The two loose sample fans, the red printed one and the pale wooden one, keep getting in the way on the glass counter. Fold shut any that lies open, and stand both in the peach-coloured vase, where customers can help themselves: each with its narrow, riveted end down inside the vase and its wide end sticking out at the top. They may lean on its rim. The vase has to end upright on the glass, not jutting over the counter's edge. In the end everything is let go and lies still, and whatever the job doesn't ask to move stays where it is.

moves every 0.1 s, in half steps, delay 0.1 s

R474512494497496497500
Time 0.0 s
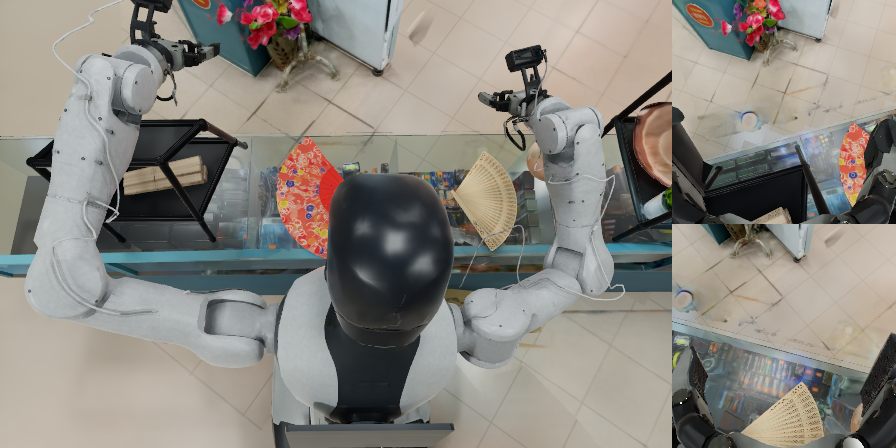C573 R601716402481555581596494526121e635729297 L428676407523553582596501473121e399659278

R450524489493492496500
R411542479488484493500
R391552474485480489500e490490521
R378558471483476488500e488484527
R383556472485478487500
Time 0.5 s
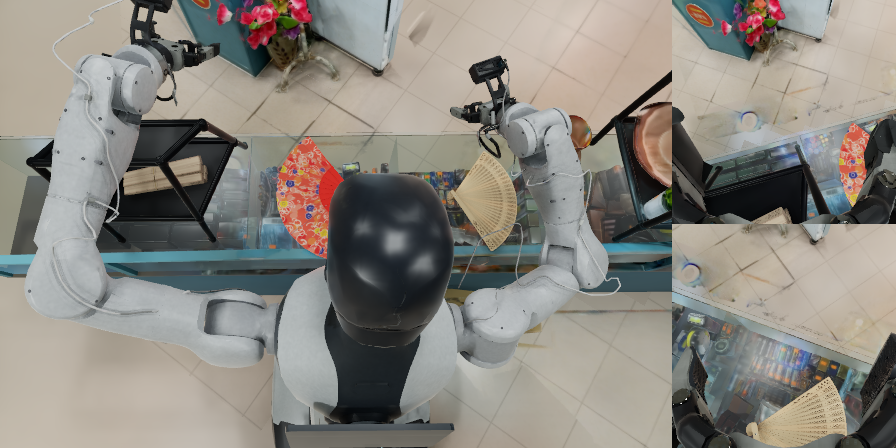C573 R583725397476564573592492537121e633729300 L428676407523553582596501473121e399659278

R379554473485478487500
R376556471485478487500
R376556471483478490500e462482550
R376556471483478490500e460472550
R383554474484478485500
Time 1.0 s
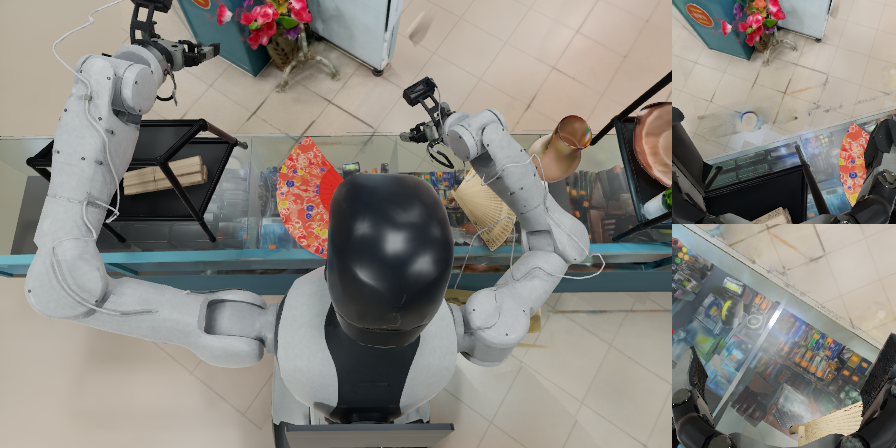C573 R550741390471578556582489557121e622728313 L428676407523553582596501473121e399659278

R381556472485478487500
R381558472483478488500
R380558470483478488500e426474552
R378556471485478487500e421466549
R385554475487480487500
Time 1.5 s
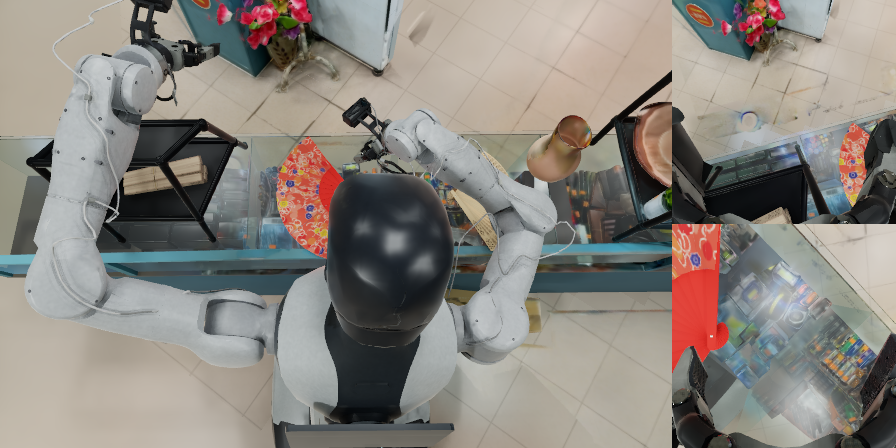C573 R522754383471587539569491572121e605725325 L428676407523553582596501473121e399659278

R383556474485480487500
R383558472483480488500
R396552475485482489500e398470521
R411544478486484491500e409462515
R443528493494490491500
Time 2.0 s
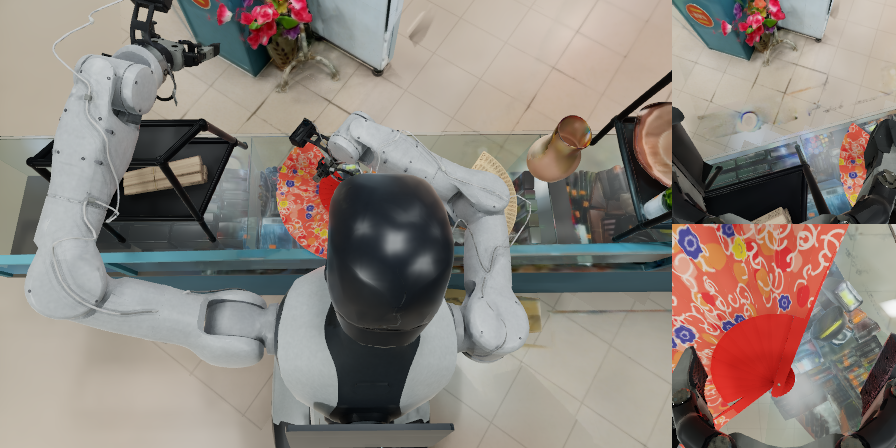C573 R492769376475595520553496585121e580721333 L428676407523553582596501473121e399659278

R462518494497494495500
R481510498
R494504499e492486502
Re500486502
R503498503
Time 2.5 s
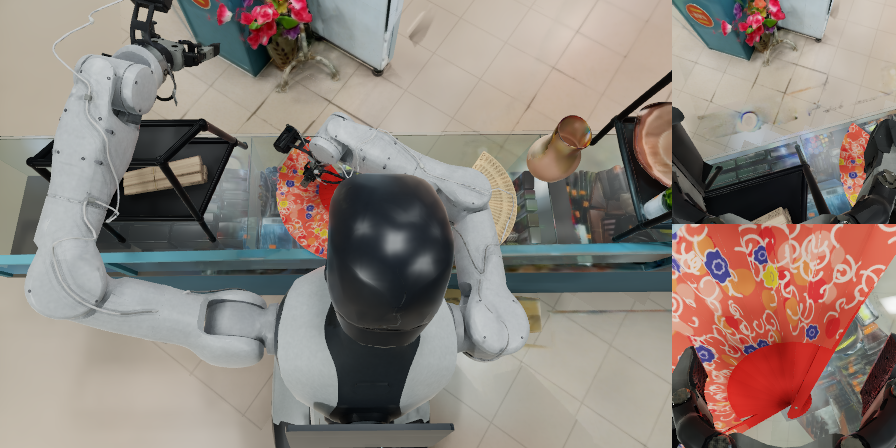C573 R487771375476595518550496586121e572718333 L428676407523553582596501473121e399659278

hold
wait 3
R502522508
R503540512
R504542509
R501534504e494494501
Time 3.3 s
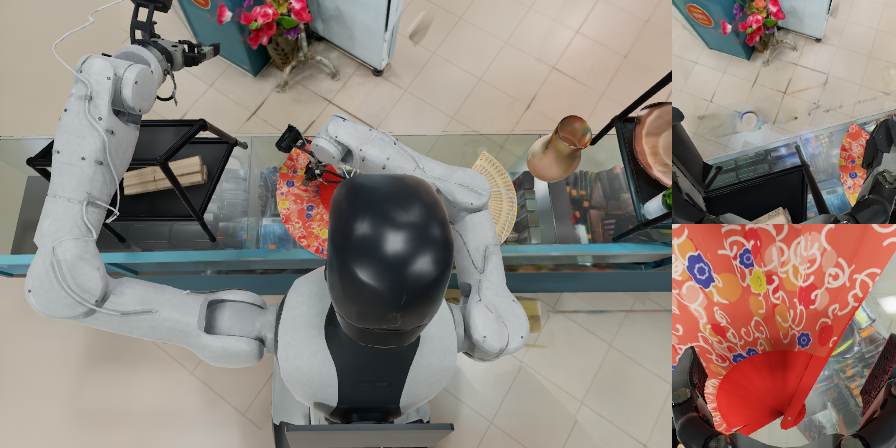C573 R487777377476595518551496586121e572718333 L428676407523553582596501473121e399659278

R499528502e496488501
R504524507
R501520504
R500518500
R500518498
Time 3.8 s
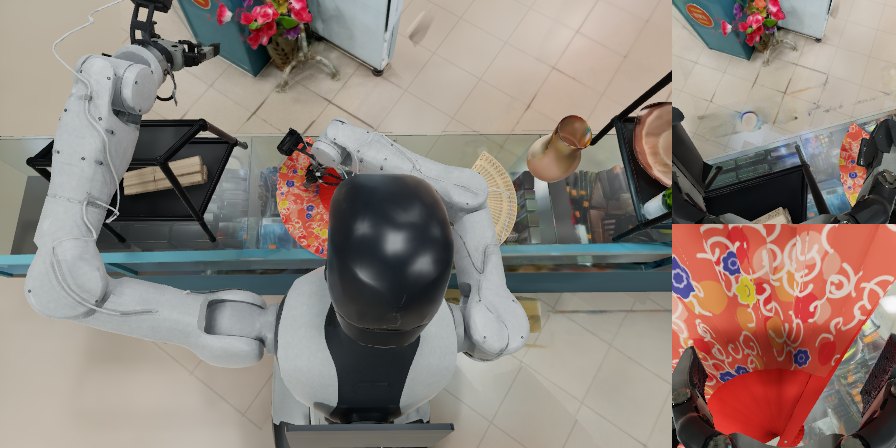C573 R487782378476595518551496586121e571718333 L428676407523553582596501473121e399659278

R500516498
R500516498e496490501
R498514499e496488501
R503508503
R502504501
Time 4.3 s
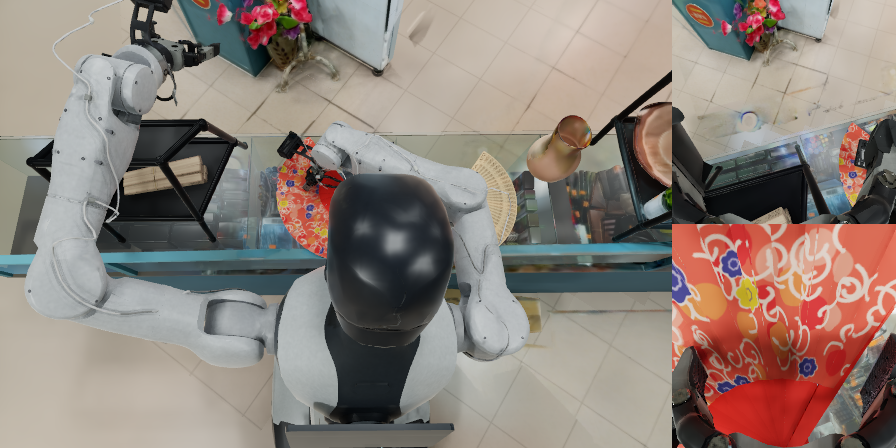C573 R487785377476595518550497586121e571718333 L428676407523553582596501473121e399659278

R502504501
R502504501
R502504500
R502504500
R502504500
R502504500
R502504500
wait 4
R502496500500500498483
R502488500500500498483
R502490501500500500473
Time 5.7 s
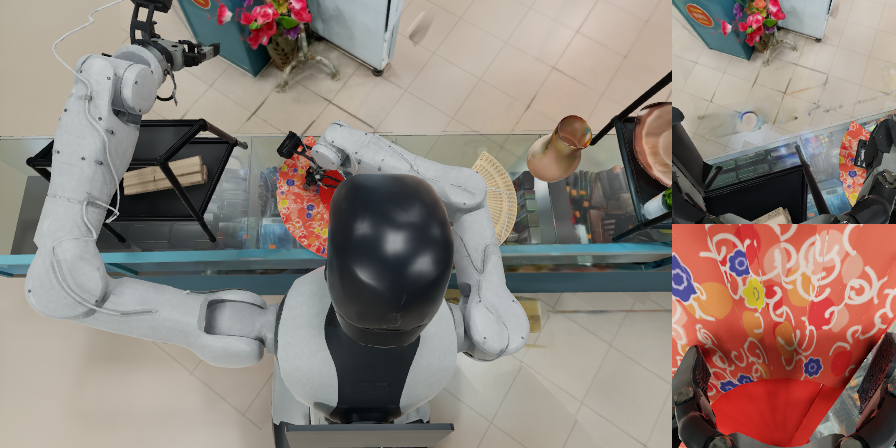C573 R487784377476595518550496586112e570717333 L428676407523553582596501473121e399659278

R502492501500502500481
R502494500500502500474
R502496500500500500481
R504496501500500500473e500484502
R504496501500500498481e500482502
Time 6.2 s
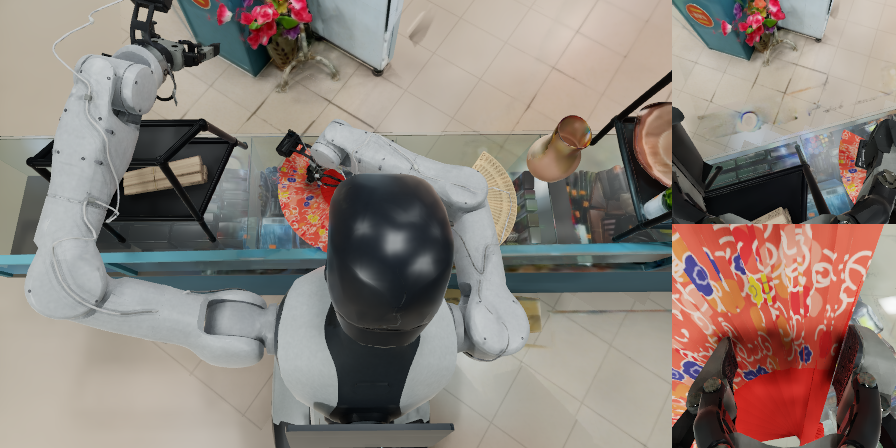C573 R486782377475595518550497586070e571716334 L428676407523553582596501473121e399659278

R507496504501500498473
R502498500500500498481
R502498500500500500473
R502496500500500500481
R504498499498502500478
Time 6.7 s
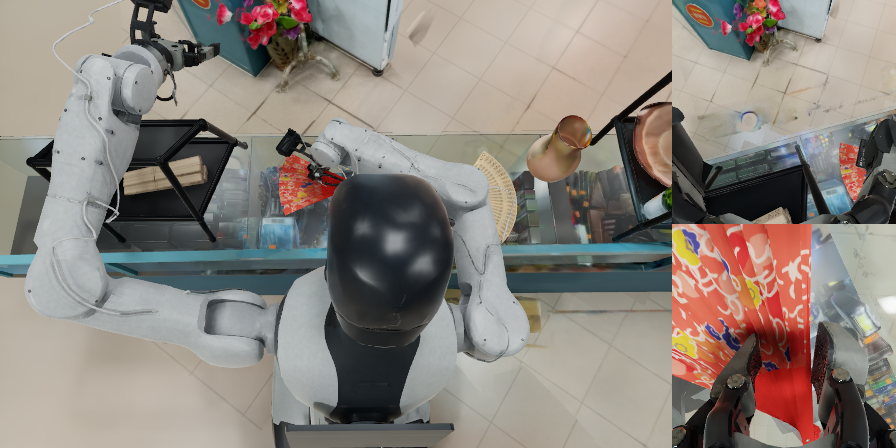C573 R487781377476595518550496586031e571714334 L428676407523553582596501473121e399659278

R504500499498502499486
R504502501500500498491
R502504500
R502504500
hold
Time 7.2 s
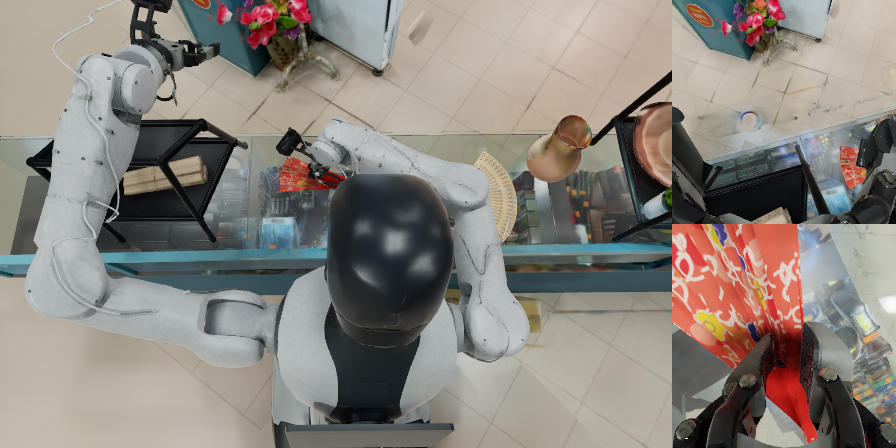C573 R487781377476595518550496586019e572714334 L428676407523553582596501473121e399659278

hold
R514502497
R523502495
R541502491
R553502488e554486502
R558502487e559484499
R558500487
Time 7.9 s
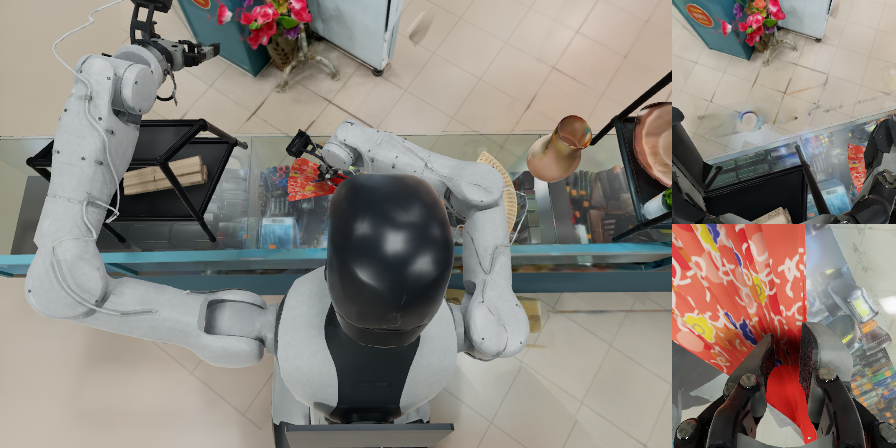C573 R495781376476595518550496586018e580712334 L428676407523553582596501473121e399659278

R556500485
R554500485
R555498487
R555498487
R555498487
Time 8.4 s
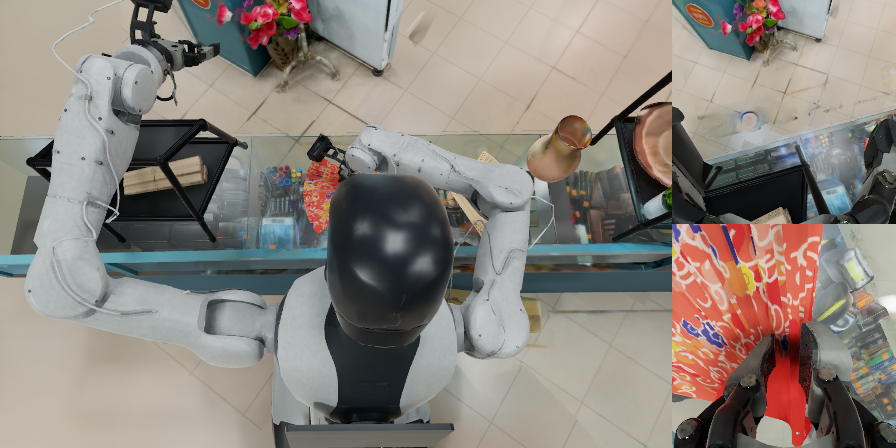C573 R510781372477596518551496586017e594711332 L428676407523553582596501473121e399659278

R553498488
R543498490
R531498491
R513490495500500500525
R503480497500500500525
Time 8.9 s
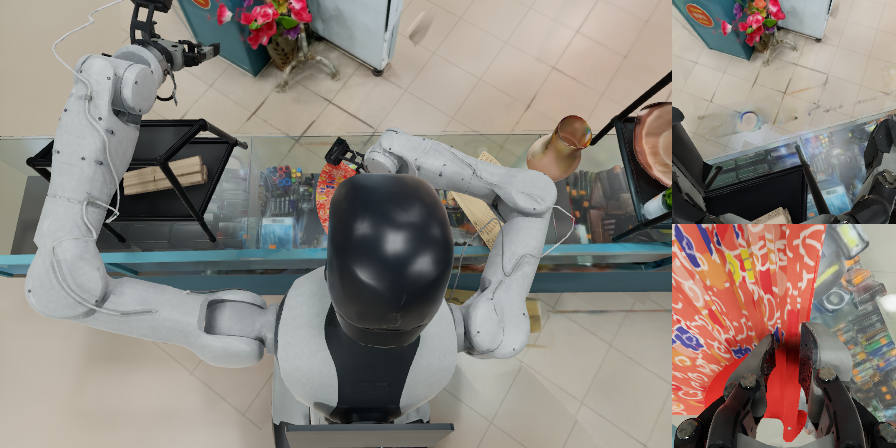C573 R520780370477596518551496586026e602710329 L428676407523553582596501473121e399659278

R480482501500488498535
R460488503497476495522
R451492503496472493532
R451494503498472492522
R455494502498476492532e442476513
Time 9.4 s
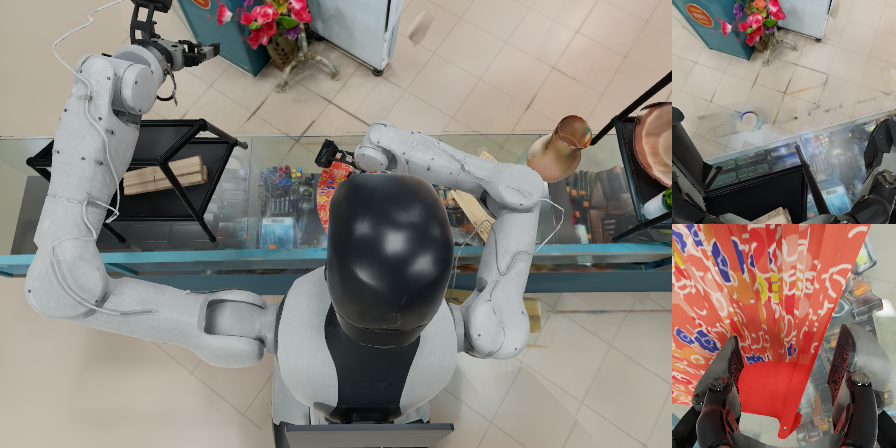C573 R512779370480597511533496594079e594708332 L428676407523553582596501473121e399659278

R462494503499480494521e447474510
R471492507501482496512
R482494504500490498500
R484496502500494498521
R484496502500492498521
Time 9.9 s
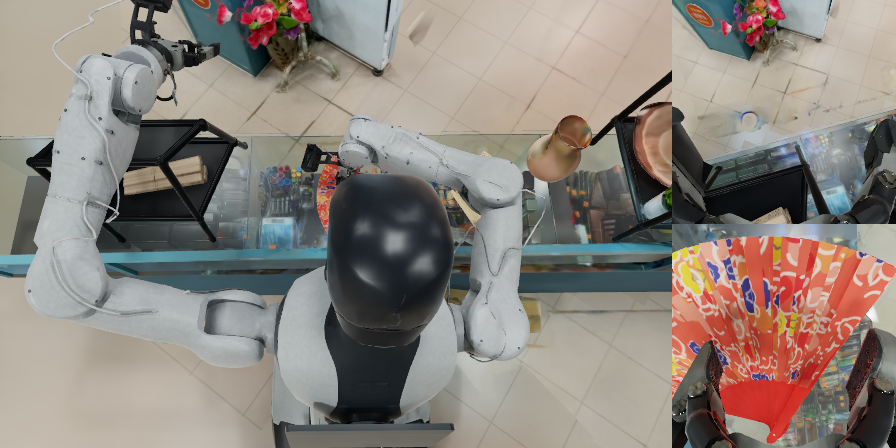C573 R507779371483598507520496598107e584705334 L428676407523553582596501473121e399659278

R481496498500490498513e472480502
R482496500500490498500e471476500
R482494504501490496500
R482494504500492498500
R488496501
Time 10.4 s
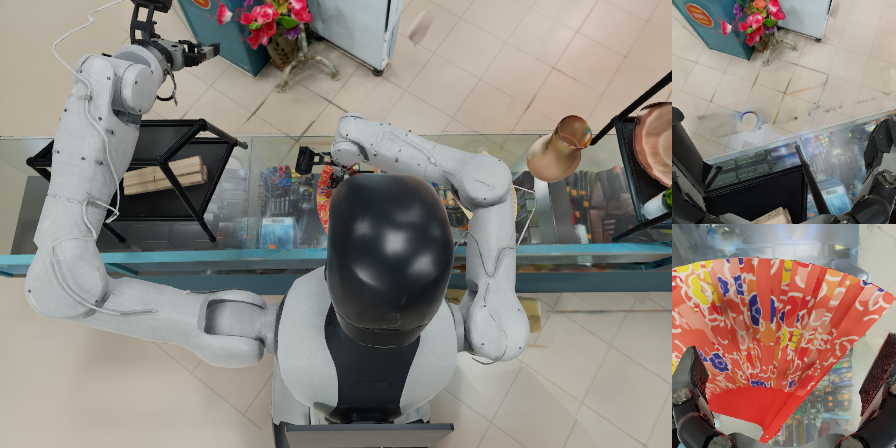C573 R503779371485599505512497599119e579702334 L428676407523553582596501473121e399659278

R496496499
R497496497
R498496499
R496496499
R496496499
R498496500
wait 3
R511500495500504500500
R524500490500508502500
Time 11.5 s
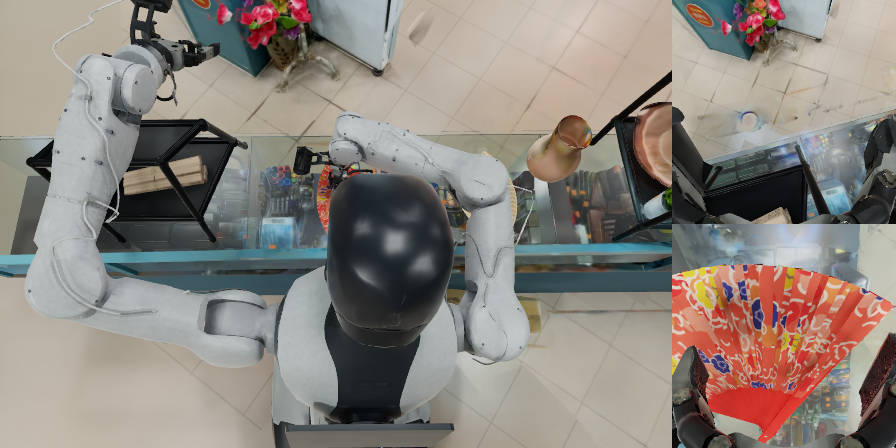C573 R503778370485599505512497599119e580702334 L428676407523553582596501473121e399659278

R542502484501514504500
R547504483501516504500
R540504485500510502500
R530510487500508502500e531490493
R524516490500508502500e525492494
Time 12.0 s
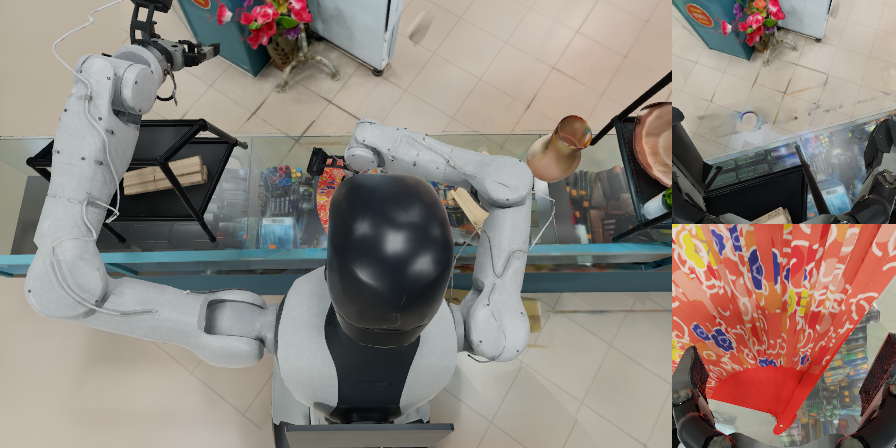C573 R512779367482598507524497597119e590701333 L428676407523553582596501473121e399659278

R519514494
R507514496
R501516498
R501520498
R501520498
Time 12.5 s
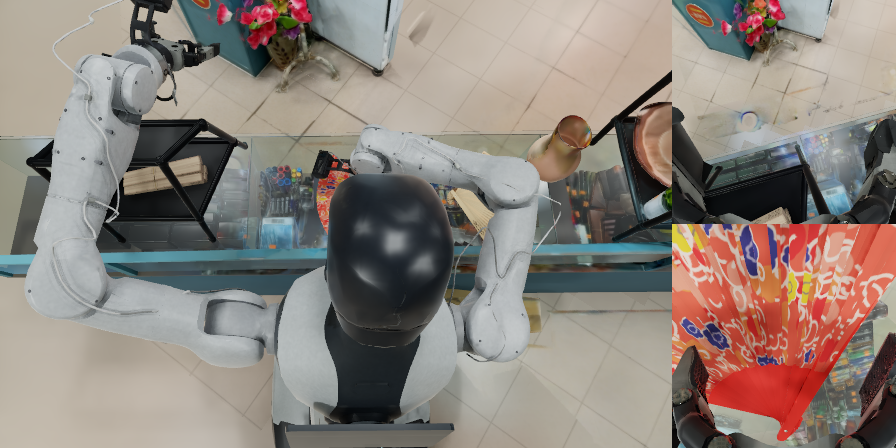C573 R514782366482598508525497597119e592701332 L428676407523553582596501473121e399659278

R500514500
R500512500
R500514500
R500512498
R500508498
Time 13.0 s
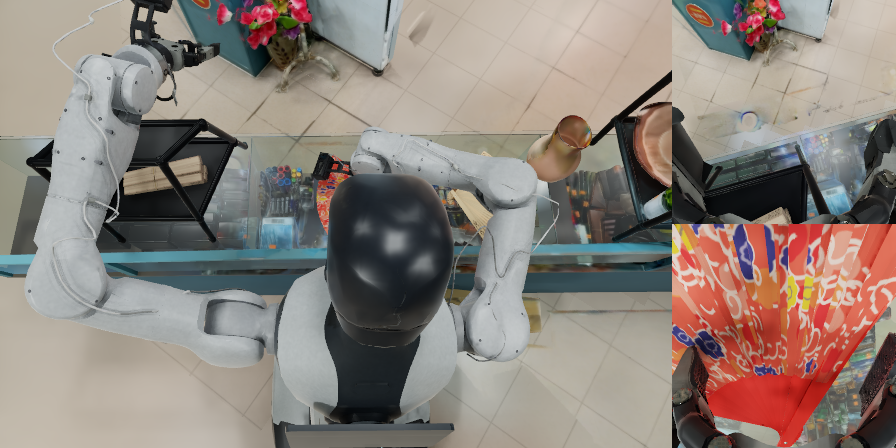C573 R514785366482598508525497597119e592703332 L428676407523553582596501473121e399659278

R500504498
R500504498
R500504498
R500504500
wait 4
R500500498500500500491
R500498498500500500491
R502496500500500500483
R504494501500502500486
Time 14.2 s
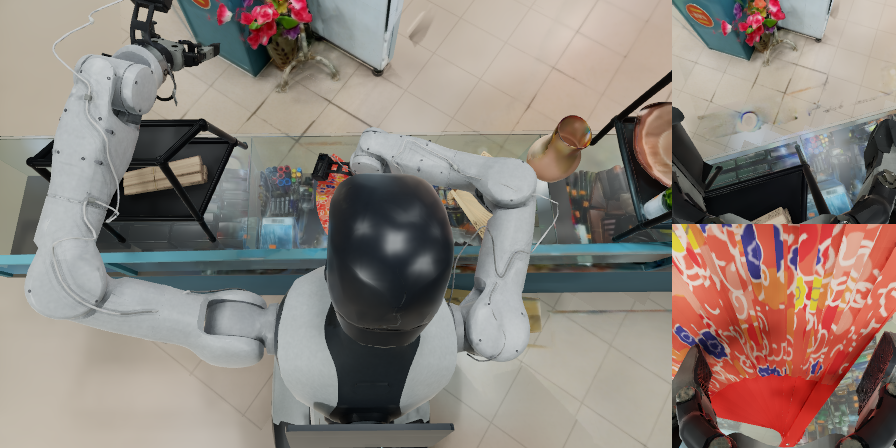C573 R514785366482598508525497597113e592703332 L428676407523553582596501473121e399659278

R505494503501502498479
R507496504501502498484
R505496503500500498478
R507496503500500498483
R507496504501502498477
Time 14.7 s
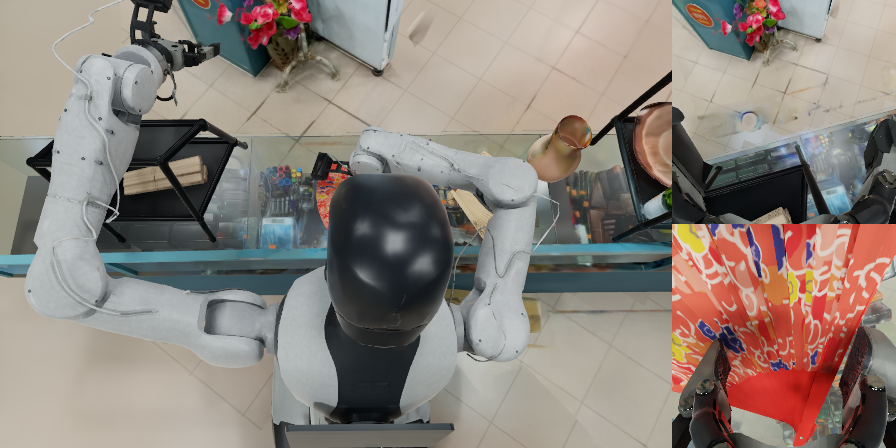C573 R513783365482598508525497597081e592702332 L428676407523553582596501473121e399659278

R507496503501502498483
R507496503500500498476
R509496502500500498482
R507498504500502500476
R507498503500502500483
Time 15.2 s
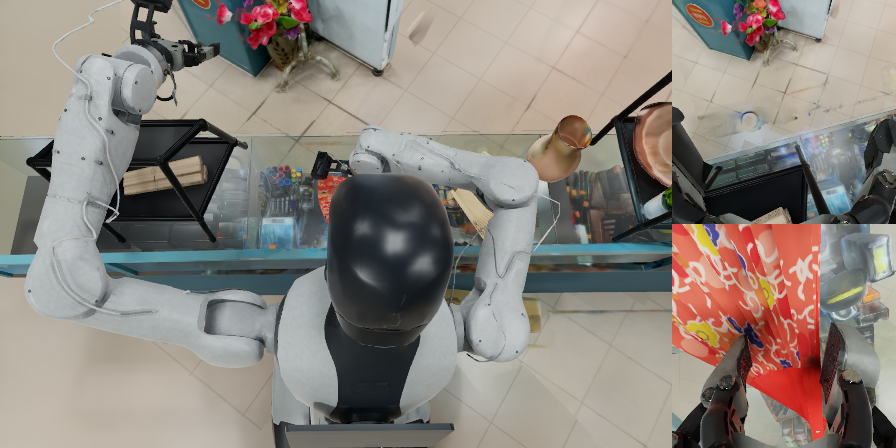C573 R513782366481598508525497597049e592701332 L428676407523553582596501473121e399659278

R507500503500502498475
R509502502500502498481
R509504502501502498487
R508506500500502498495
R508504500
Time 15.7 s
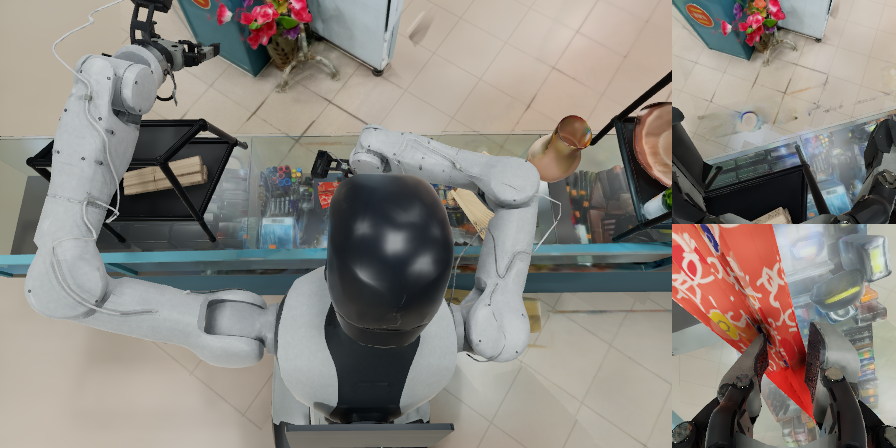C573 R513781366481598509525496597028e592701332 L428676407523553582596501473121e399659278

R508504500
R508504500500500498506
R508504500
R508504500
R508500500500502498514
R508496500500502498509
R508484498500500498519
R502472500500500500513
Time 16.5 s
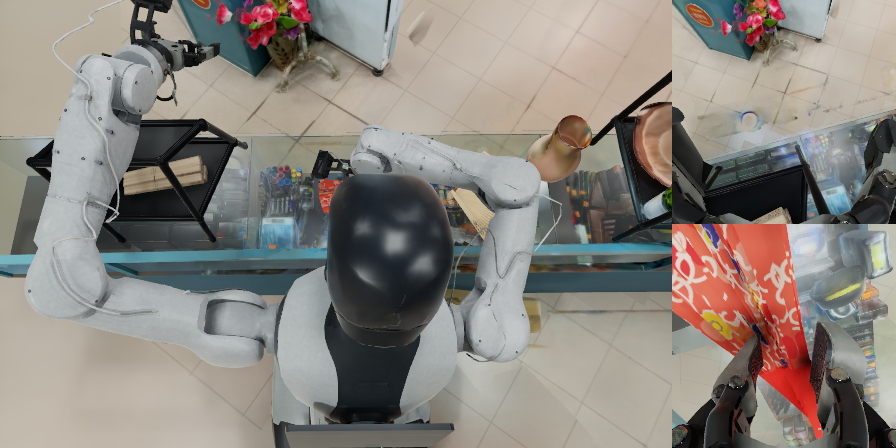C573 R514781365483598508526497597041e591701332 L428676407523553582596501473121e399659278

R479476507500496500532
R458488512500492498525
R467494508500494498515
R471496507500496500526
R469496507500496500524
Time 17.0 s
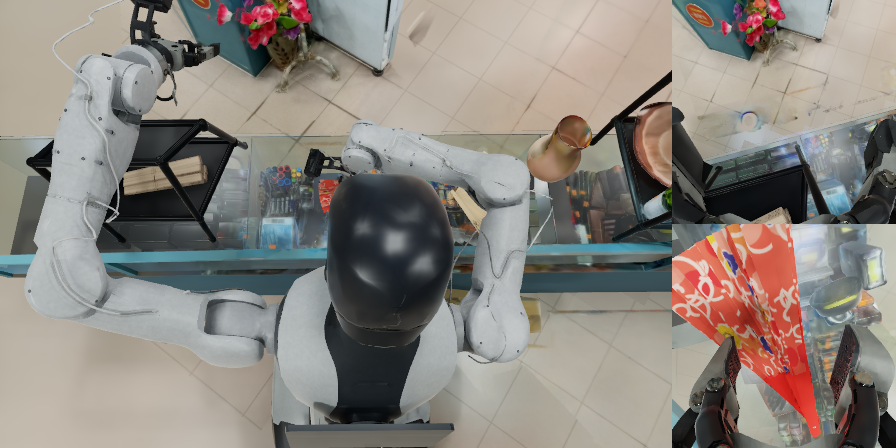C573 R508779367484598507521497598082e586700333 L428676407523553582596501473121e399659278

R466496506500494498515
R481496504e474488502
R482494504500498500524e480488501
R485494507502498500523
R483494506502498500514
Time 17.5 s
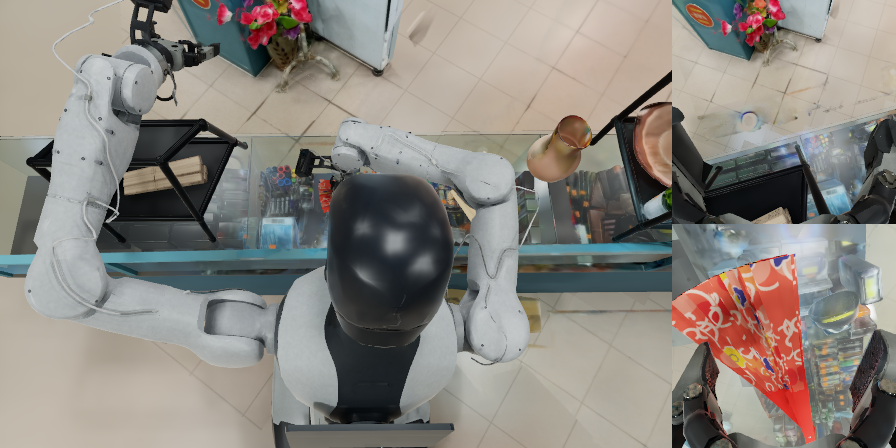C573 R503779368485599506518497598117e579699334 L428676407523553582596501473121e399659278

R485496506
R484498504500496500500
R484496504
R487496505
R493494504e487490499
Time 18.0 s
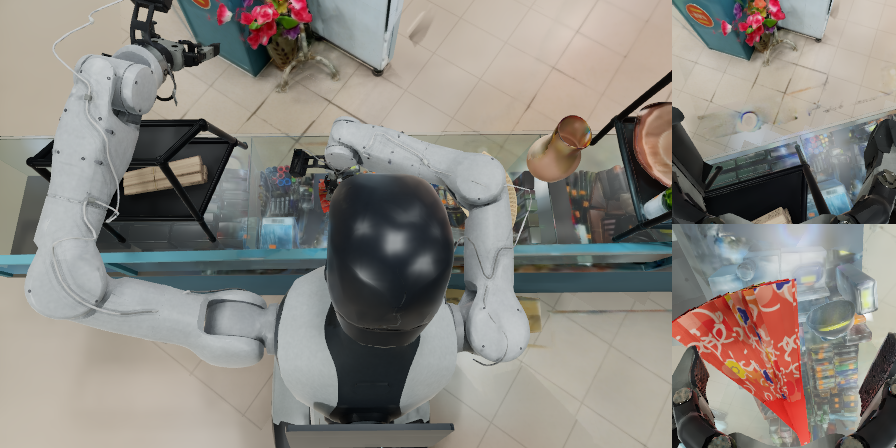C573 R499779368485599506516496599119e575700334 L428676407523553582596501473121e399659278

R496494501e493488497
R501494504
R499494502
R499494502
R499494502
R498496500
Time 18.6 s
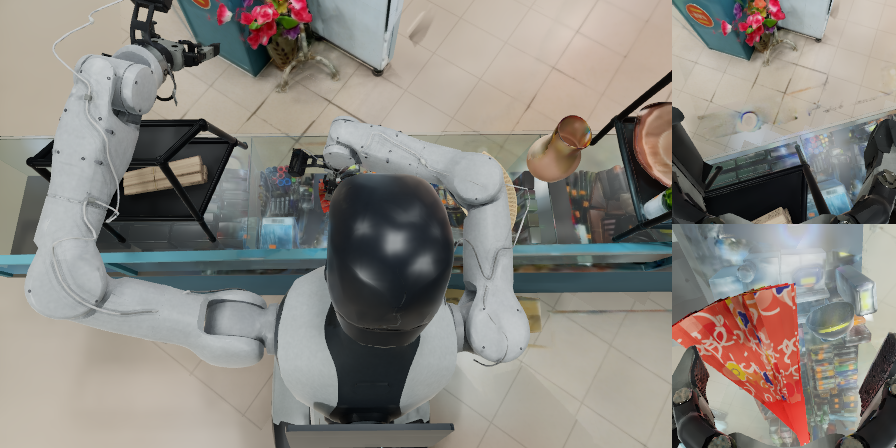C573 R499779368485599506516497599119e574698334 L428676407523553582596501473121e399659278

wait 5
R501502487499486496500
R502506475499472494500
R503508469500468492500
R505508468500470492500
R503510469501470494500
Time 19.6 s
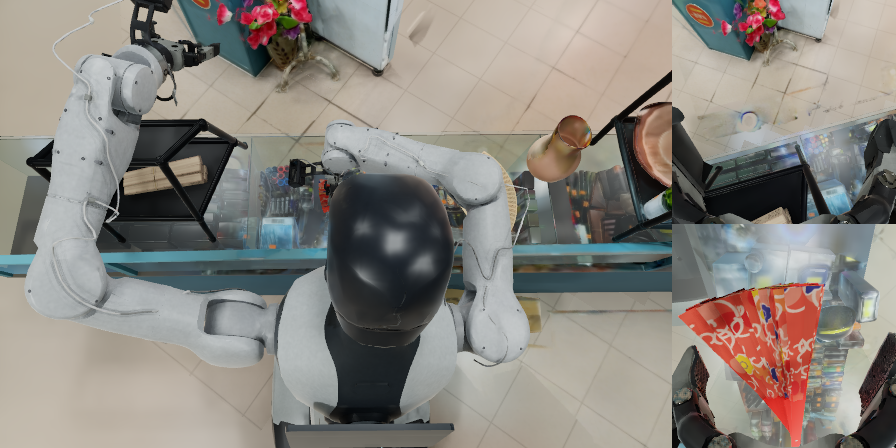C573 R499779363488599502495497600119e574698334 L428676407523553582596501473121e399659278

R503512470501470494500
R503518479501480496500
R501524487500490498500
R503532493
R501536498
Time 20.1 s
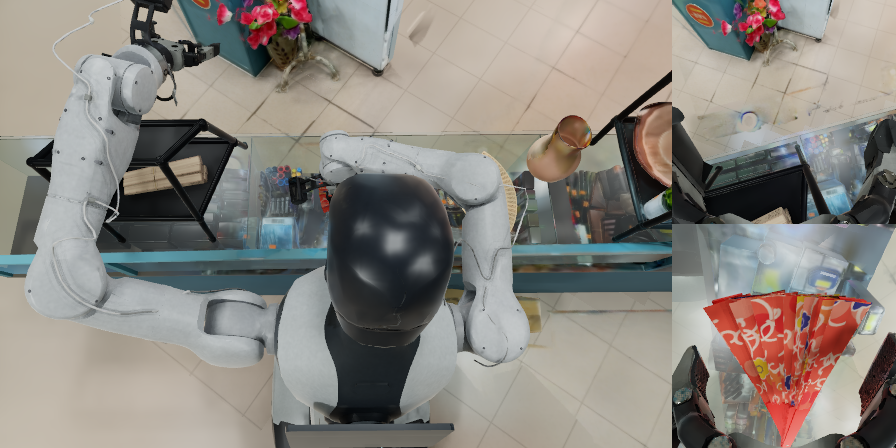C573 R500783359490600501480497598119e573698334 L428676407523553582596501473121e399659278

R502518500500500498482
R501498498500500498482
R500490500500500500469
R500492500500498500478
R502494500500498500468
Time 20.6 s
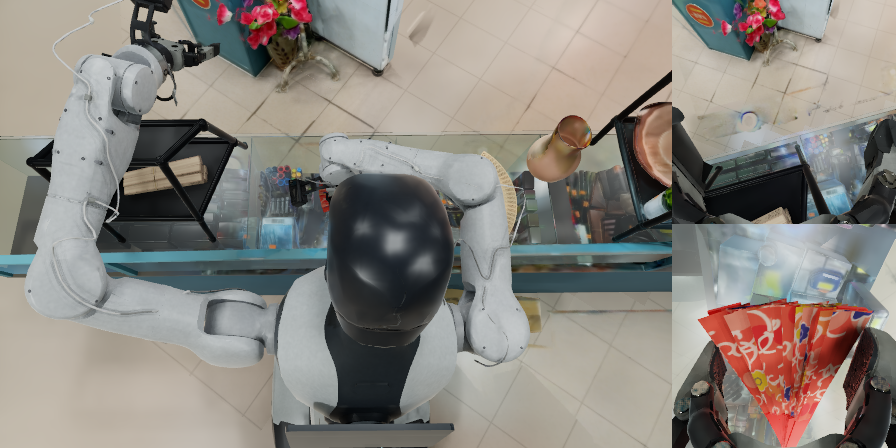C573 R500784359491600501479497598084e572699334 L428676407523553582596501473121e399659278

R502496500500500500478
R502498500500500500468
R502500500500500498478
R502502500500500498488
hold
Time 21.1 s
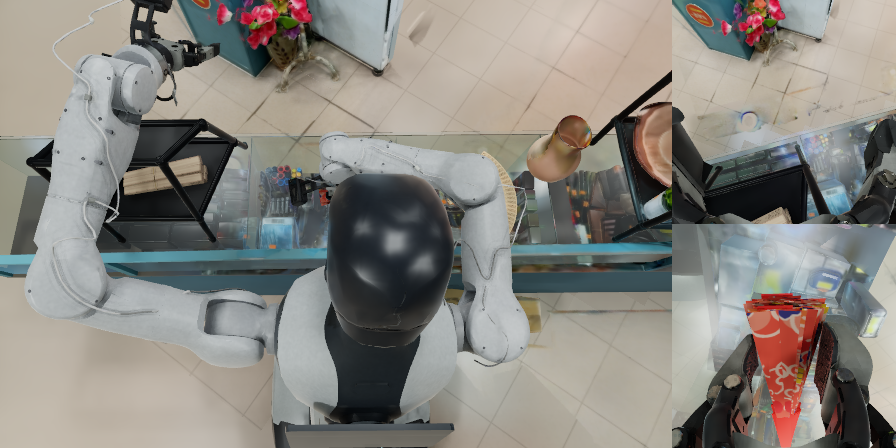C573 R500783359491600501479497598044e573699334 L428676407523553582596501473121e399659278

hold
hold
R502502500500500500492
R502502500500500500492
R502502500500500500492
hold
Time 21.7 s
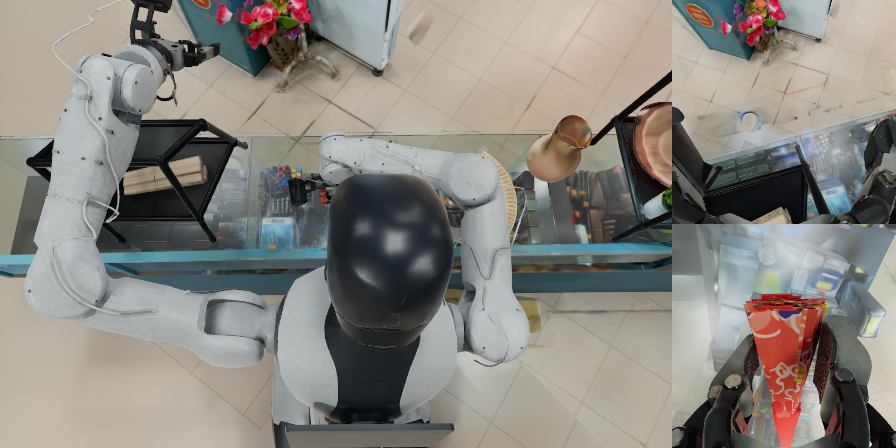C573 R500783359491600501479497598044e573698334 L428676407523553582596501473121e399659278

hold
R502492500
R502482500
R500458500
R499440502
R497456503
R497482503e497482497
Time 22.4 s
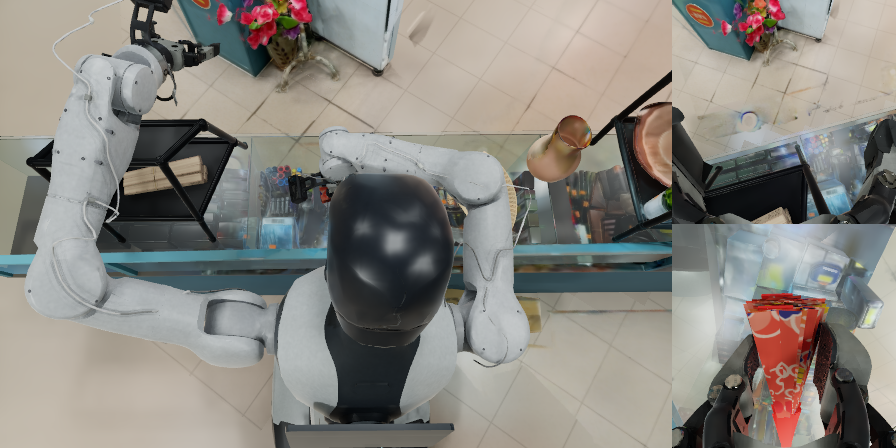C573 R500776359491600501479497598044e573695333 L428676407523553582596501473121e399659278

R498494500e495488497
R499494502
R498496500
R498496500
R498496500
R498496500
hold
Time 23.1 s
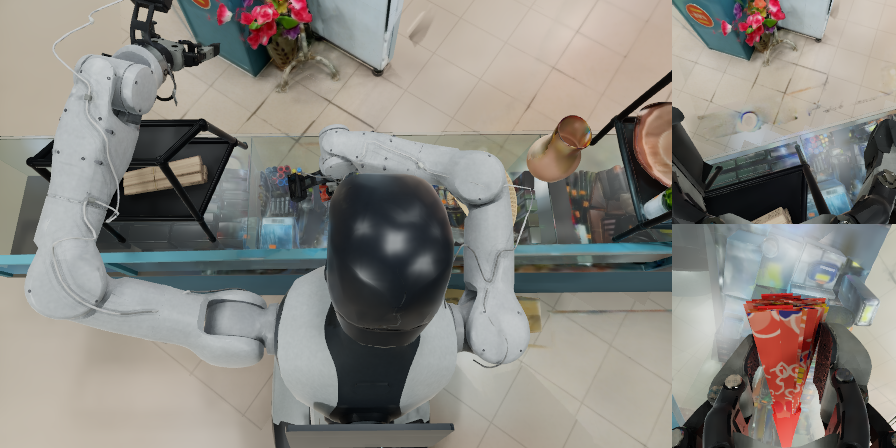C573 R500775359491600501479497598044e575692333 L428676407523553582596501473121e399659278

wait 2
R522488507505508503490
R544476512507516504490
R579458521512524509490
R600446524515530513490
R613438527518534514490
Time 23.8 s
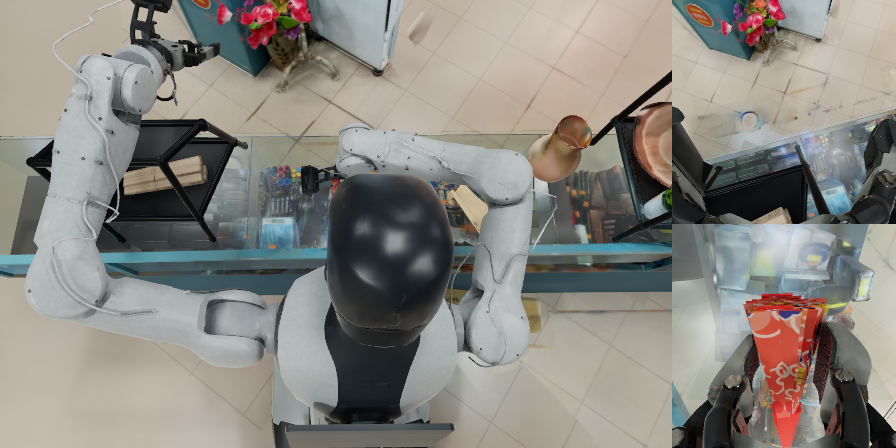C573 R514768362485598511496488599043e591688329 L428676407523553582596501473121e399659278

R613438525520534516490
R613438525518532516490
R613438525518532516490e621510427
R611436528521532518490e613522421
R608436524519532520490
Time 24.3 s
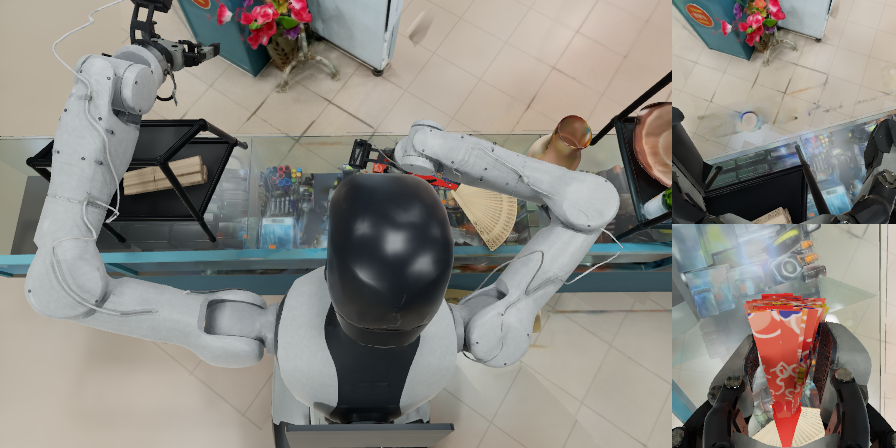C573 R542752369477591534529473592043e621686313 L428676407523553582596501473121e399659278

R608434524519532520490
R609432526521530520490
R607428527521528522490
R607428527521530522490
R607426527521530522490
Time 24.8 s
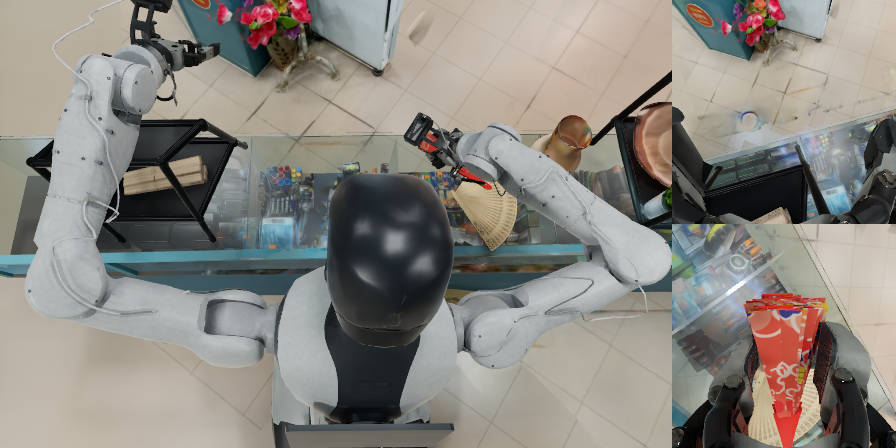C573 R569735375474579556557466575043e640694290 L428676407523553582596501473121e399659278

R604426525521528522490
R604424525523526521490
R607424527524526523490
R607422527522526524490
R609422526522528524490
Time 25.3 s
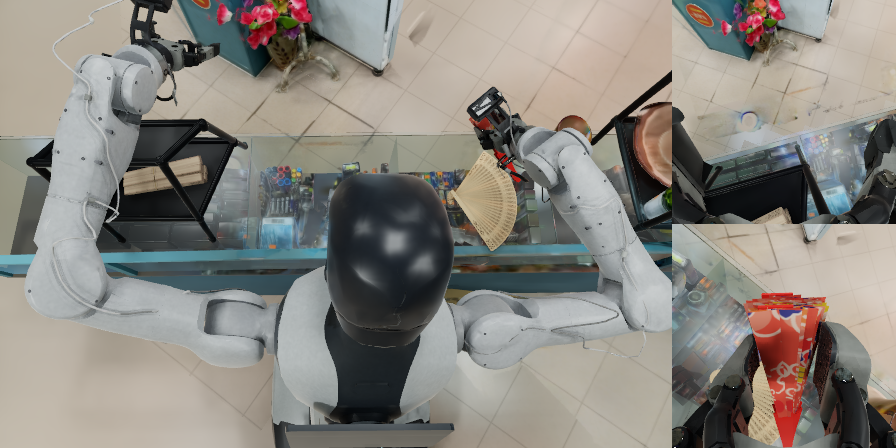C573 R595717381475560576579468552043e647703273 L428676407523553582596501473121e399659278

R608422524522526524490
R608426524522526524490
R611428526522526526490
R611432526522524526490
R617440526524524525490
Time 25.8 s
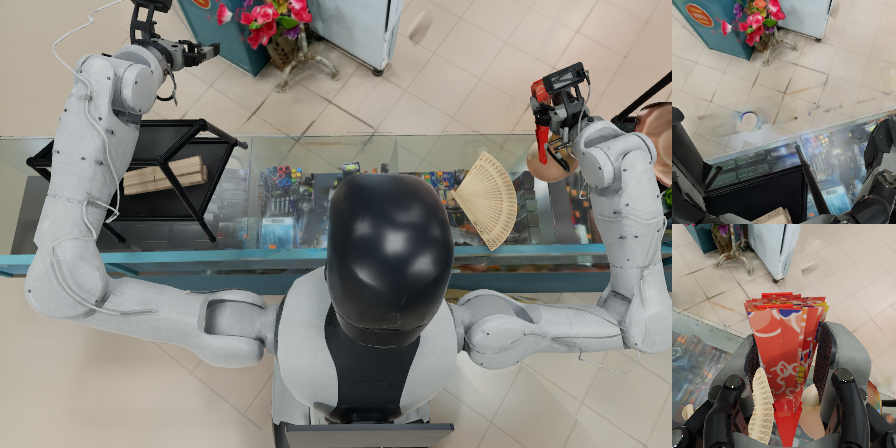C573 R619700387482541589593478529043e648708266 L428676407523553582596501473121e399659278

R619446526525526527490
R623464525523526530490
R623476527523524530490
R612496523518522527490
R597504521516520523490
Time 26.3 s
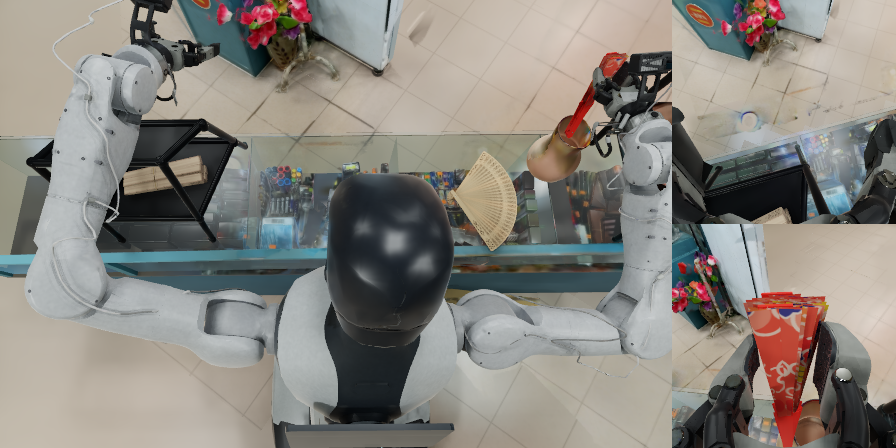C573 R650688395496514599600501504043e648710264 L428676407523553582596501473121e399659278

R567510515510514516490
R546512512506508509490
R518508508
R507508503
R498504500
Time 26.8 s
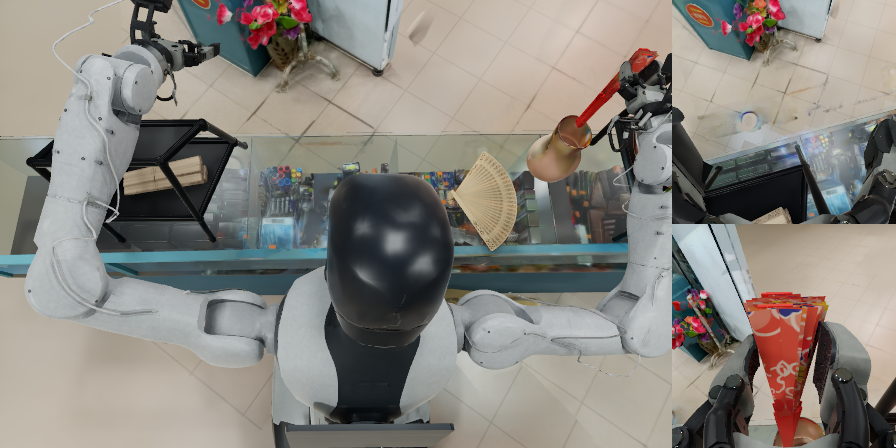C573 R660689397502507600600509497043e648711264 L428676407523553582596501473121e399659278

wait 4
R502510501499500496490
R503518503500500492490
R505540503501500494504
R502558501
R502572500498500499490
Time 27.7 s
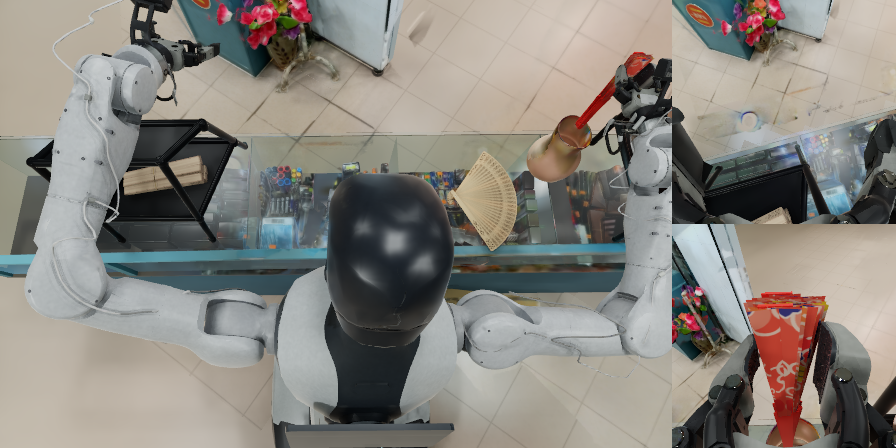C573 R661696398502507600600505497043e648712263 L428676407523553582596501473121e399659278

R500574500
R500576498
R497578497498498500504
R497576495
R499572496498500500490
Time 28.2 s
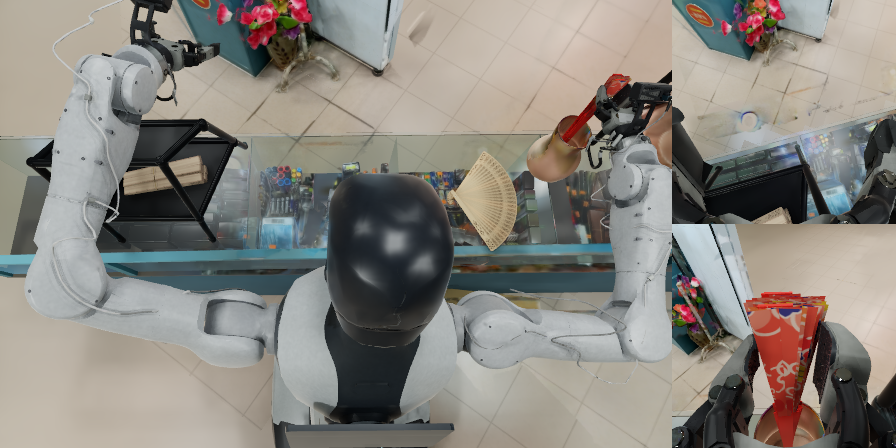C573 R661712398502507600600504498043e647714260 L428676407523553582596501473121e399659278

R499564496
R498556499500500498504
R500546498
R500540498498500500490
R500528500
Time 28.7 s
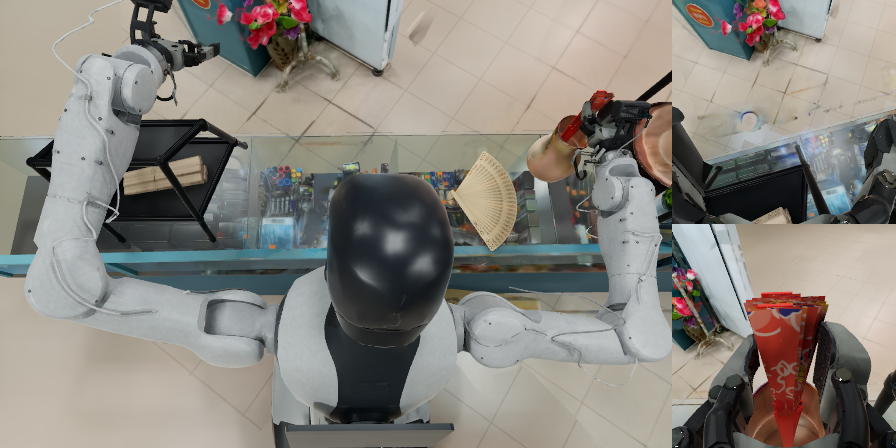C573 R661727397502507600600504498043e647715259 L428676407523553582596501473121e399659278

R500518502500500500504
R500508502
R500504500500500500490
R500500500500500500524
R500498500500500500525
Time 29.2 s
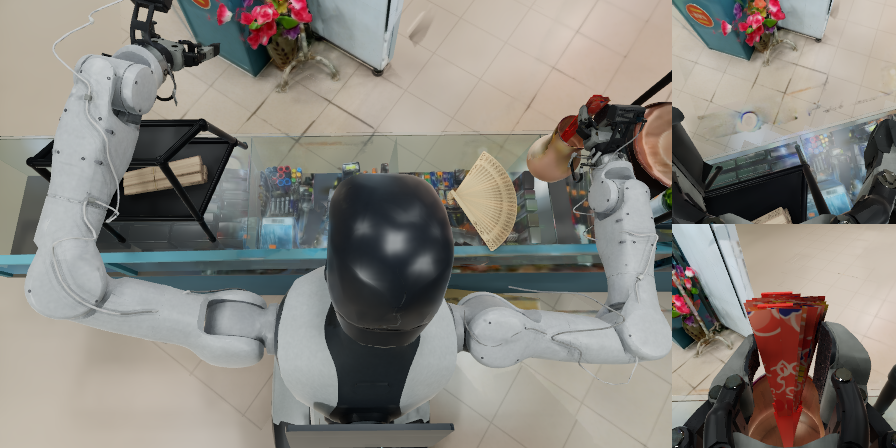C573 R661729397502507600600504498046e647715259 L428676407523553582596501473121e399659278

R500498500500500500518
hold
hold
hold
hold
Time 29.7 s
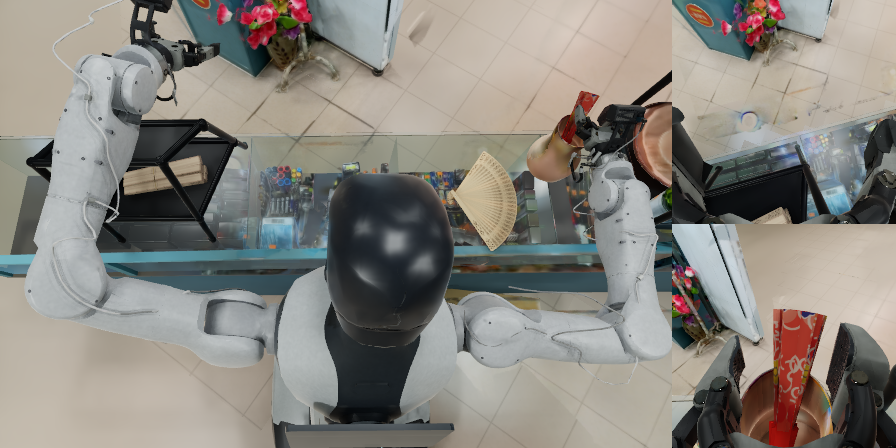C573 R661729397502507600600504498066e647715258 L428676407523553582596501473121e399659278

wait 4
R499484478
R499468453
R490462428495496497500
R477468417488490493500
R459488421478482487514
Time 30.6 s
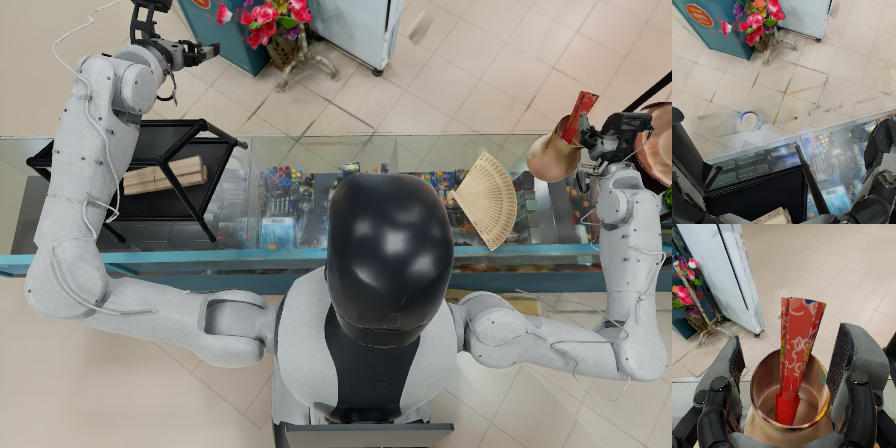C573 R658724384498514599600501502066e645719249 L428676407523553582596501473121e399659278

R447510430471476482514
R435536439464472478520
R429550442460472476513
R424558446459470475519
R424562446460468476513
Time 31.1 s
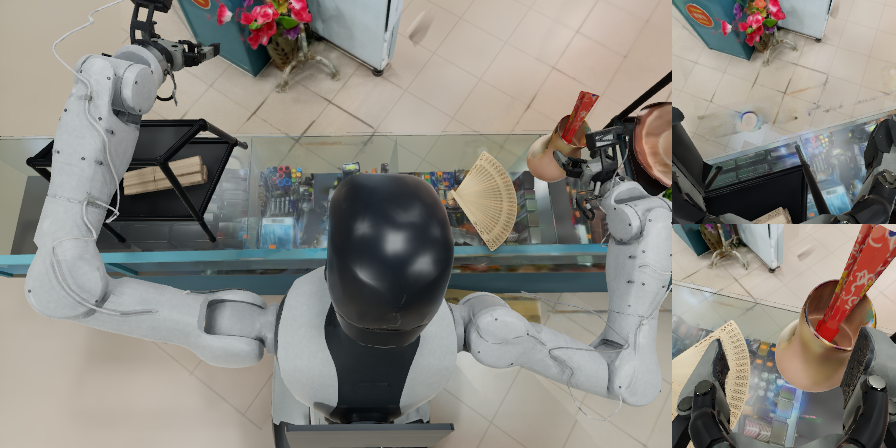C573 R642733367481548586595487528095e644721242 L428676407523553582596501473121e399659278

R424570446458468477519e508472508
R422574446457468475513e510470516
R421582444455468475513
R421586444455466475507
R421590444457466475500
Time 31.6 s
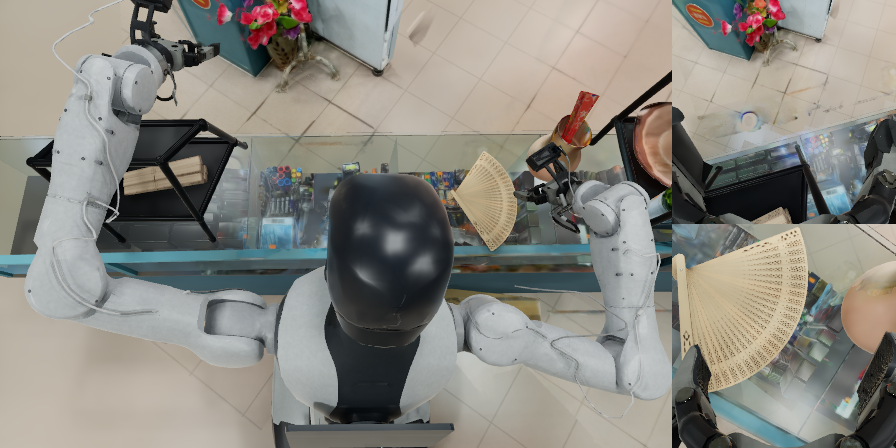C573 R623752353476581553579485559119e645715247 L428676407523553582596501473121e399659278

R419596443456466477500
R428590447461470480500
R438580453465474481500
R457558467475482487500
R470540478484488491500
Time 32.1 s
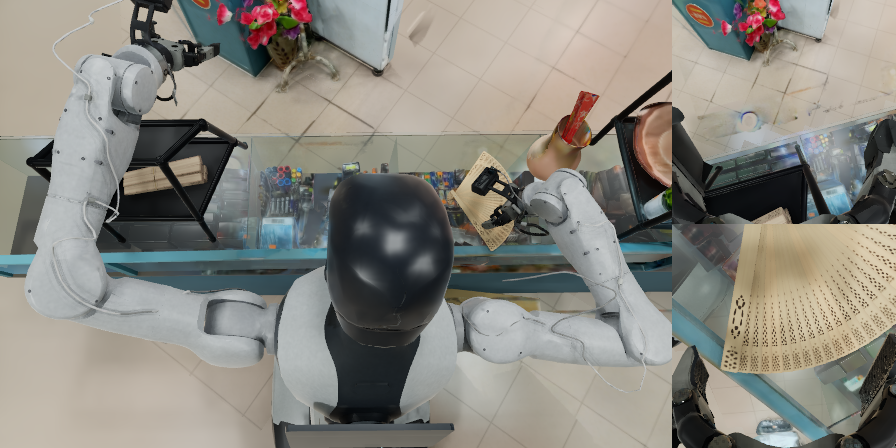C573 R608770342482596522562494578119e648712258 L428676407523553582596501473121e399659278

R487520489493494496500
R492508494
R500504498
hold
hold
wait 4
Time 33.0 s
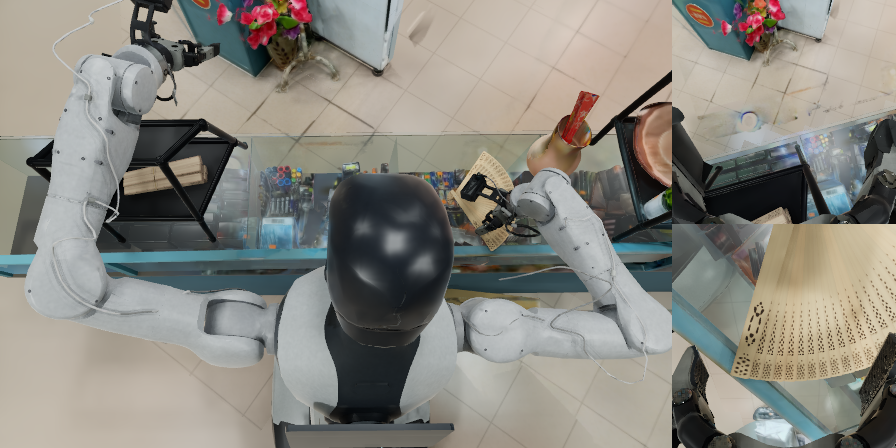C573 R606774340484597516558496581119e648711262 L428676407523553582596501473121e399659278

hold
R505512503
R509524504
R511534502
R511534502
R508530500
R504516499
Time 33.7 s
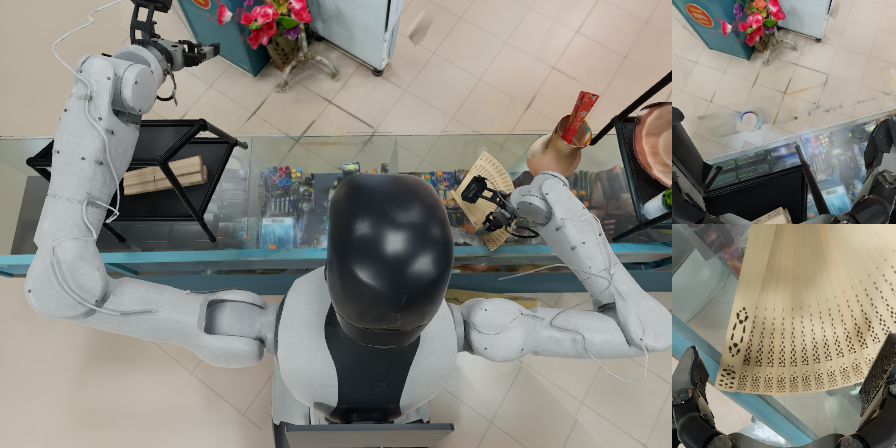C573 R608781341484597516558496581119e648711263 L428676407523553582596501473121e399659278

R500514500
R498514500
R500516498
R500516500
R500510500
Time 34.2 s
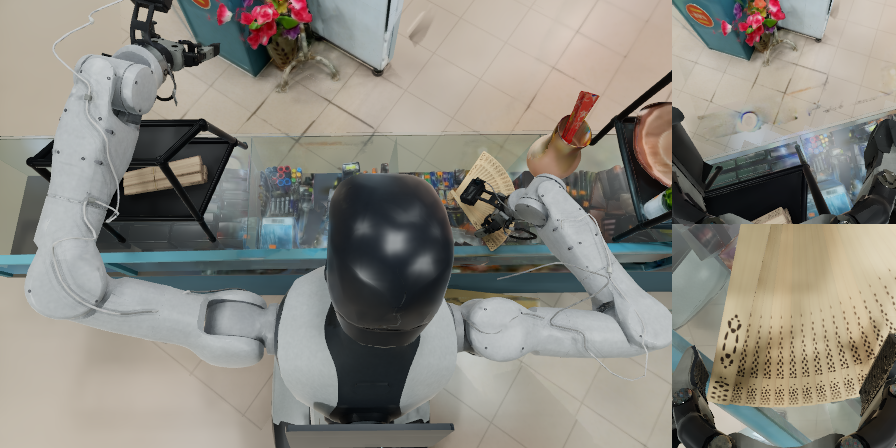C573 R609784341484597516558496581119e648711263 L428676407523553582596501473121e399659278

R500510500
R500512500
R500512498
R499510494
R500508492
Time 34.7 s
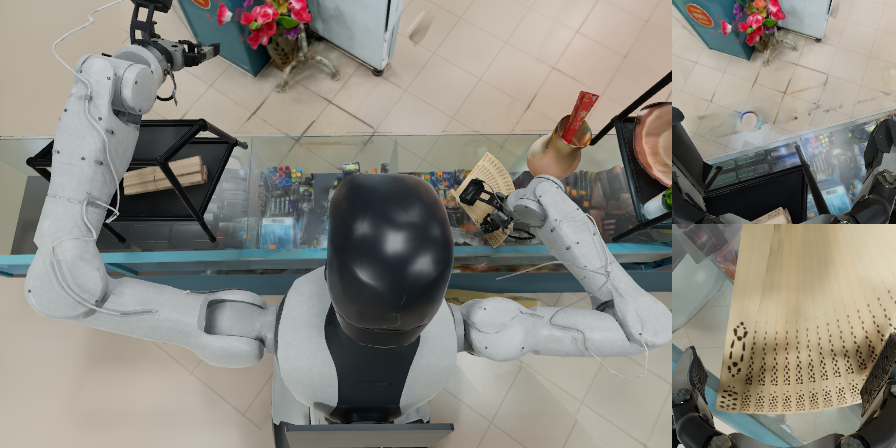C573 R608785342484597518558495581120e648711264 L428676407523553582596501473121e399659278

R500508492
R500508492
R500508492
R500508492
R500508492
R500508492
R500508492
R500508492
R500508492
R500508492
R500508492
R500504492496500501490
R500498492496500501490
R498498492496500499480
R498498492498500499485
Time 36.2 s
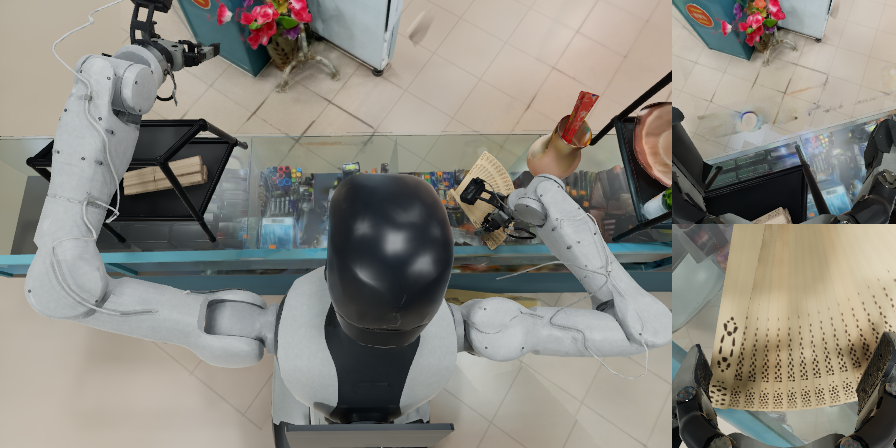C573 R609784342484597517559495581109e648711264 L428676407523553582596501473121e399659278

R496498493498498500477
R498498490498498500484
R498500492496500501476
R498500492496500501483
R498502492498500500475
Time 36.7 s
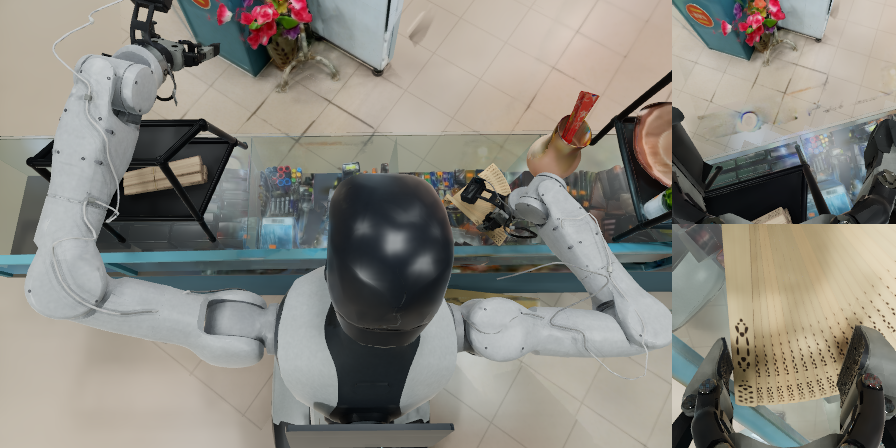C573 R609783342484597517558495581076e648711263 L428676407523553582596501473121e399659278

R498502490498500500482
R498502490496500501474
R498502490496500501481
R500502490496498499473
R500500490496498499480
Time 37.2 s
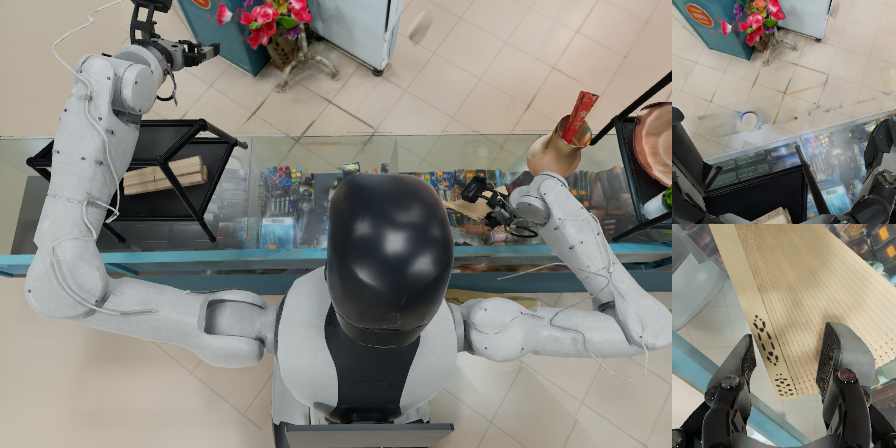C573 R609781342484597518558495581042e648711263 L428676407523553582596501473121e399659278

R498502490496500499472
R498502492498500500480
R498504492498500500487
R500506492
R501500494498500499510
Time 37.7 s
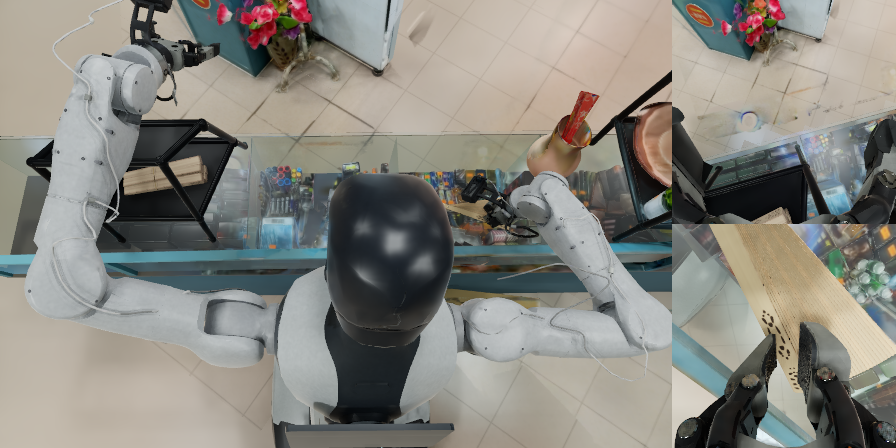C573 R608781342483597517558496581015e648711263 L428676407523553582596501473121e399659278

R501496494498500499510
R499488496498500500522
R500478502500500500516
R512482506503488503536
R522492505505478505529
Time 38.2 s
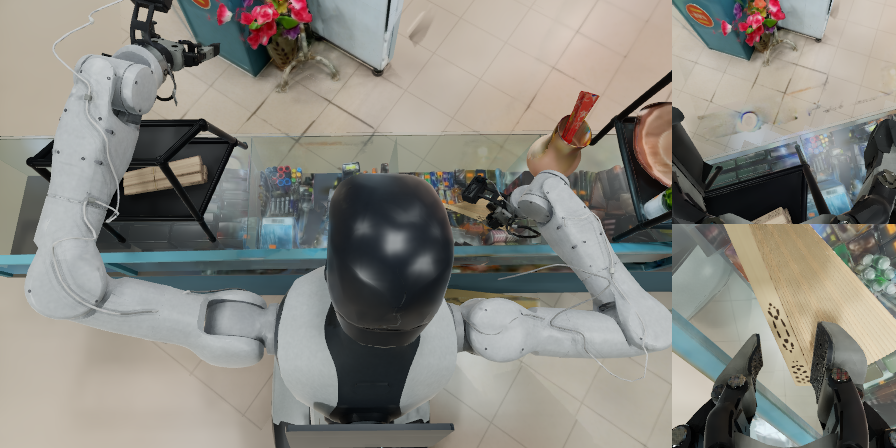C573 R609779340482597514554498584049e648711262 L428676407523553582596501473121e399659278

R519496504505488503517
R515496505503490503530
R515498505503484503527
R520498506503486503517
R511498504502492501500
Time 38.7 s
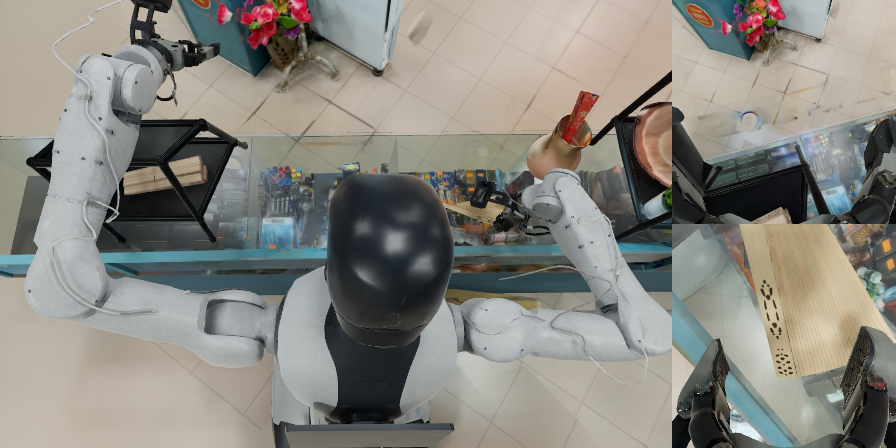C573 R614779340477596513541498591092e648711261 L428676407523553582596501473121e399659278

R511498504502494501528
R511498504503488503527
R517498504503486503517
R515498503502490501500
R509496504
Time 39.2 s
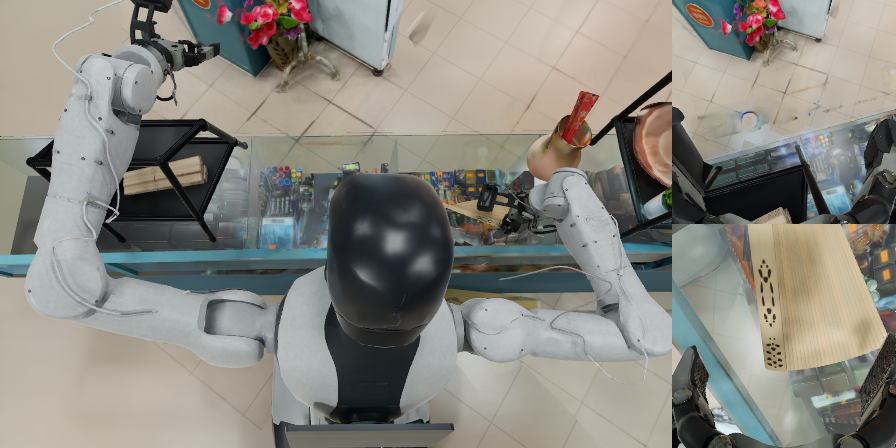C573 R617779341474596512532497595119e648711261 L428676407523553582596501473121e399659278

R503496503
R501496504
R499496502
R499496502
R499496502
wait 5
R503502505499496496500
R505506511498492490500
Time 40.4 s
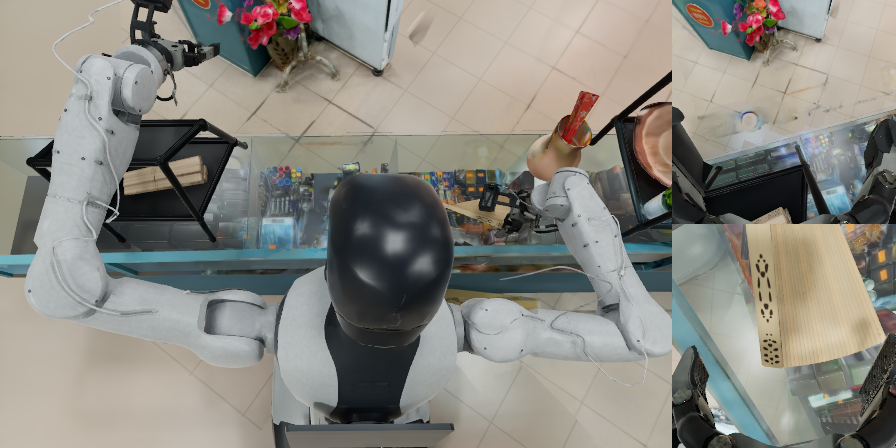C573 R617779341474596512531496595119e648711263 L428676407523553582596501473121e399659278

R509510521494488481500
R510514526492484475500
R506518525493486479500
R506522517494488483500
R506528507496494491500
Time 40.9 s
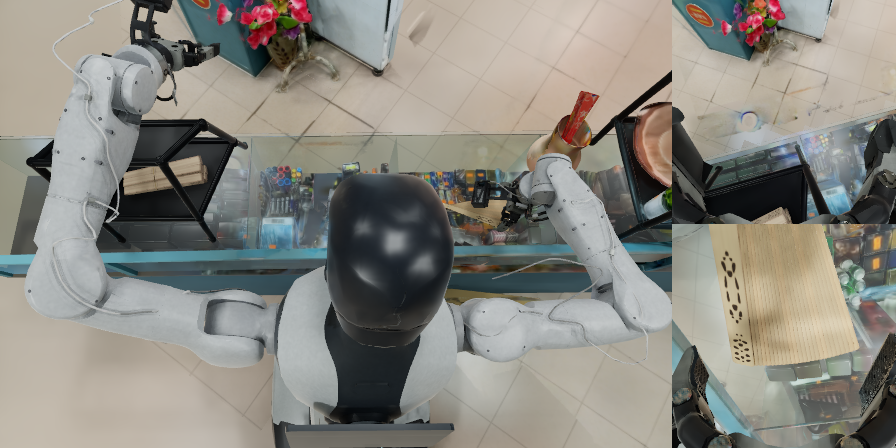C573 R619782347491599506520496598119e647710272 L428676407523553582596501473121e399659278

R500532502
R501528498
R499520496
R501506494500500498484
R502496489500500498484
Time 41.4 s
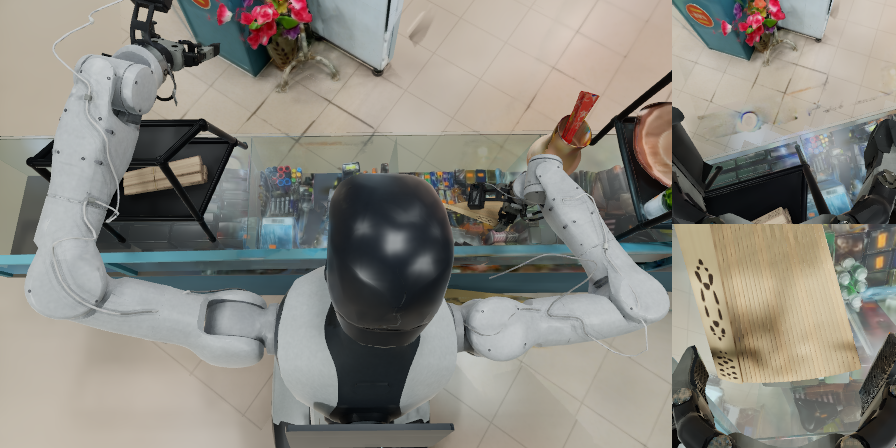C573 R619786347492600505519496598117e647710274 L428676407523553582596501473121e399659278

R501494487498500500471
R504496489500500500477
R506496488500500498470
R500500500500500500480
R500500500500500500489
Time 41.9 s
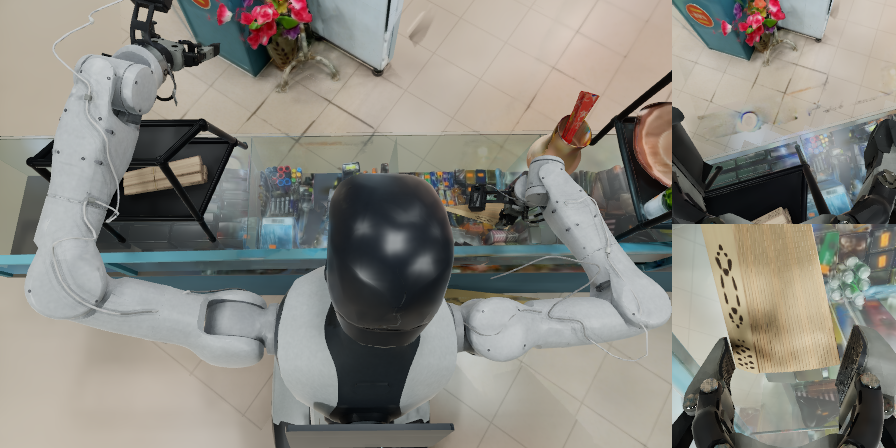C573 R619784345491599505519497598078e647710272 L428676407523553582596501473121e399659278

hold
R501504496
R501504498
R501504498
R503500493498500499493
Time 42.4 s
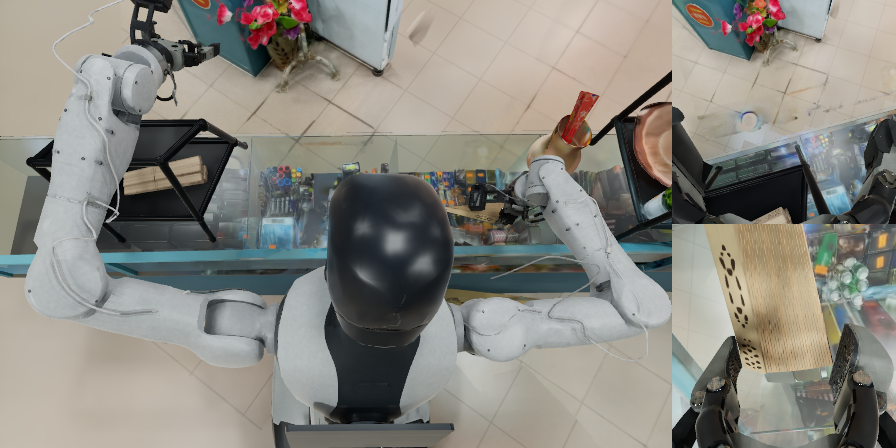C573 R619784346491599506519496598071e647710272 L428676407523553582596501473121e399659278

R504498489497500497493
R501498487498500499486
R500498490500500500486
R500498490500500500486
R500498490500500500487
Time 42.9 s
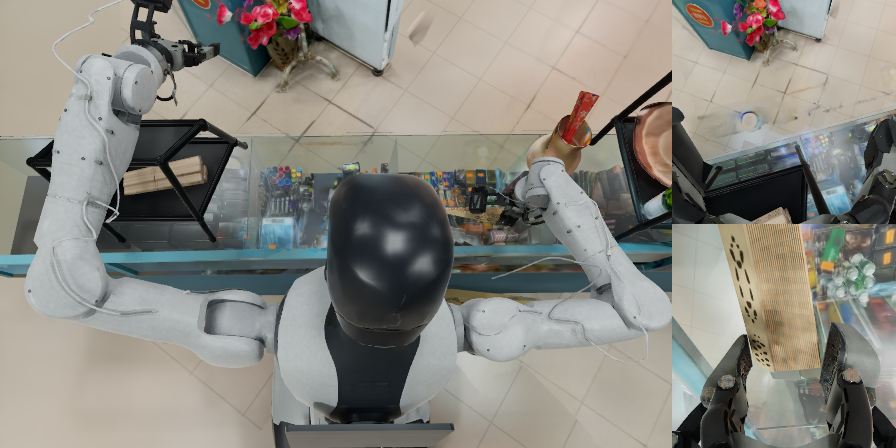C573 R619784343492600504519497598053e647710271 L428676407523553582596501473121e399659278

R500498492500500500486
R502498491500500500486
R502498489500500500486
R500500490500500500486
R499500496500500500486
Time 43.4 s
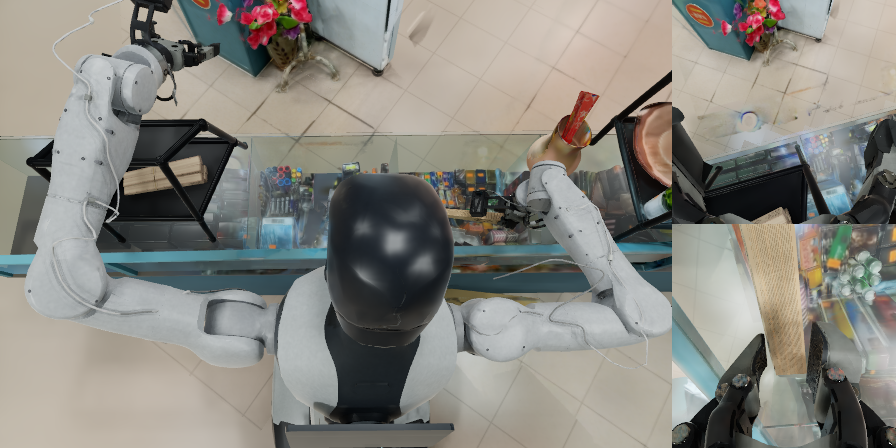C573 R619783341492600504519497598029e647711269 L428676407523553582596501473121e399659278

R500500500500500500488
R502500500500500500491
R502500500500500500493
R500500500500500500493
hold
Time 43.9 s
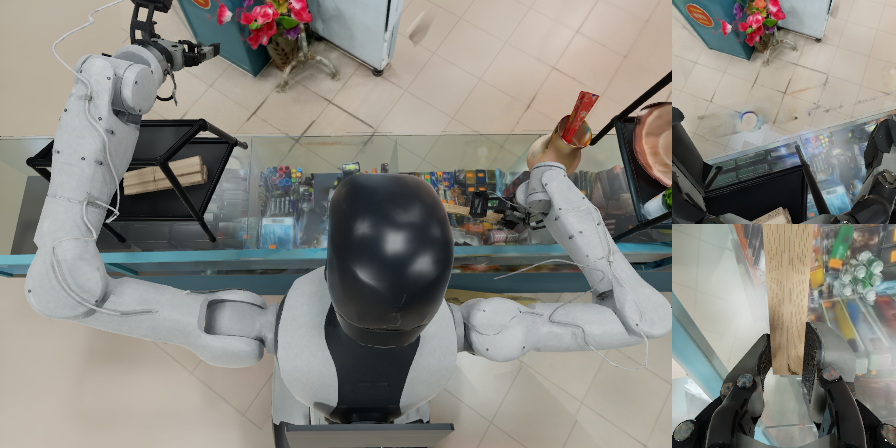C573 R619783340492600504519498598023e648711268 L428676407523553582596501473121e399659278

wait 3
R500490500
R500480500
R500458502
R500442502
R499460506
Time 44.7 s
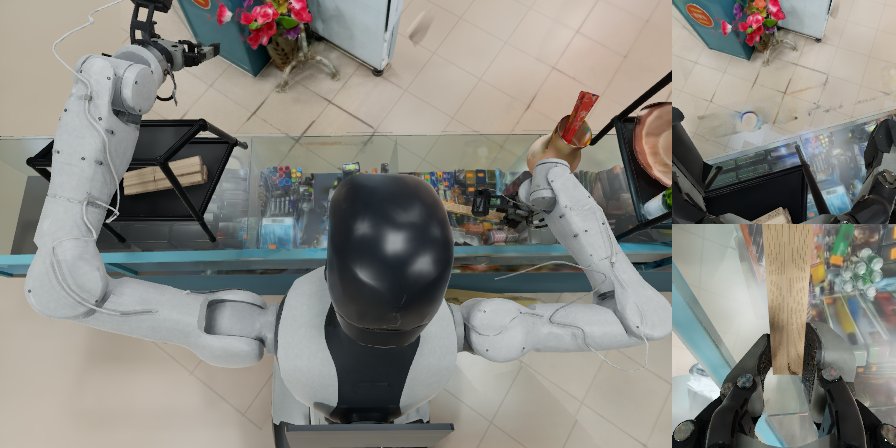C573 R619778340492600503519499598023e648710268 L428676407523553582596501473121e399659278

R499486504
hold
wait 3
R524486499503504493490
R549472499503508485490
R580452498513512478490
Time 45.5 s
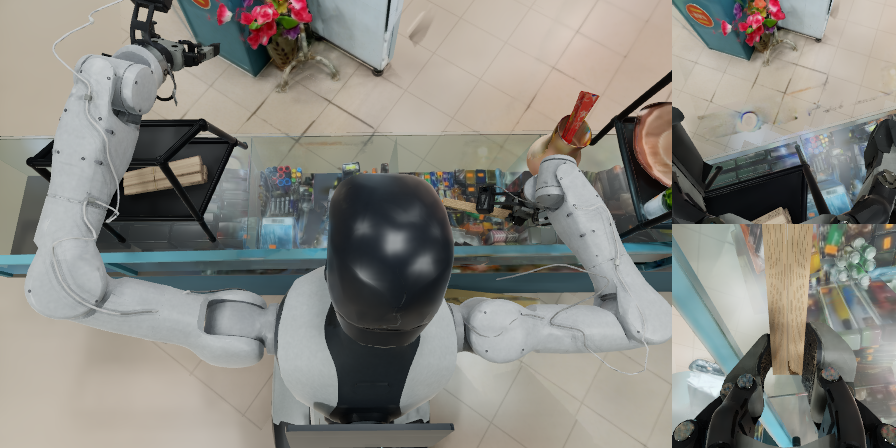C573 R624772341497600507522494597023e648709265 L428676407523553582596501473121e399659278

R554466496502508481490
R574456491500510473490
R598436490504510464490e496422481
R628410493510510453490e491410469
R631390499512504446490e486410466
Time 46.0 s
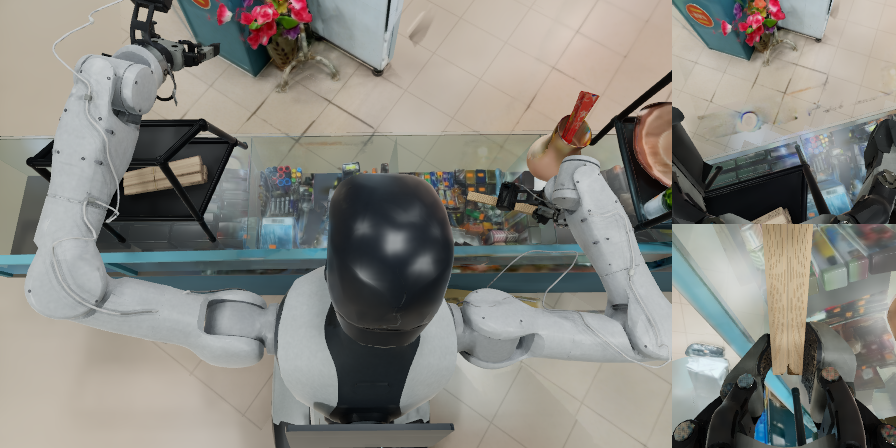C573 R643759339520597514527481594023e647701259 L428676407523553582596501473121e399659278

R607398500512500454490
R587408504513494460490
R585400511515492460490
R576396517513488460490
R571392523510484457490e456400479
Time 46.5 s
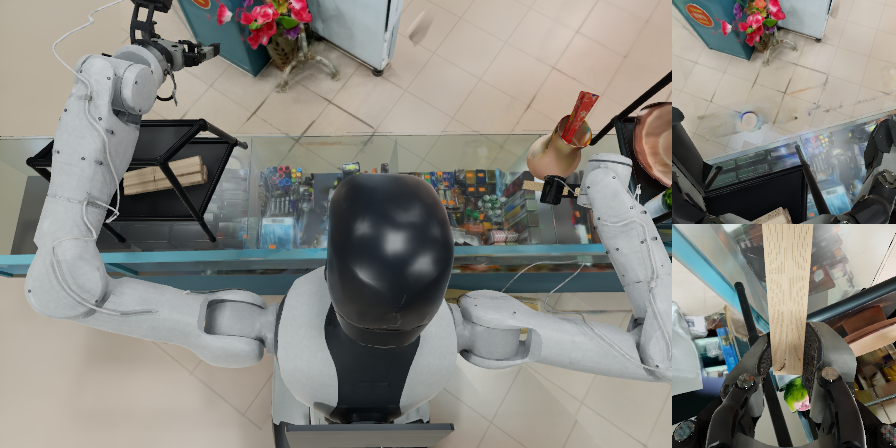C573 R667733342554579528510461591023e642684251 L428676407523553582596501473121e399659278

R561390533508480455490
R553390541509476457490
R536394557507470459490e477462499
R525396566505468460490e481466506
R508408578501464461490
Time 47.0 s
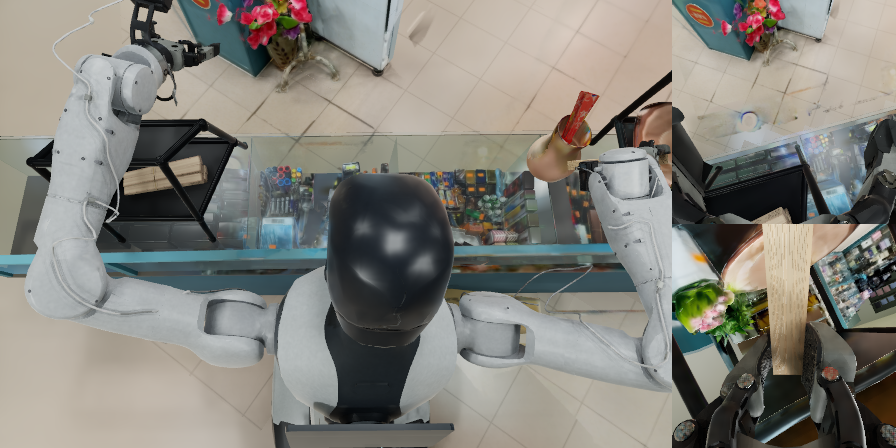C573 R678708353570553547474457586023e635669250 L428676407523553582596501473121e399659278

R494420588499462461490
R477440598494460464490e459438544
R466454602490460465490e451430554
R454474601485460462490
R443494601484458467490
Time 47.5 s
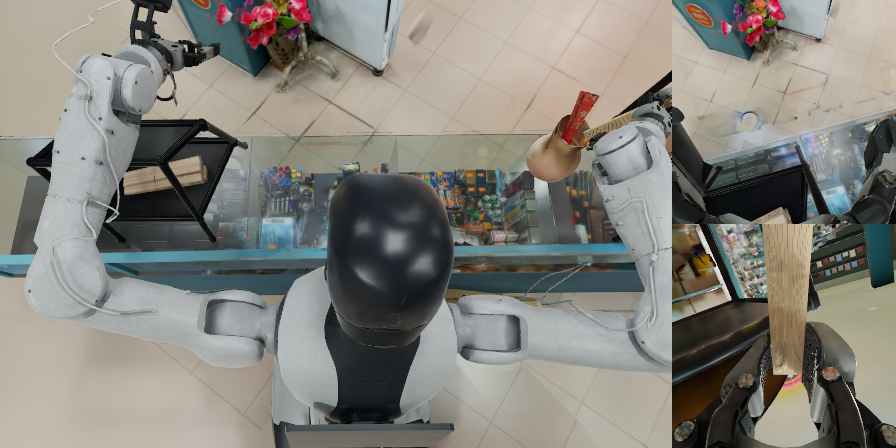C573 R673689380560530574429478567023e628658260 L428676407523553582596501473121e399659278

R444512587484462473490
R449518573484468477490
R463518552488478484490
R475514533491486490490
R489508515495494495490
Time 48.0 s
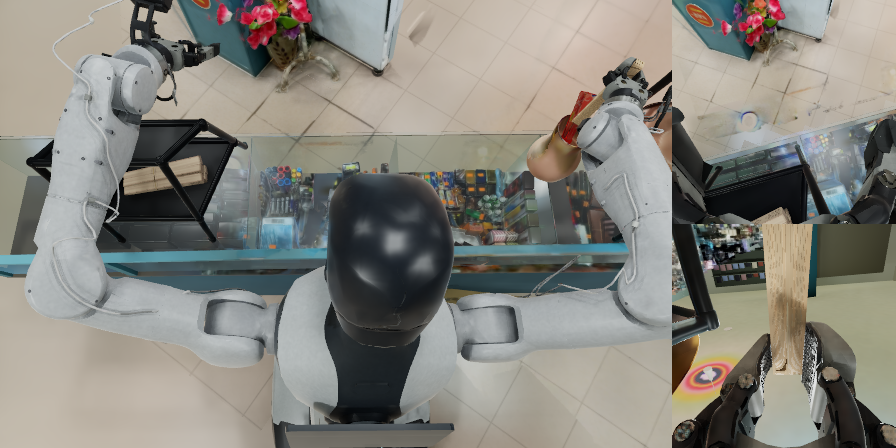C573 R662692397545530584412499547023e624654270 L428676407523553582596501473121e399659278

R497502505
hold
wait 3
R501510498
R503522497
R505544495
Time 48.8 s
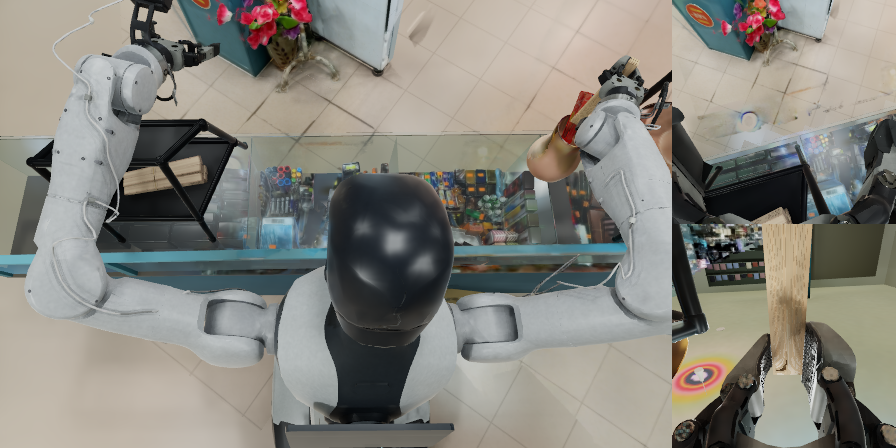C573 R661693397545530584412500547023e624655272 L428676407523553582596501473121e399659278

R503558495
R501564496
R499564496
R499564494
R496564493
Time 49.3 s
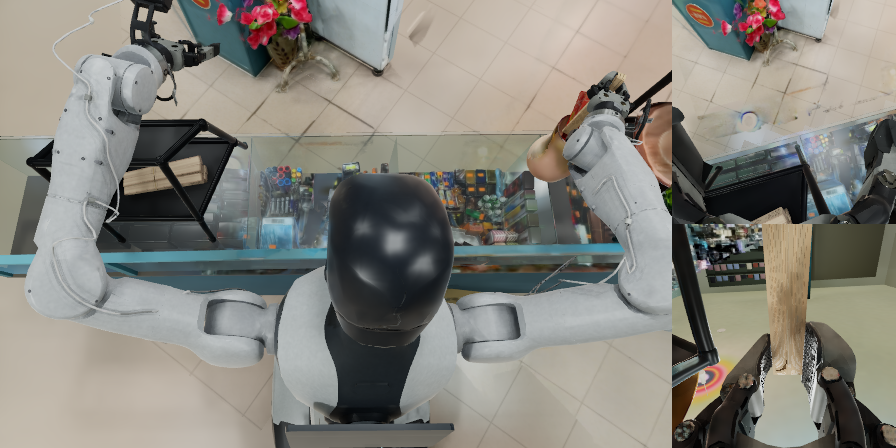C573 R662705396545529584412500547023e627658274 L428676407523553582596501473121e399659278

R494564491
R494564491
R493562489
R493560489
R496542493
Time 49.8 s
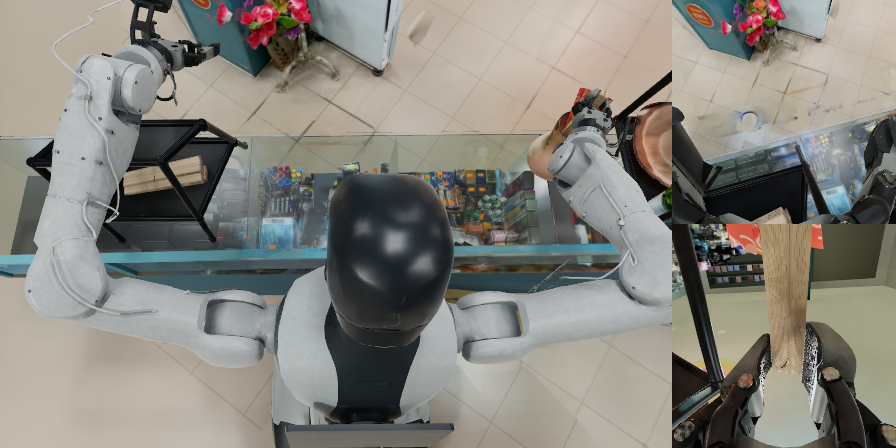C573 R660720395545529584412500547023e631664277 L428676407523553582596501473121e399659278

R496536493
R497530495
R496534493
R497526495
R497522495
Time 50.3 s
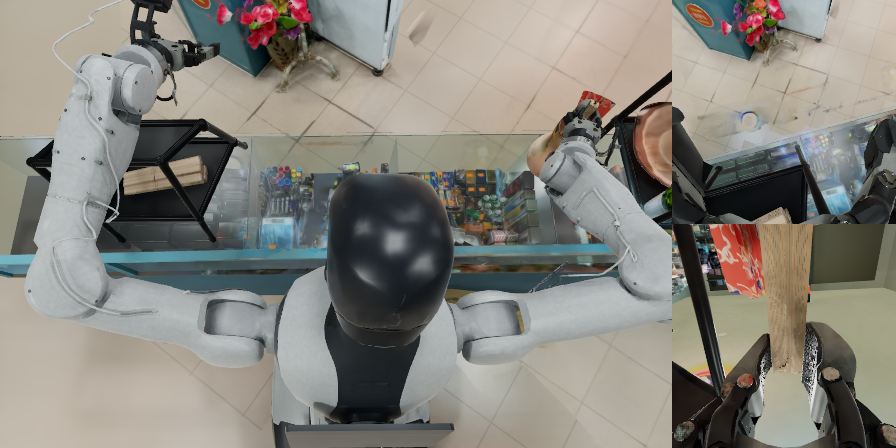C573 R659727393545530584412500547023e633667278 L428676407523553582596501473121e399659278

R497520497
R497518497
R498514499
R498512499
R498512499
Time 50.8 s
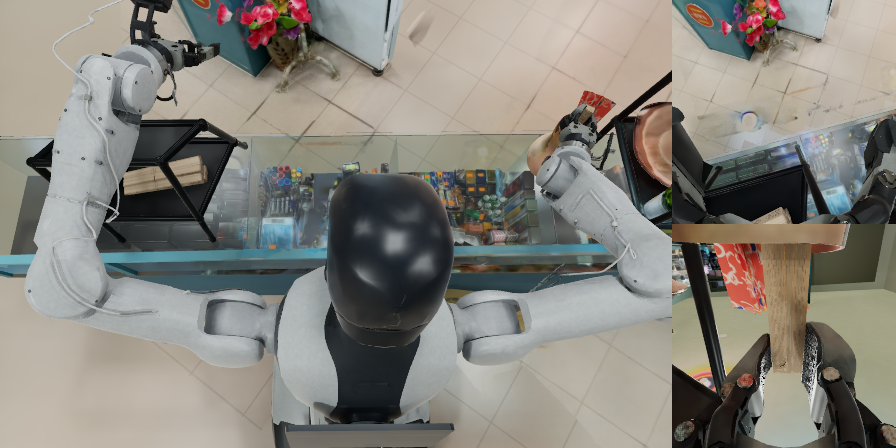C573 R659731393545530584412500547023e634668279 L428676407523553582596501473121e399659278

R498510499
R498506499
hold
hold
hold
R500500500500500502528
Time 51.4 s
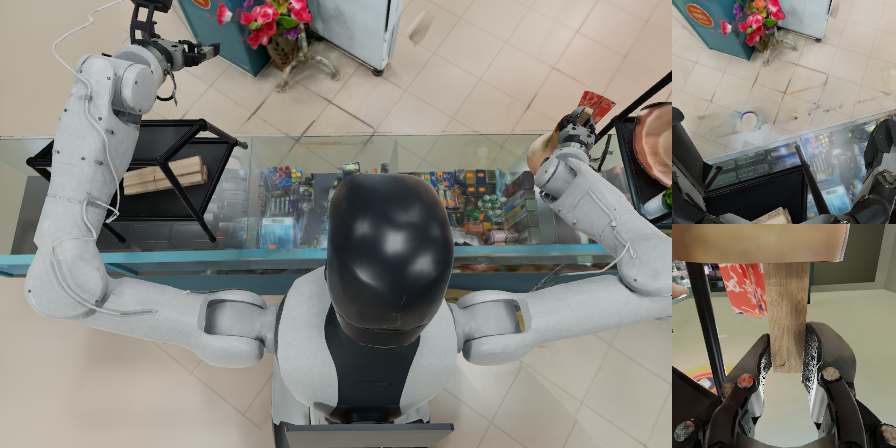C573 R659732392545530584412500547023e634669279 L428676407523553582596501473121e399659278

R500500500500500502528
R500500500500500500520
hold
hold
hold
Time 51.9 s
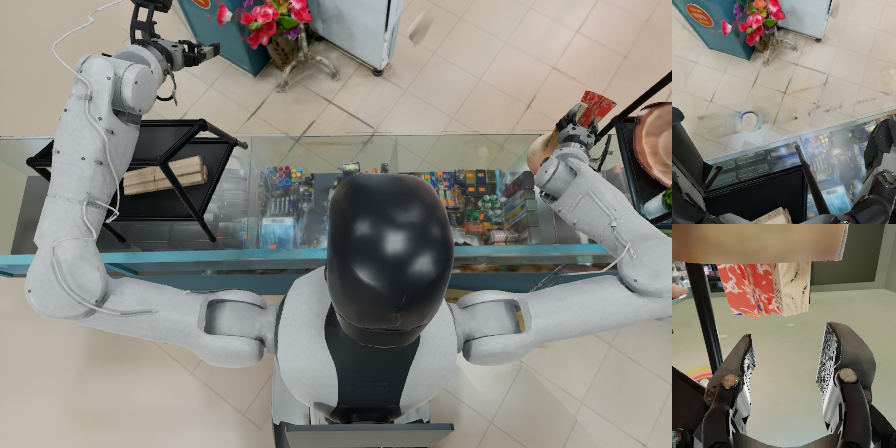C573 R659732393545530584412500547049e634668279 L428676407523553582596501473121e399659278

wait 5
R502492500493500504506
R504484501487500507506
R512464506480502511514
R515458505473502515511
R519452512473500515517
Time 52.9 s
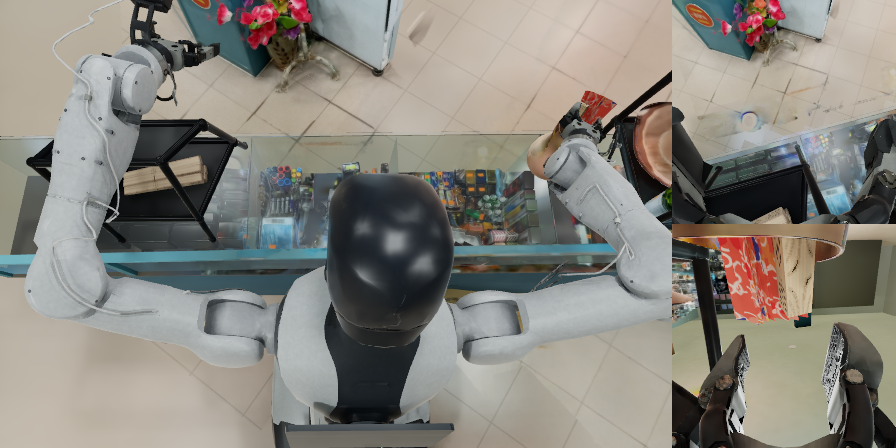C573 R660729393541548577412499547064e630663280 L428676407523553582596501473121e399659278

R522458517471502515512
R528472522471502515519
R527482527474502512513
R523492519481502508508
R514496517487500507514
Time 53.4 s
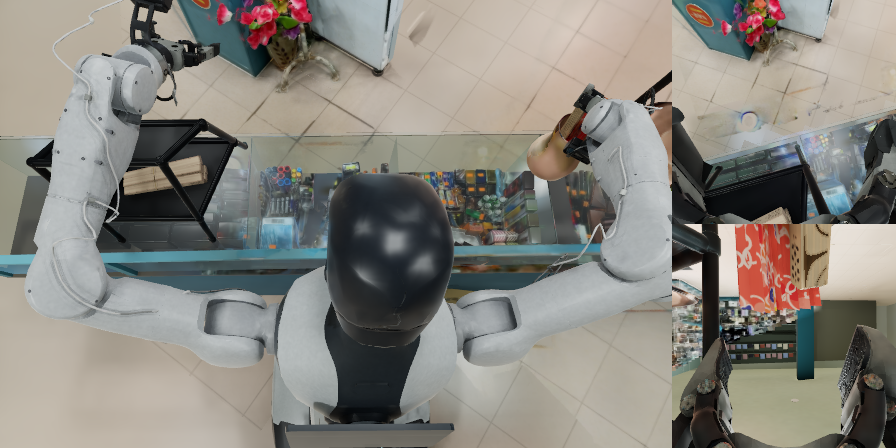C573 R665723397535569563413500548086e622658286 L428676407523553582596501473121e399659278

R513498513487500507513
R513498513487500505508
R511496514489502505500
R509498510491502504500
R509498510493500504500
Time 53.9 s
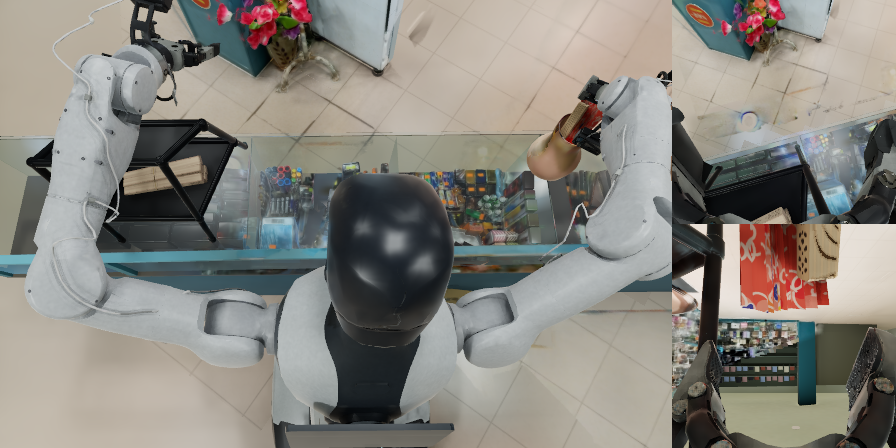C573 R669722400531578554413500549099e620661295 L428676407523553582596501473121e399659278

R510500510491500506500
R506498507495500503500
R503498505
hold
hold
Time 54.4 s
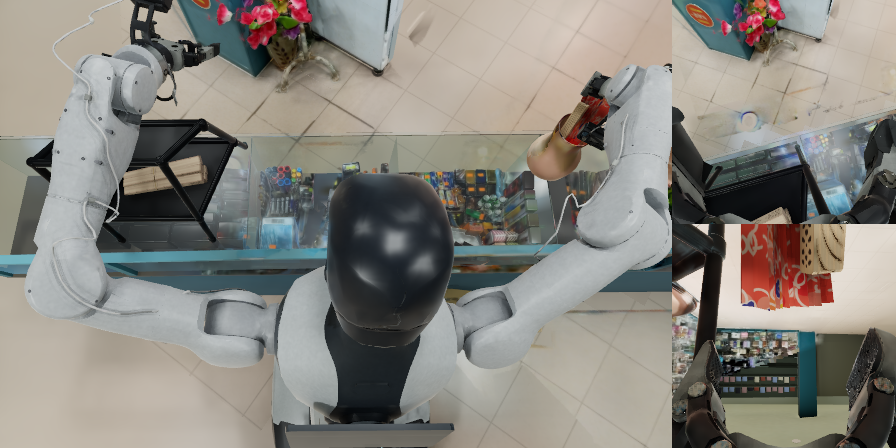C573 R670722402529581551413500549099e619663299 L428676407523553582596501473121e399659278

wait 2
R501506504
R504512507
R509524514
R512532518
R515538519
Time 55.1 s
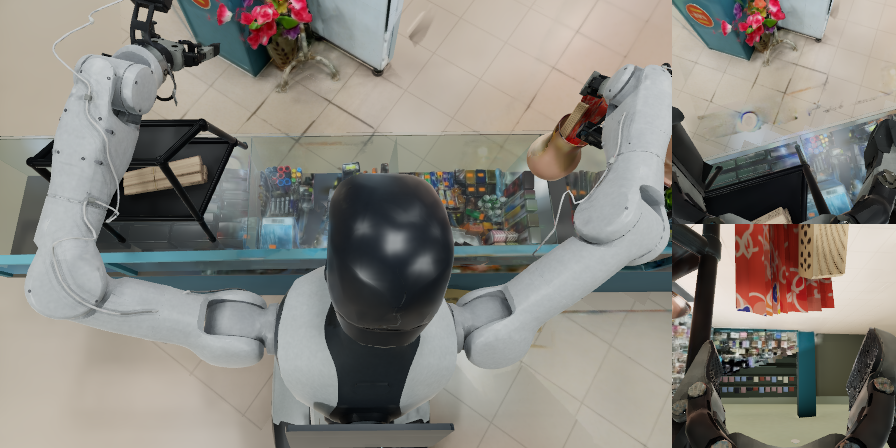C573 R671726405529581551413500549099e619666302 L428676407523553582596501473121e399659278

R515536519
R510522510
R508518508
R507518513
R509522510
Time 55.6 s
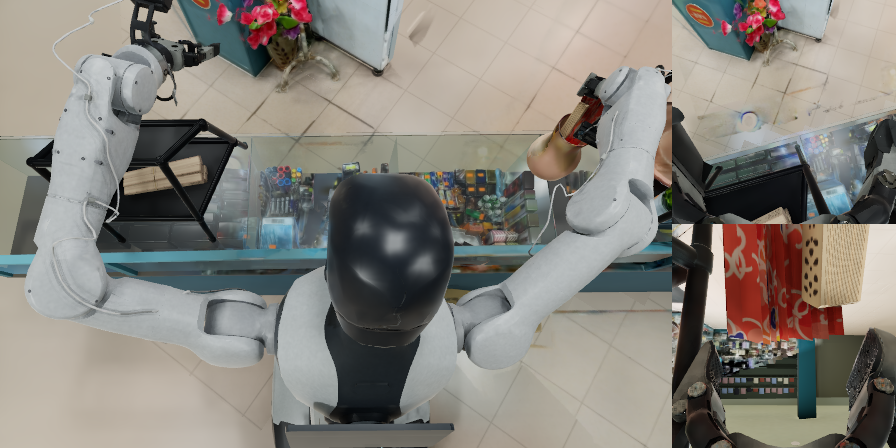C573 R674731408529581551413500549099e619671306 L428676407523553582596501473121e399659278

R505512505
R505508503
R505510505
R504506501500500500494
R503500497500500500494
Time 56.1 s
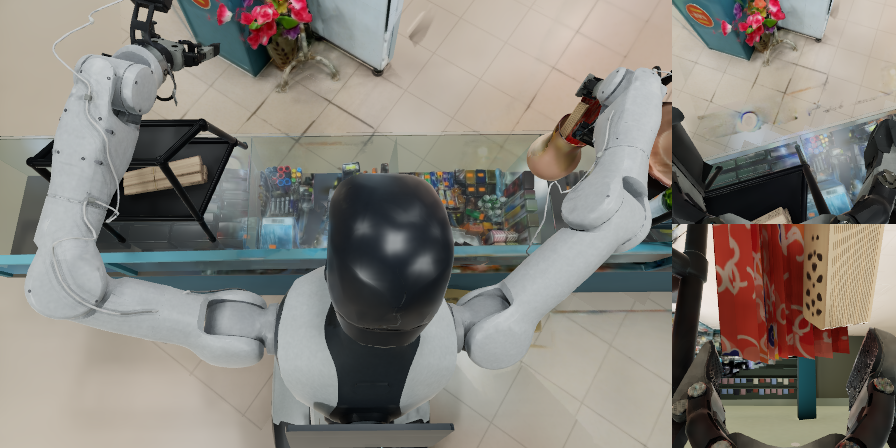C573 R674734409529581551413500549099e619673308 L428676407523553582596501473121e399659278

R503496495500500500489
R503496495500500500489
R503498493500500500489
R504498493498502500489
R505498495500502500489
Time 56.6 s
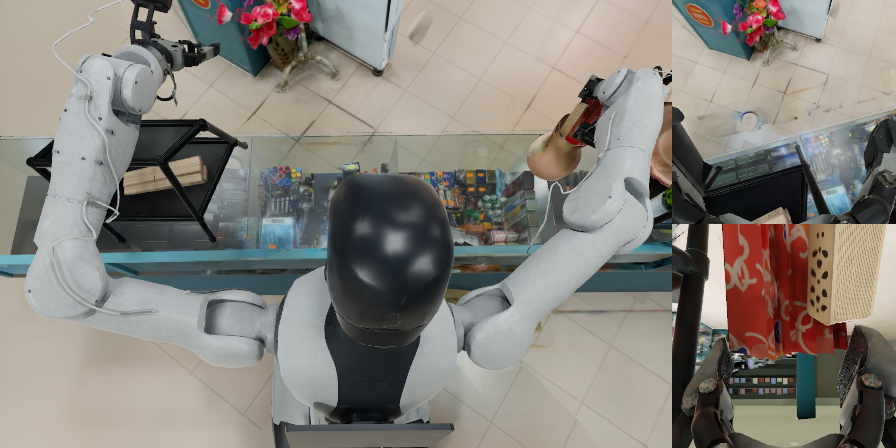C573 R675733409528581551413500549080e620672308 L428676407523553582596501473121e399659278

R505498497500500500489
R505500495500500500489
R507500494500502500489
R505500495500502500489
R503500497500500500489
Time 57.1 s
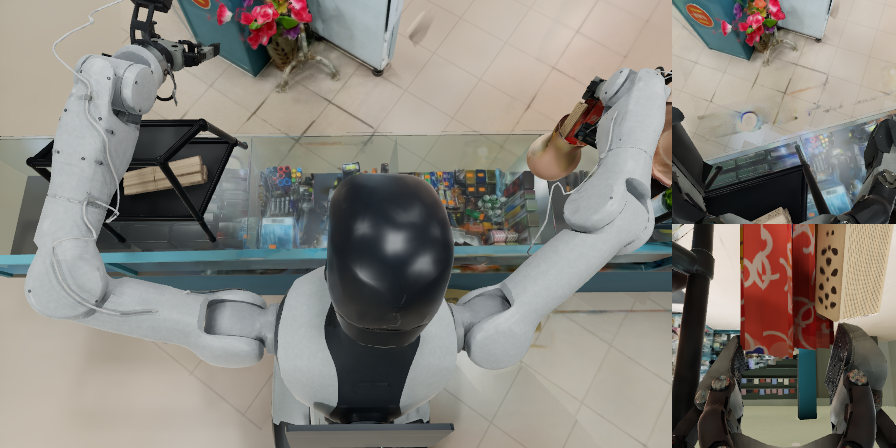C573 R675732408529581551413500549060e620672307 L428676407523553582596501473121e399659278

R503502497500500500489
R503502497500500500489
R503502497500500500489
R501502498500500500489
R501502498500500500494
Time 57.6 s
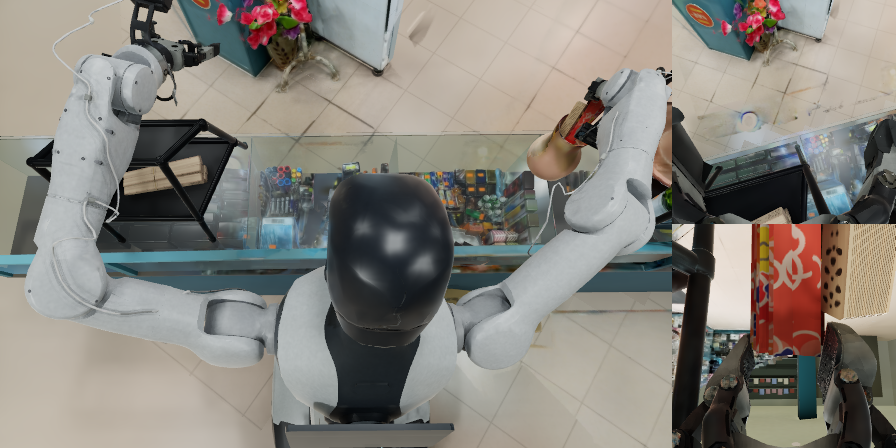C573 R675732408528581551413500549050e620672307 L428676407523553582596501473121e399659278

R502502500500500500494
R502502500498500500494
R500500500498500500504
hold
hold
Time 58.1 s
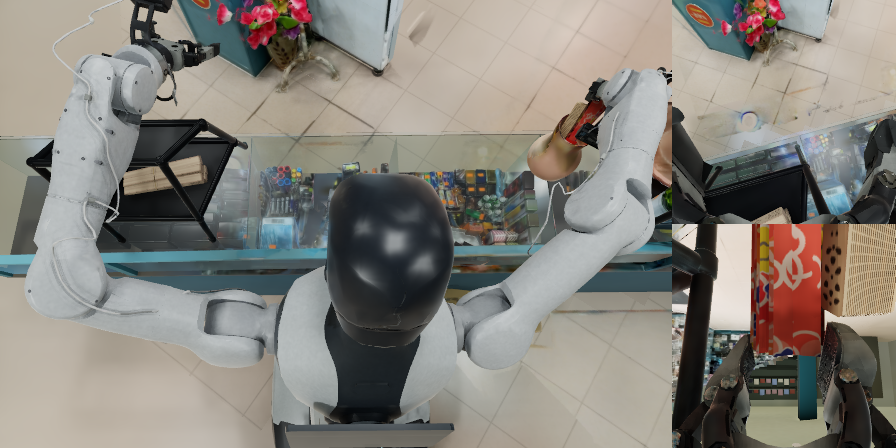C573 R676733408528581551413500549050e620672307 L428676407523553582596501473121e399659278

hold
R498500500500500500519
R498500500500500500519
R500500500500500500513
hold
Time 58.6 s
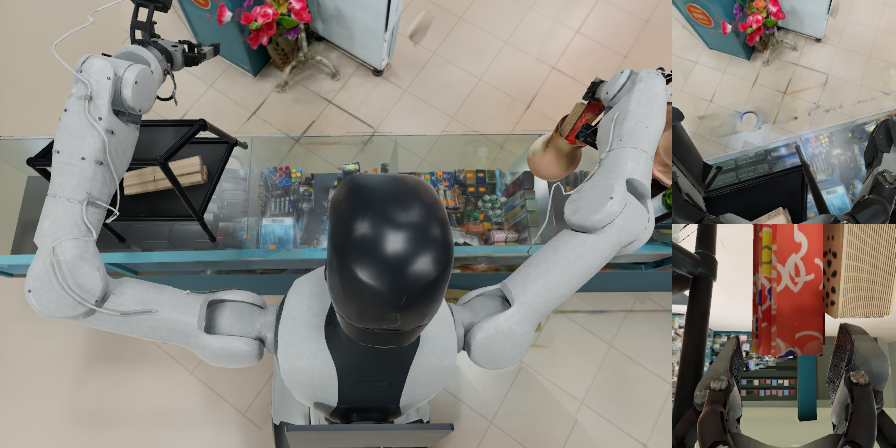C573 R675733408528581551413500549067e620672307 L428676407523553582596501473121e399659278

hold
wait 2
R497488497
R492476494
R487458487
R483446481
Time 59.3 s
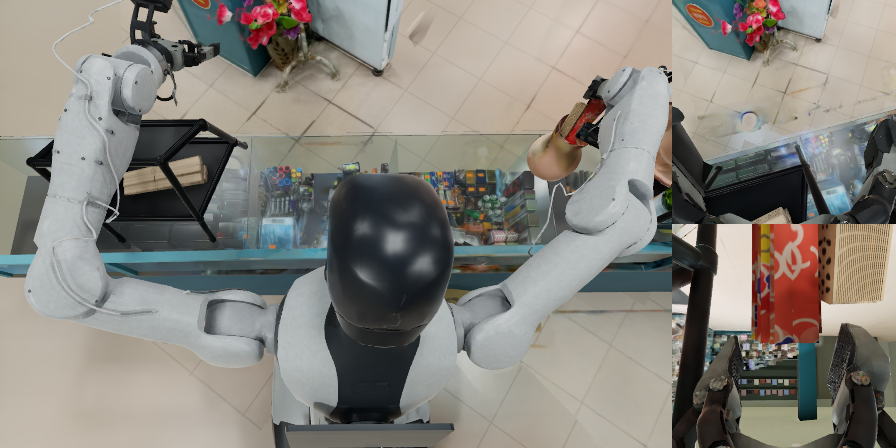C573 R674730407528581551413500549068e620670305 L428676407523553582596501473121e399659278

R478440474
R474442467
R466448461
R463450455
R469462464
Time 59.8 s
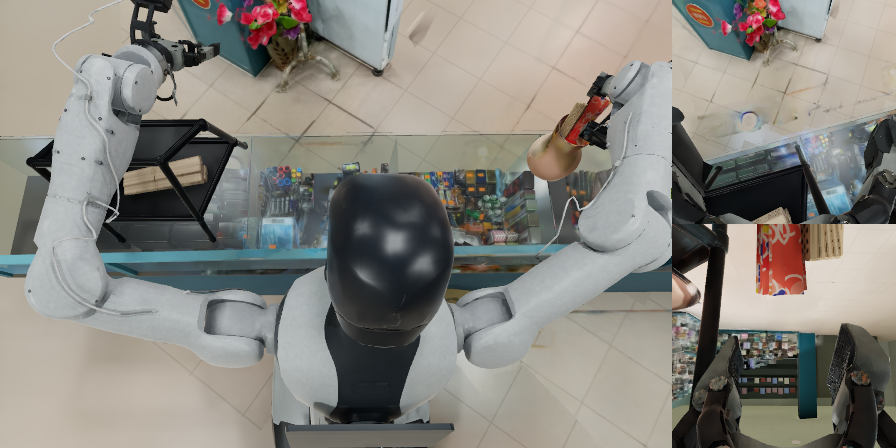C573 R668717399528582550413500549068e618660296 L428676407523553582596501473121e399659278

R480474476
R491490488
R499496496
hold
hold
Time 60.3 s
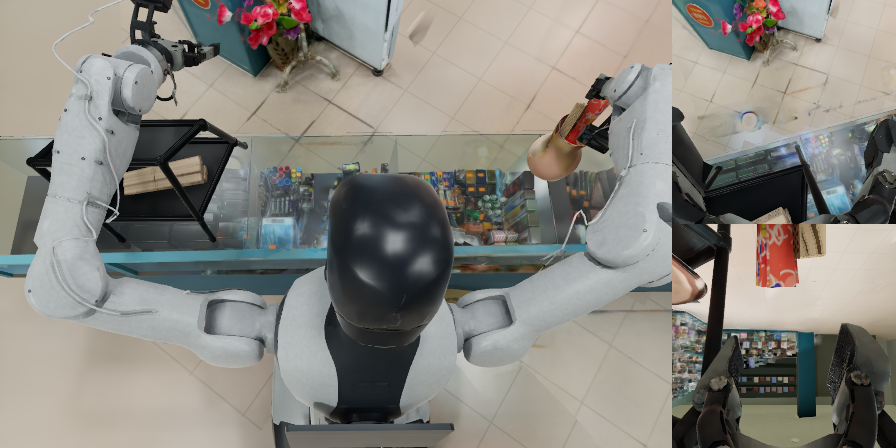C573 R664712395528581551413500549068e617655290 L428676407523553582596501473121e399659278

hold
hold
hold
hold
hold
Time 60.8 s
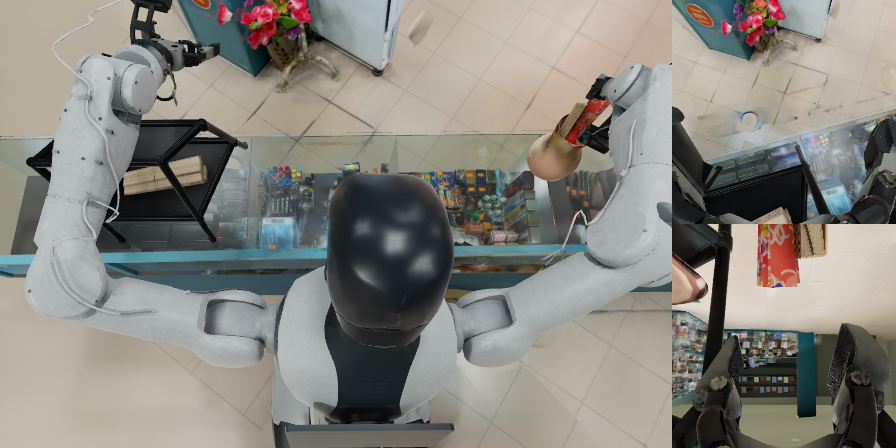C573 R664712395528581551413500549068e617655290 L428676407523553582596501473121e399659278

hold
hold
hold
hold
hold
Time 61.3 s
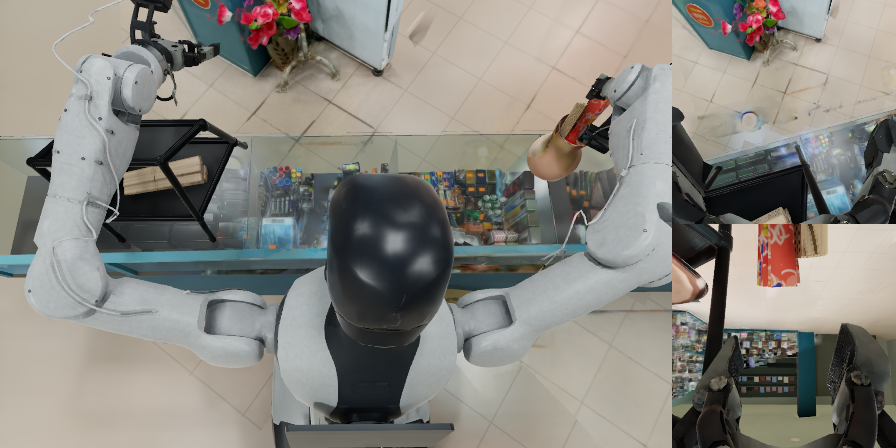C573 R664712395528581551413500549068e617655290 L428676407523553582596501473121e399659278

done
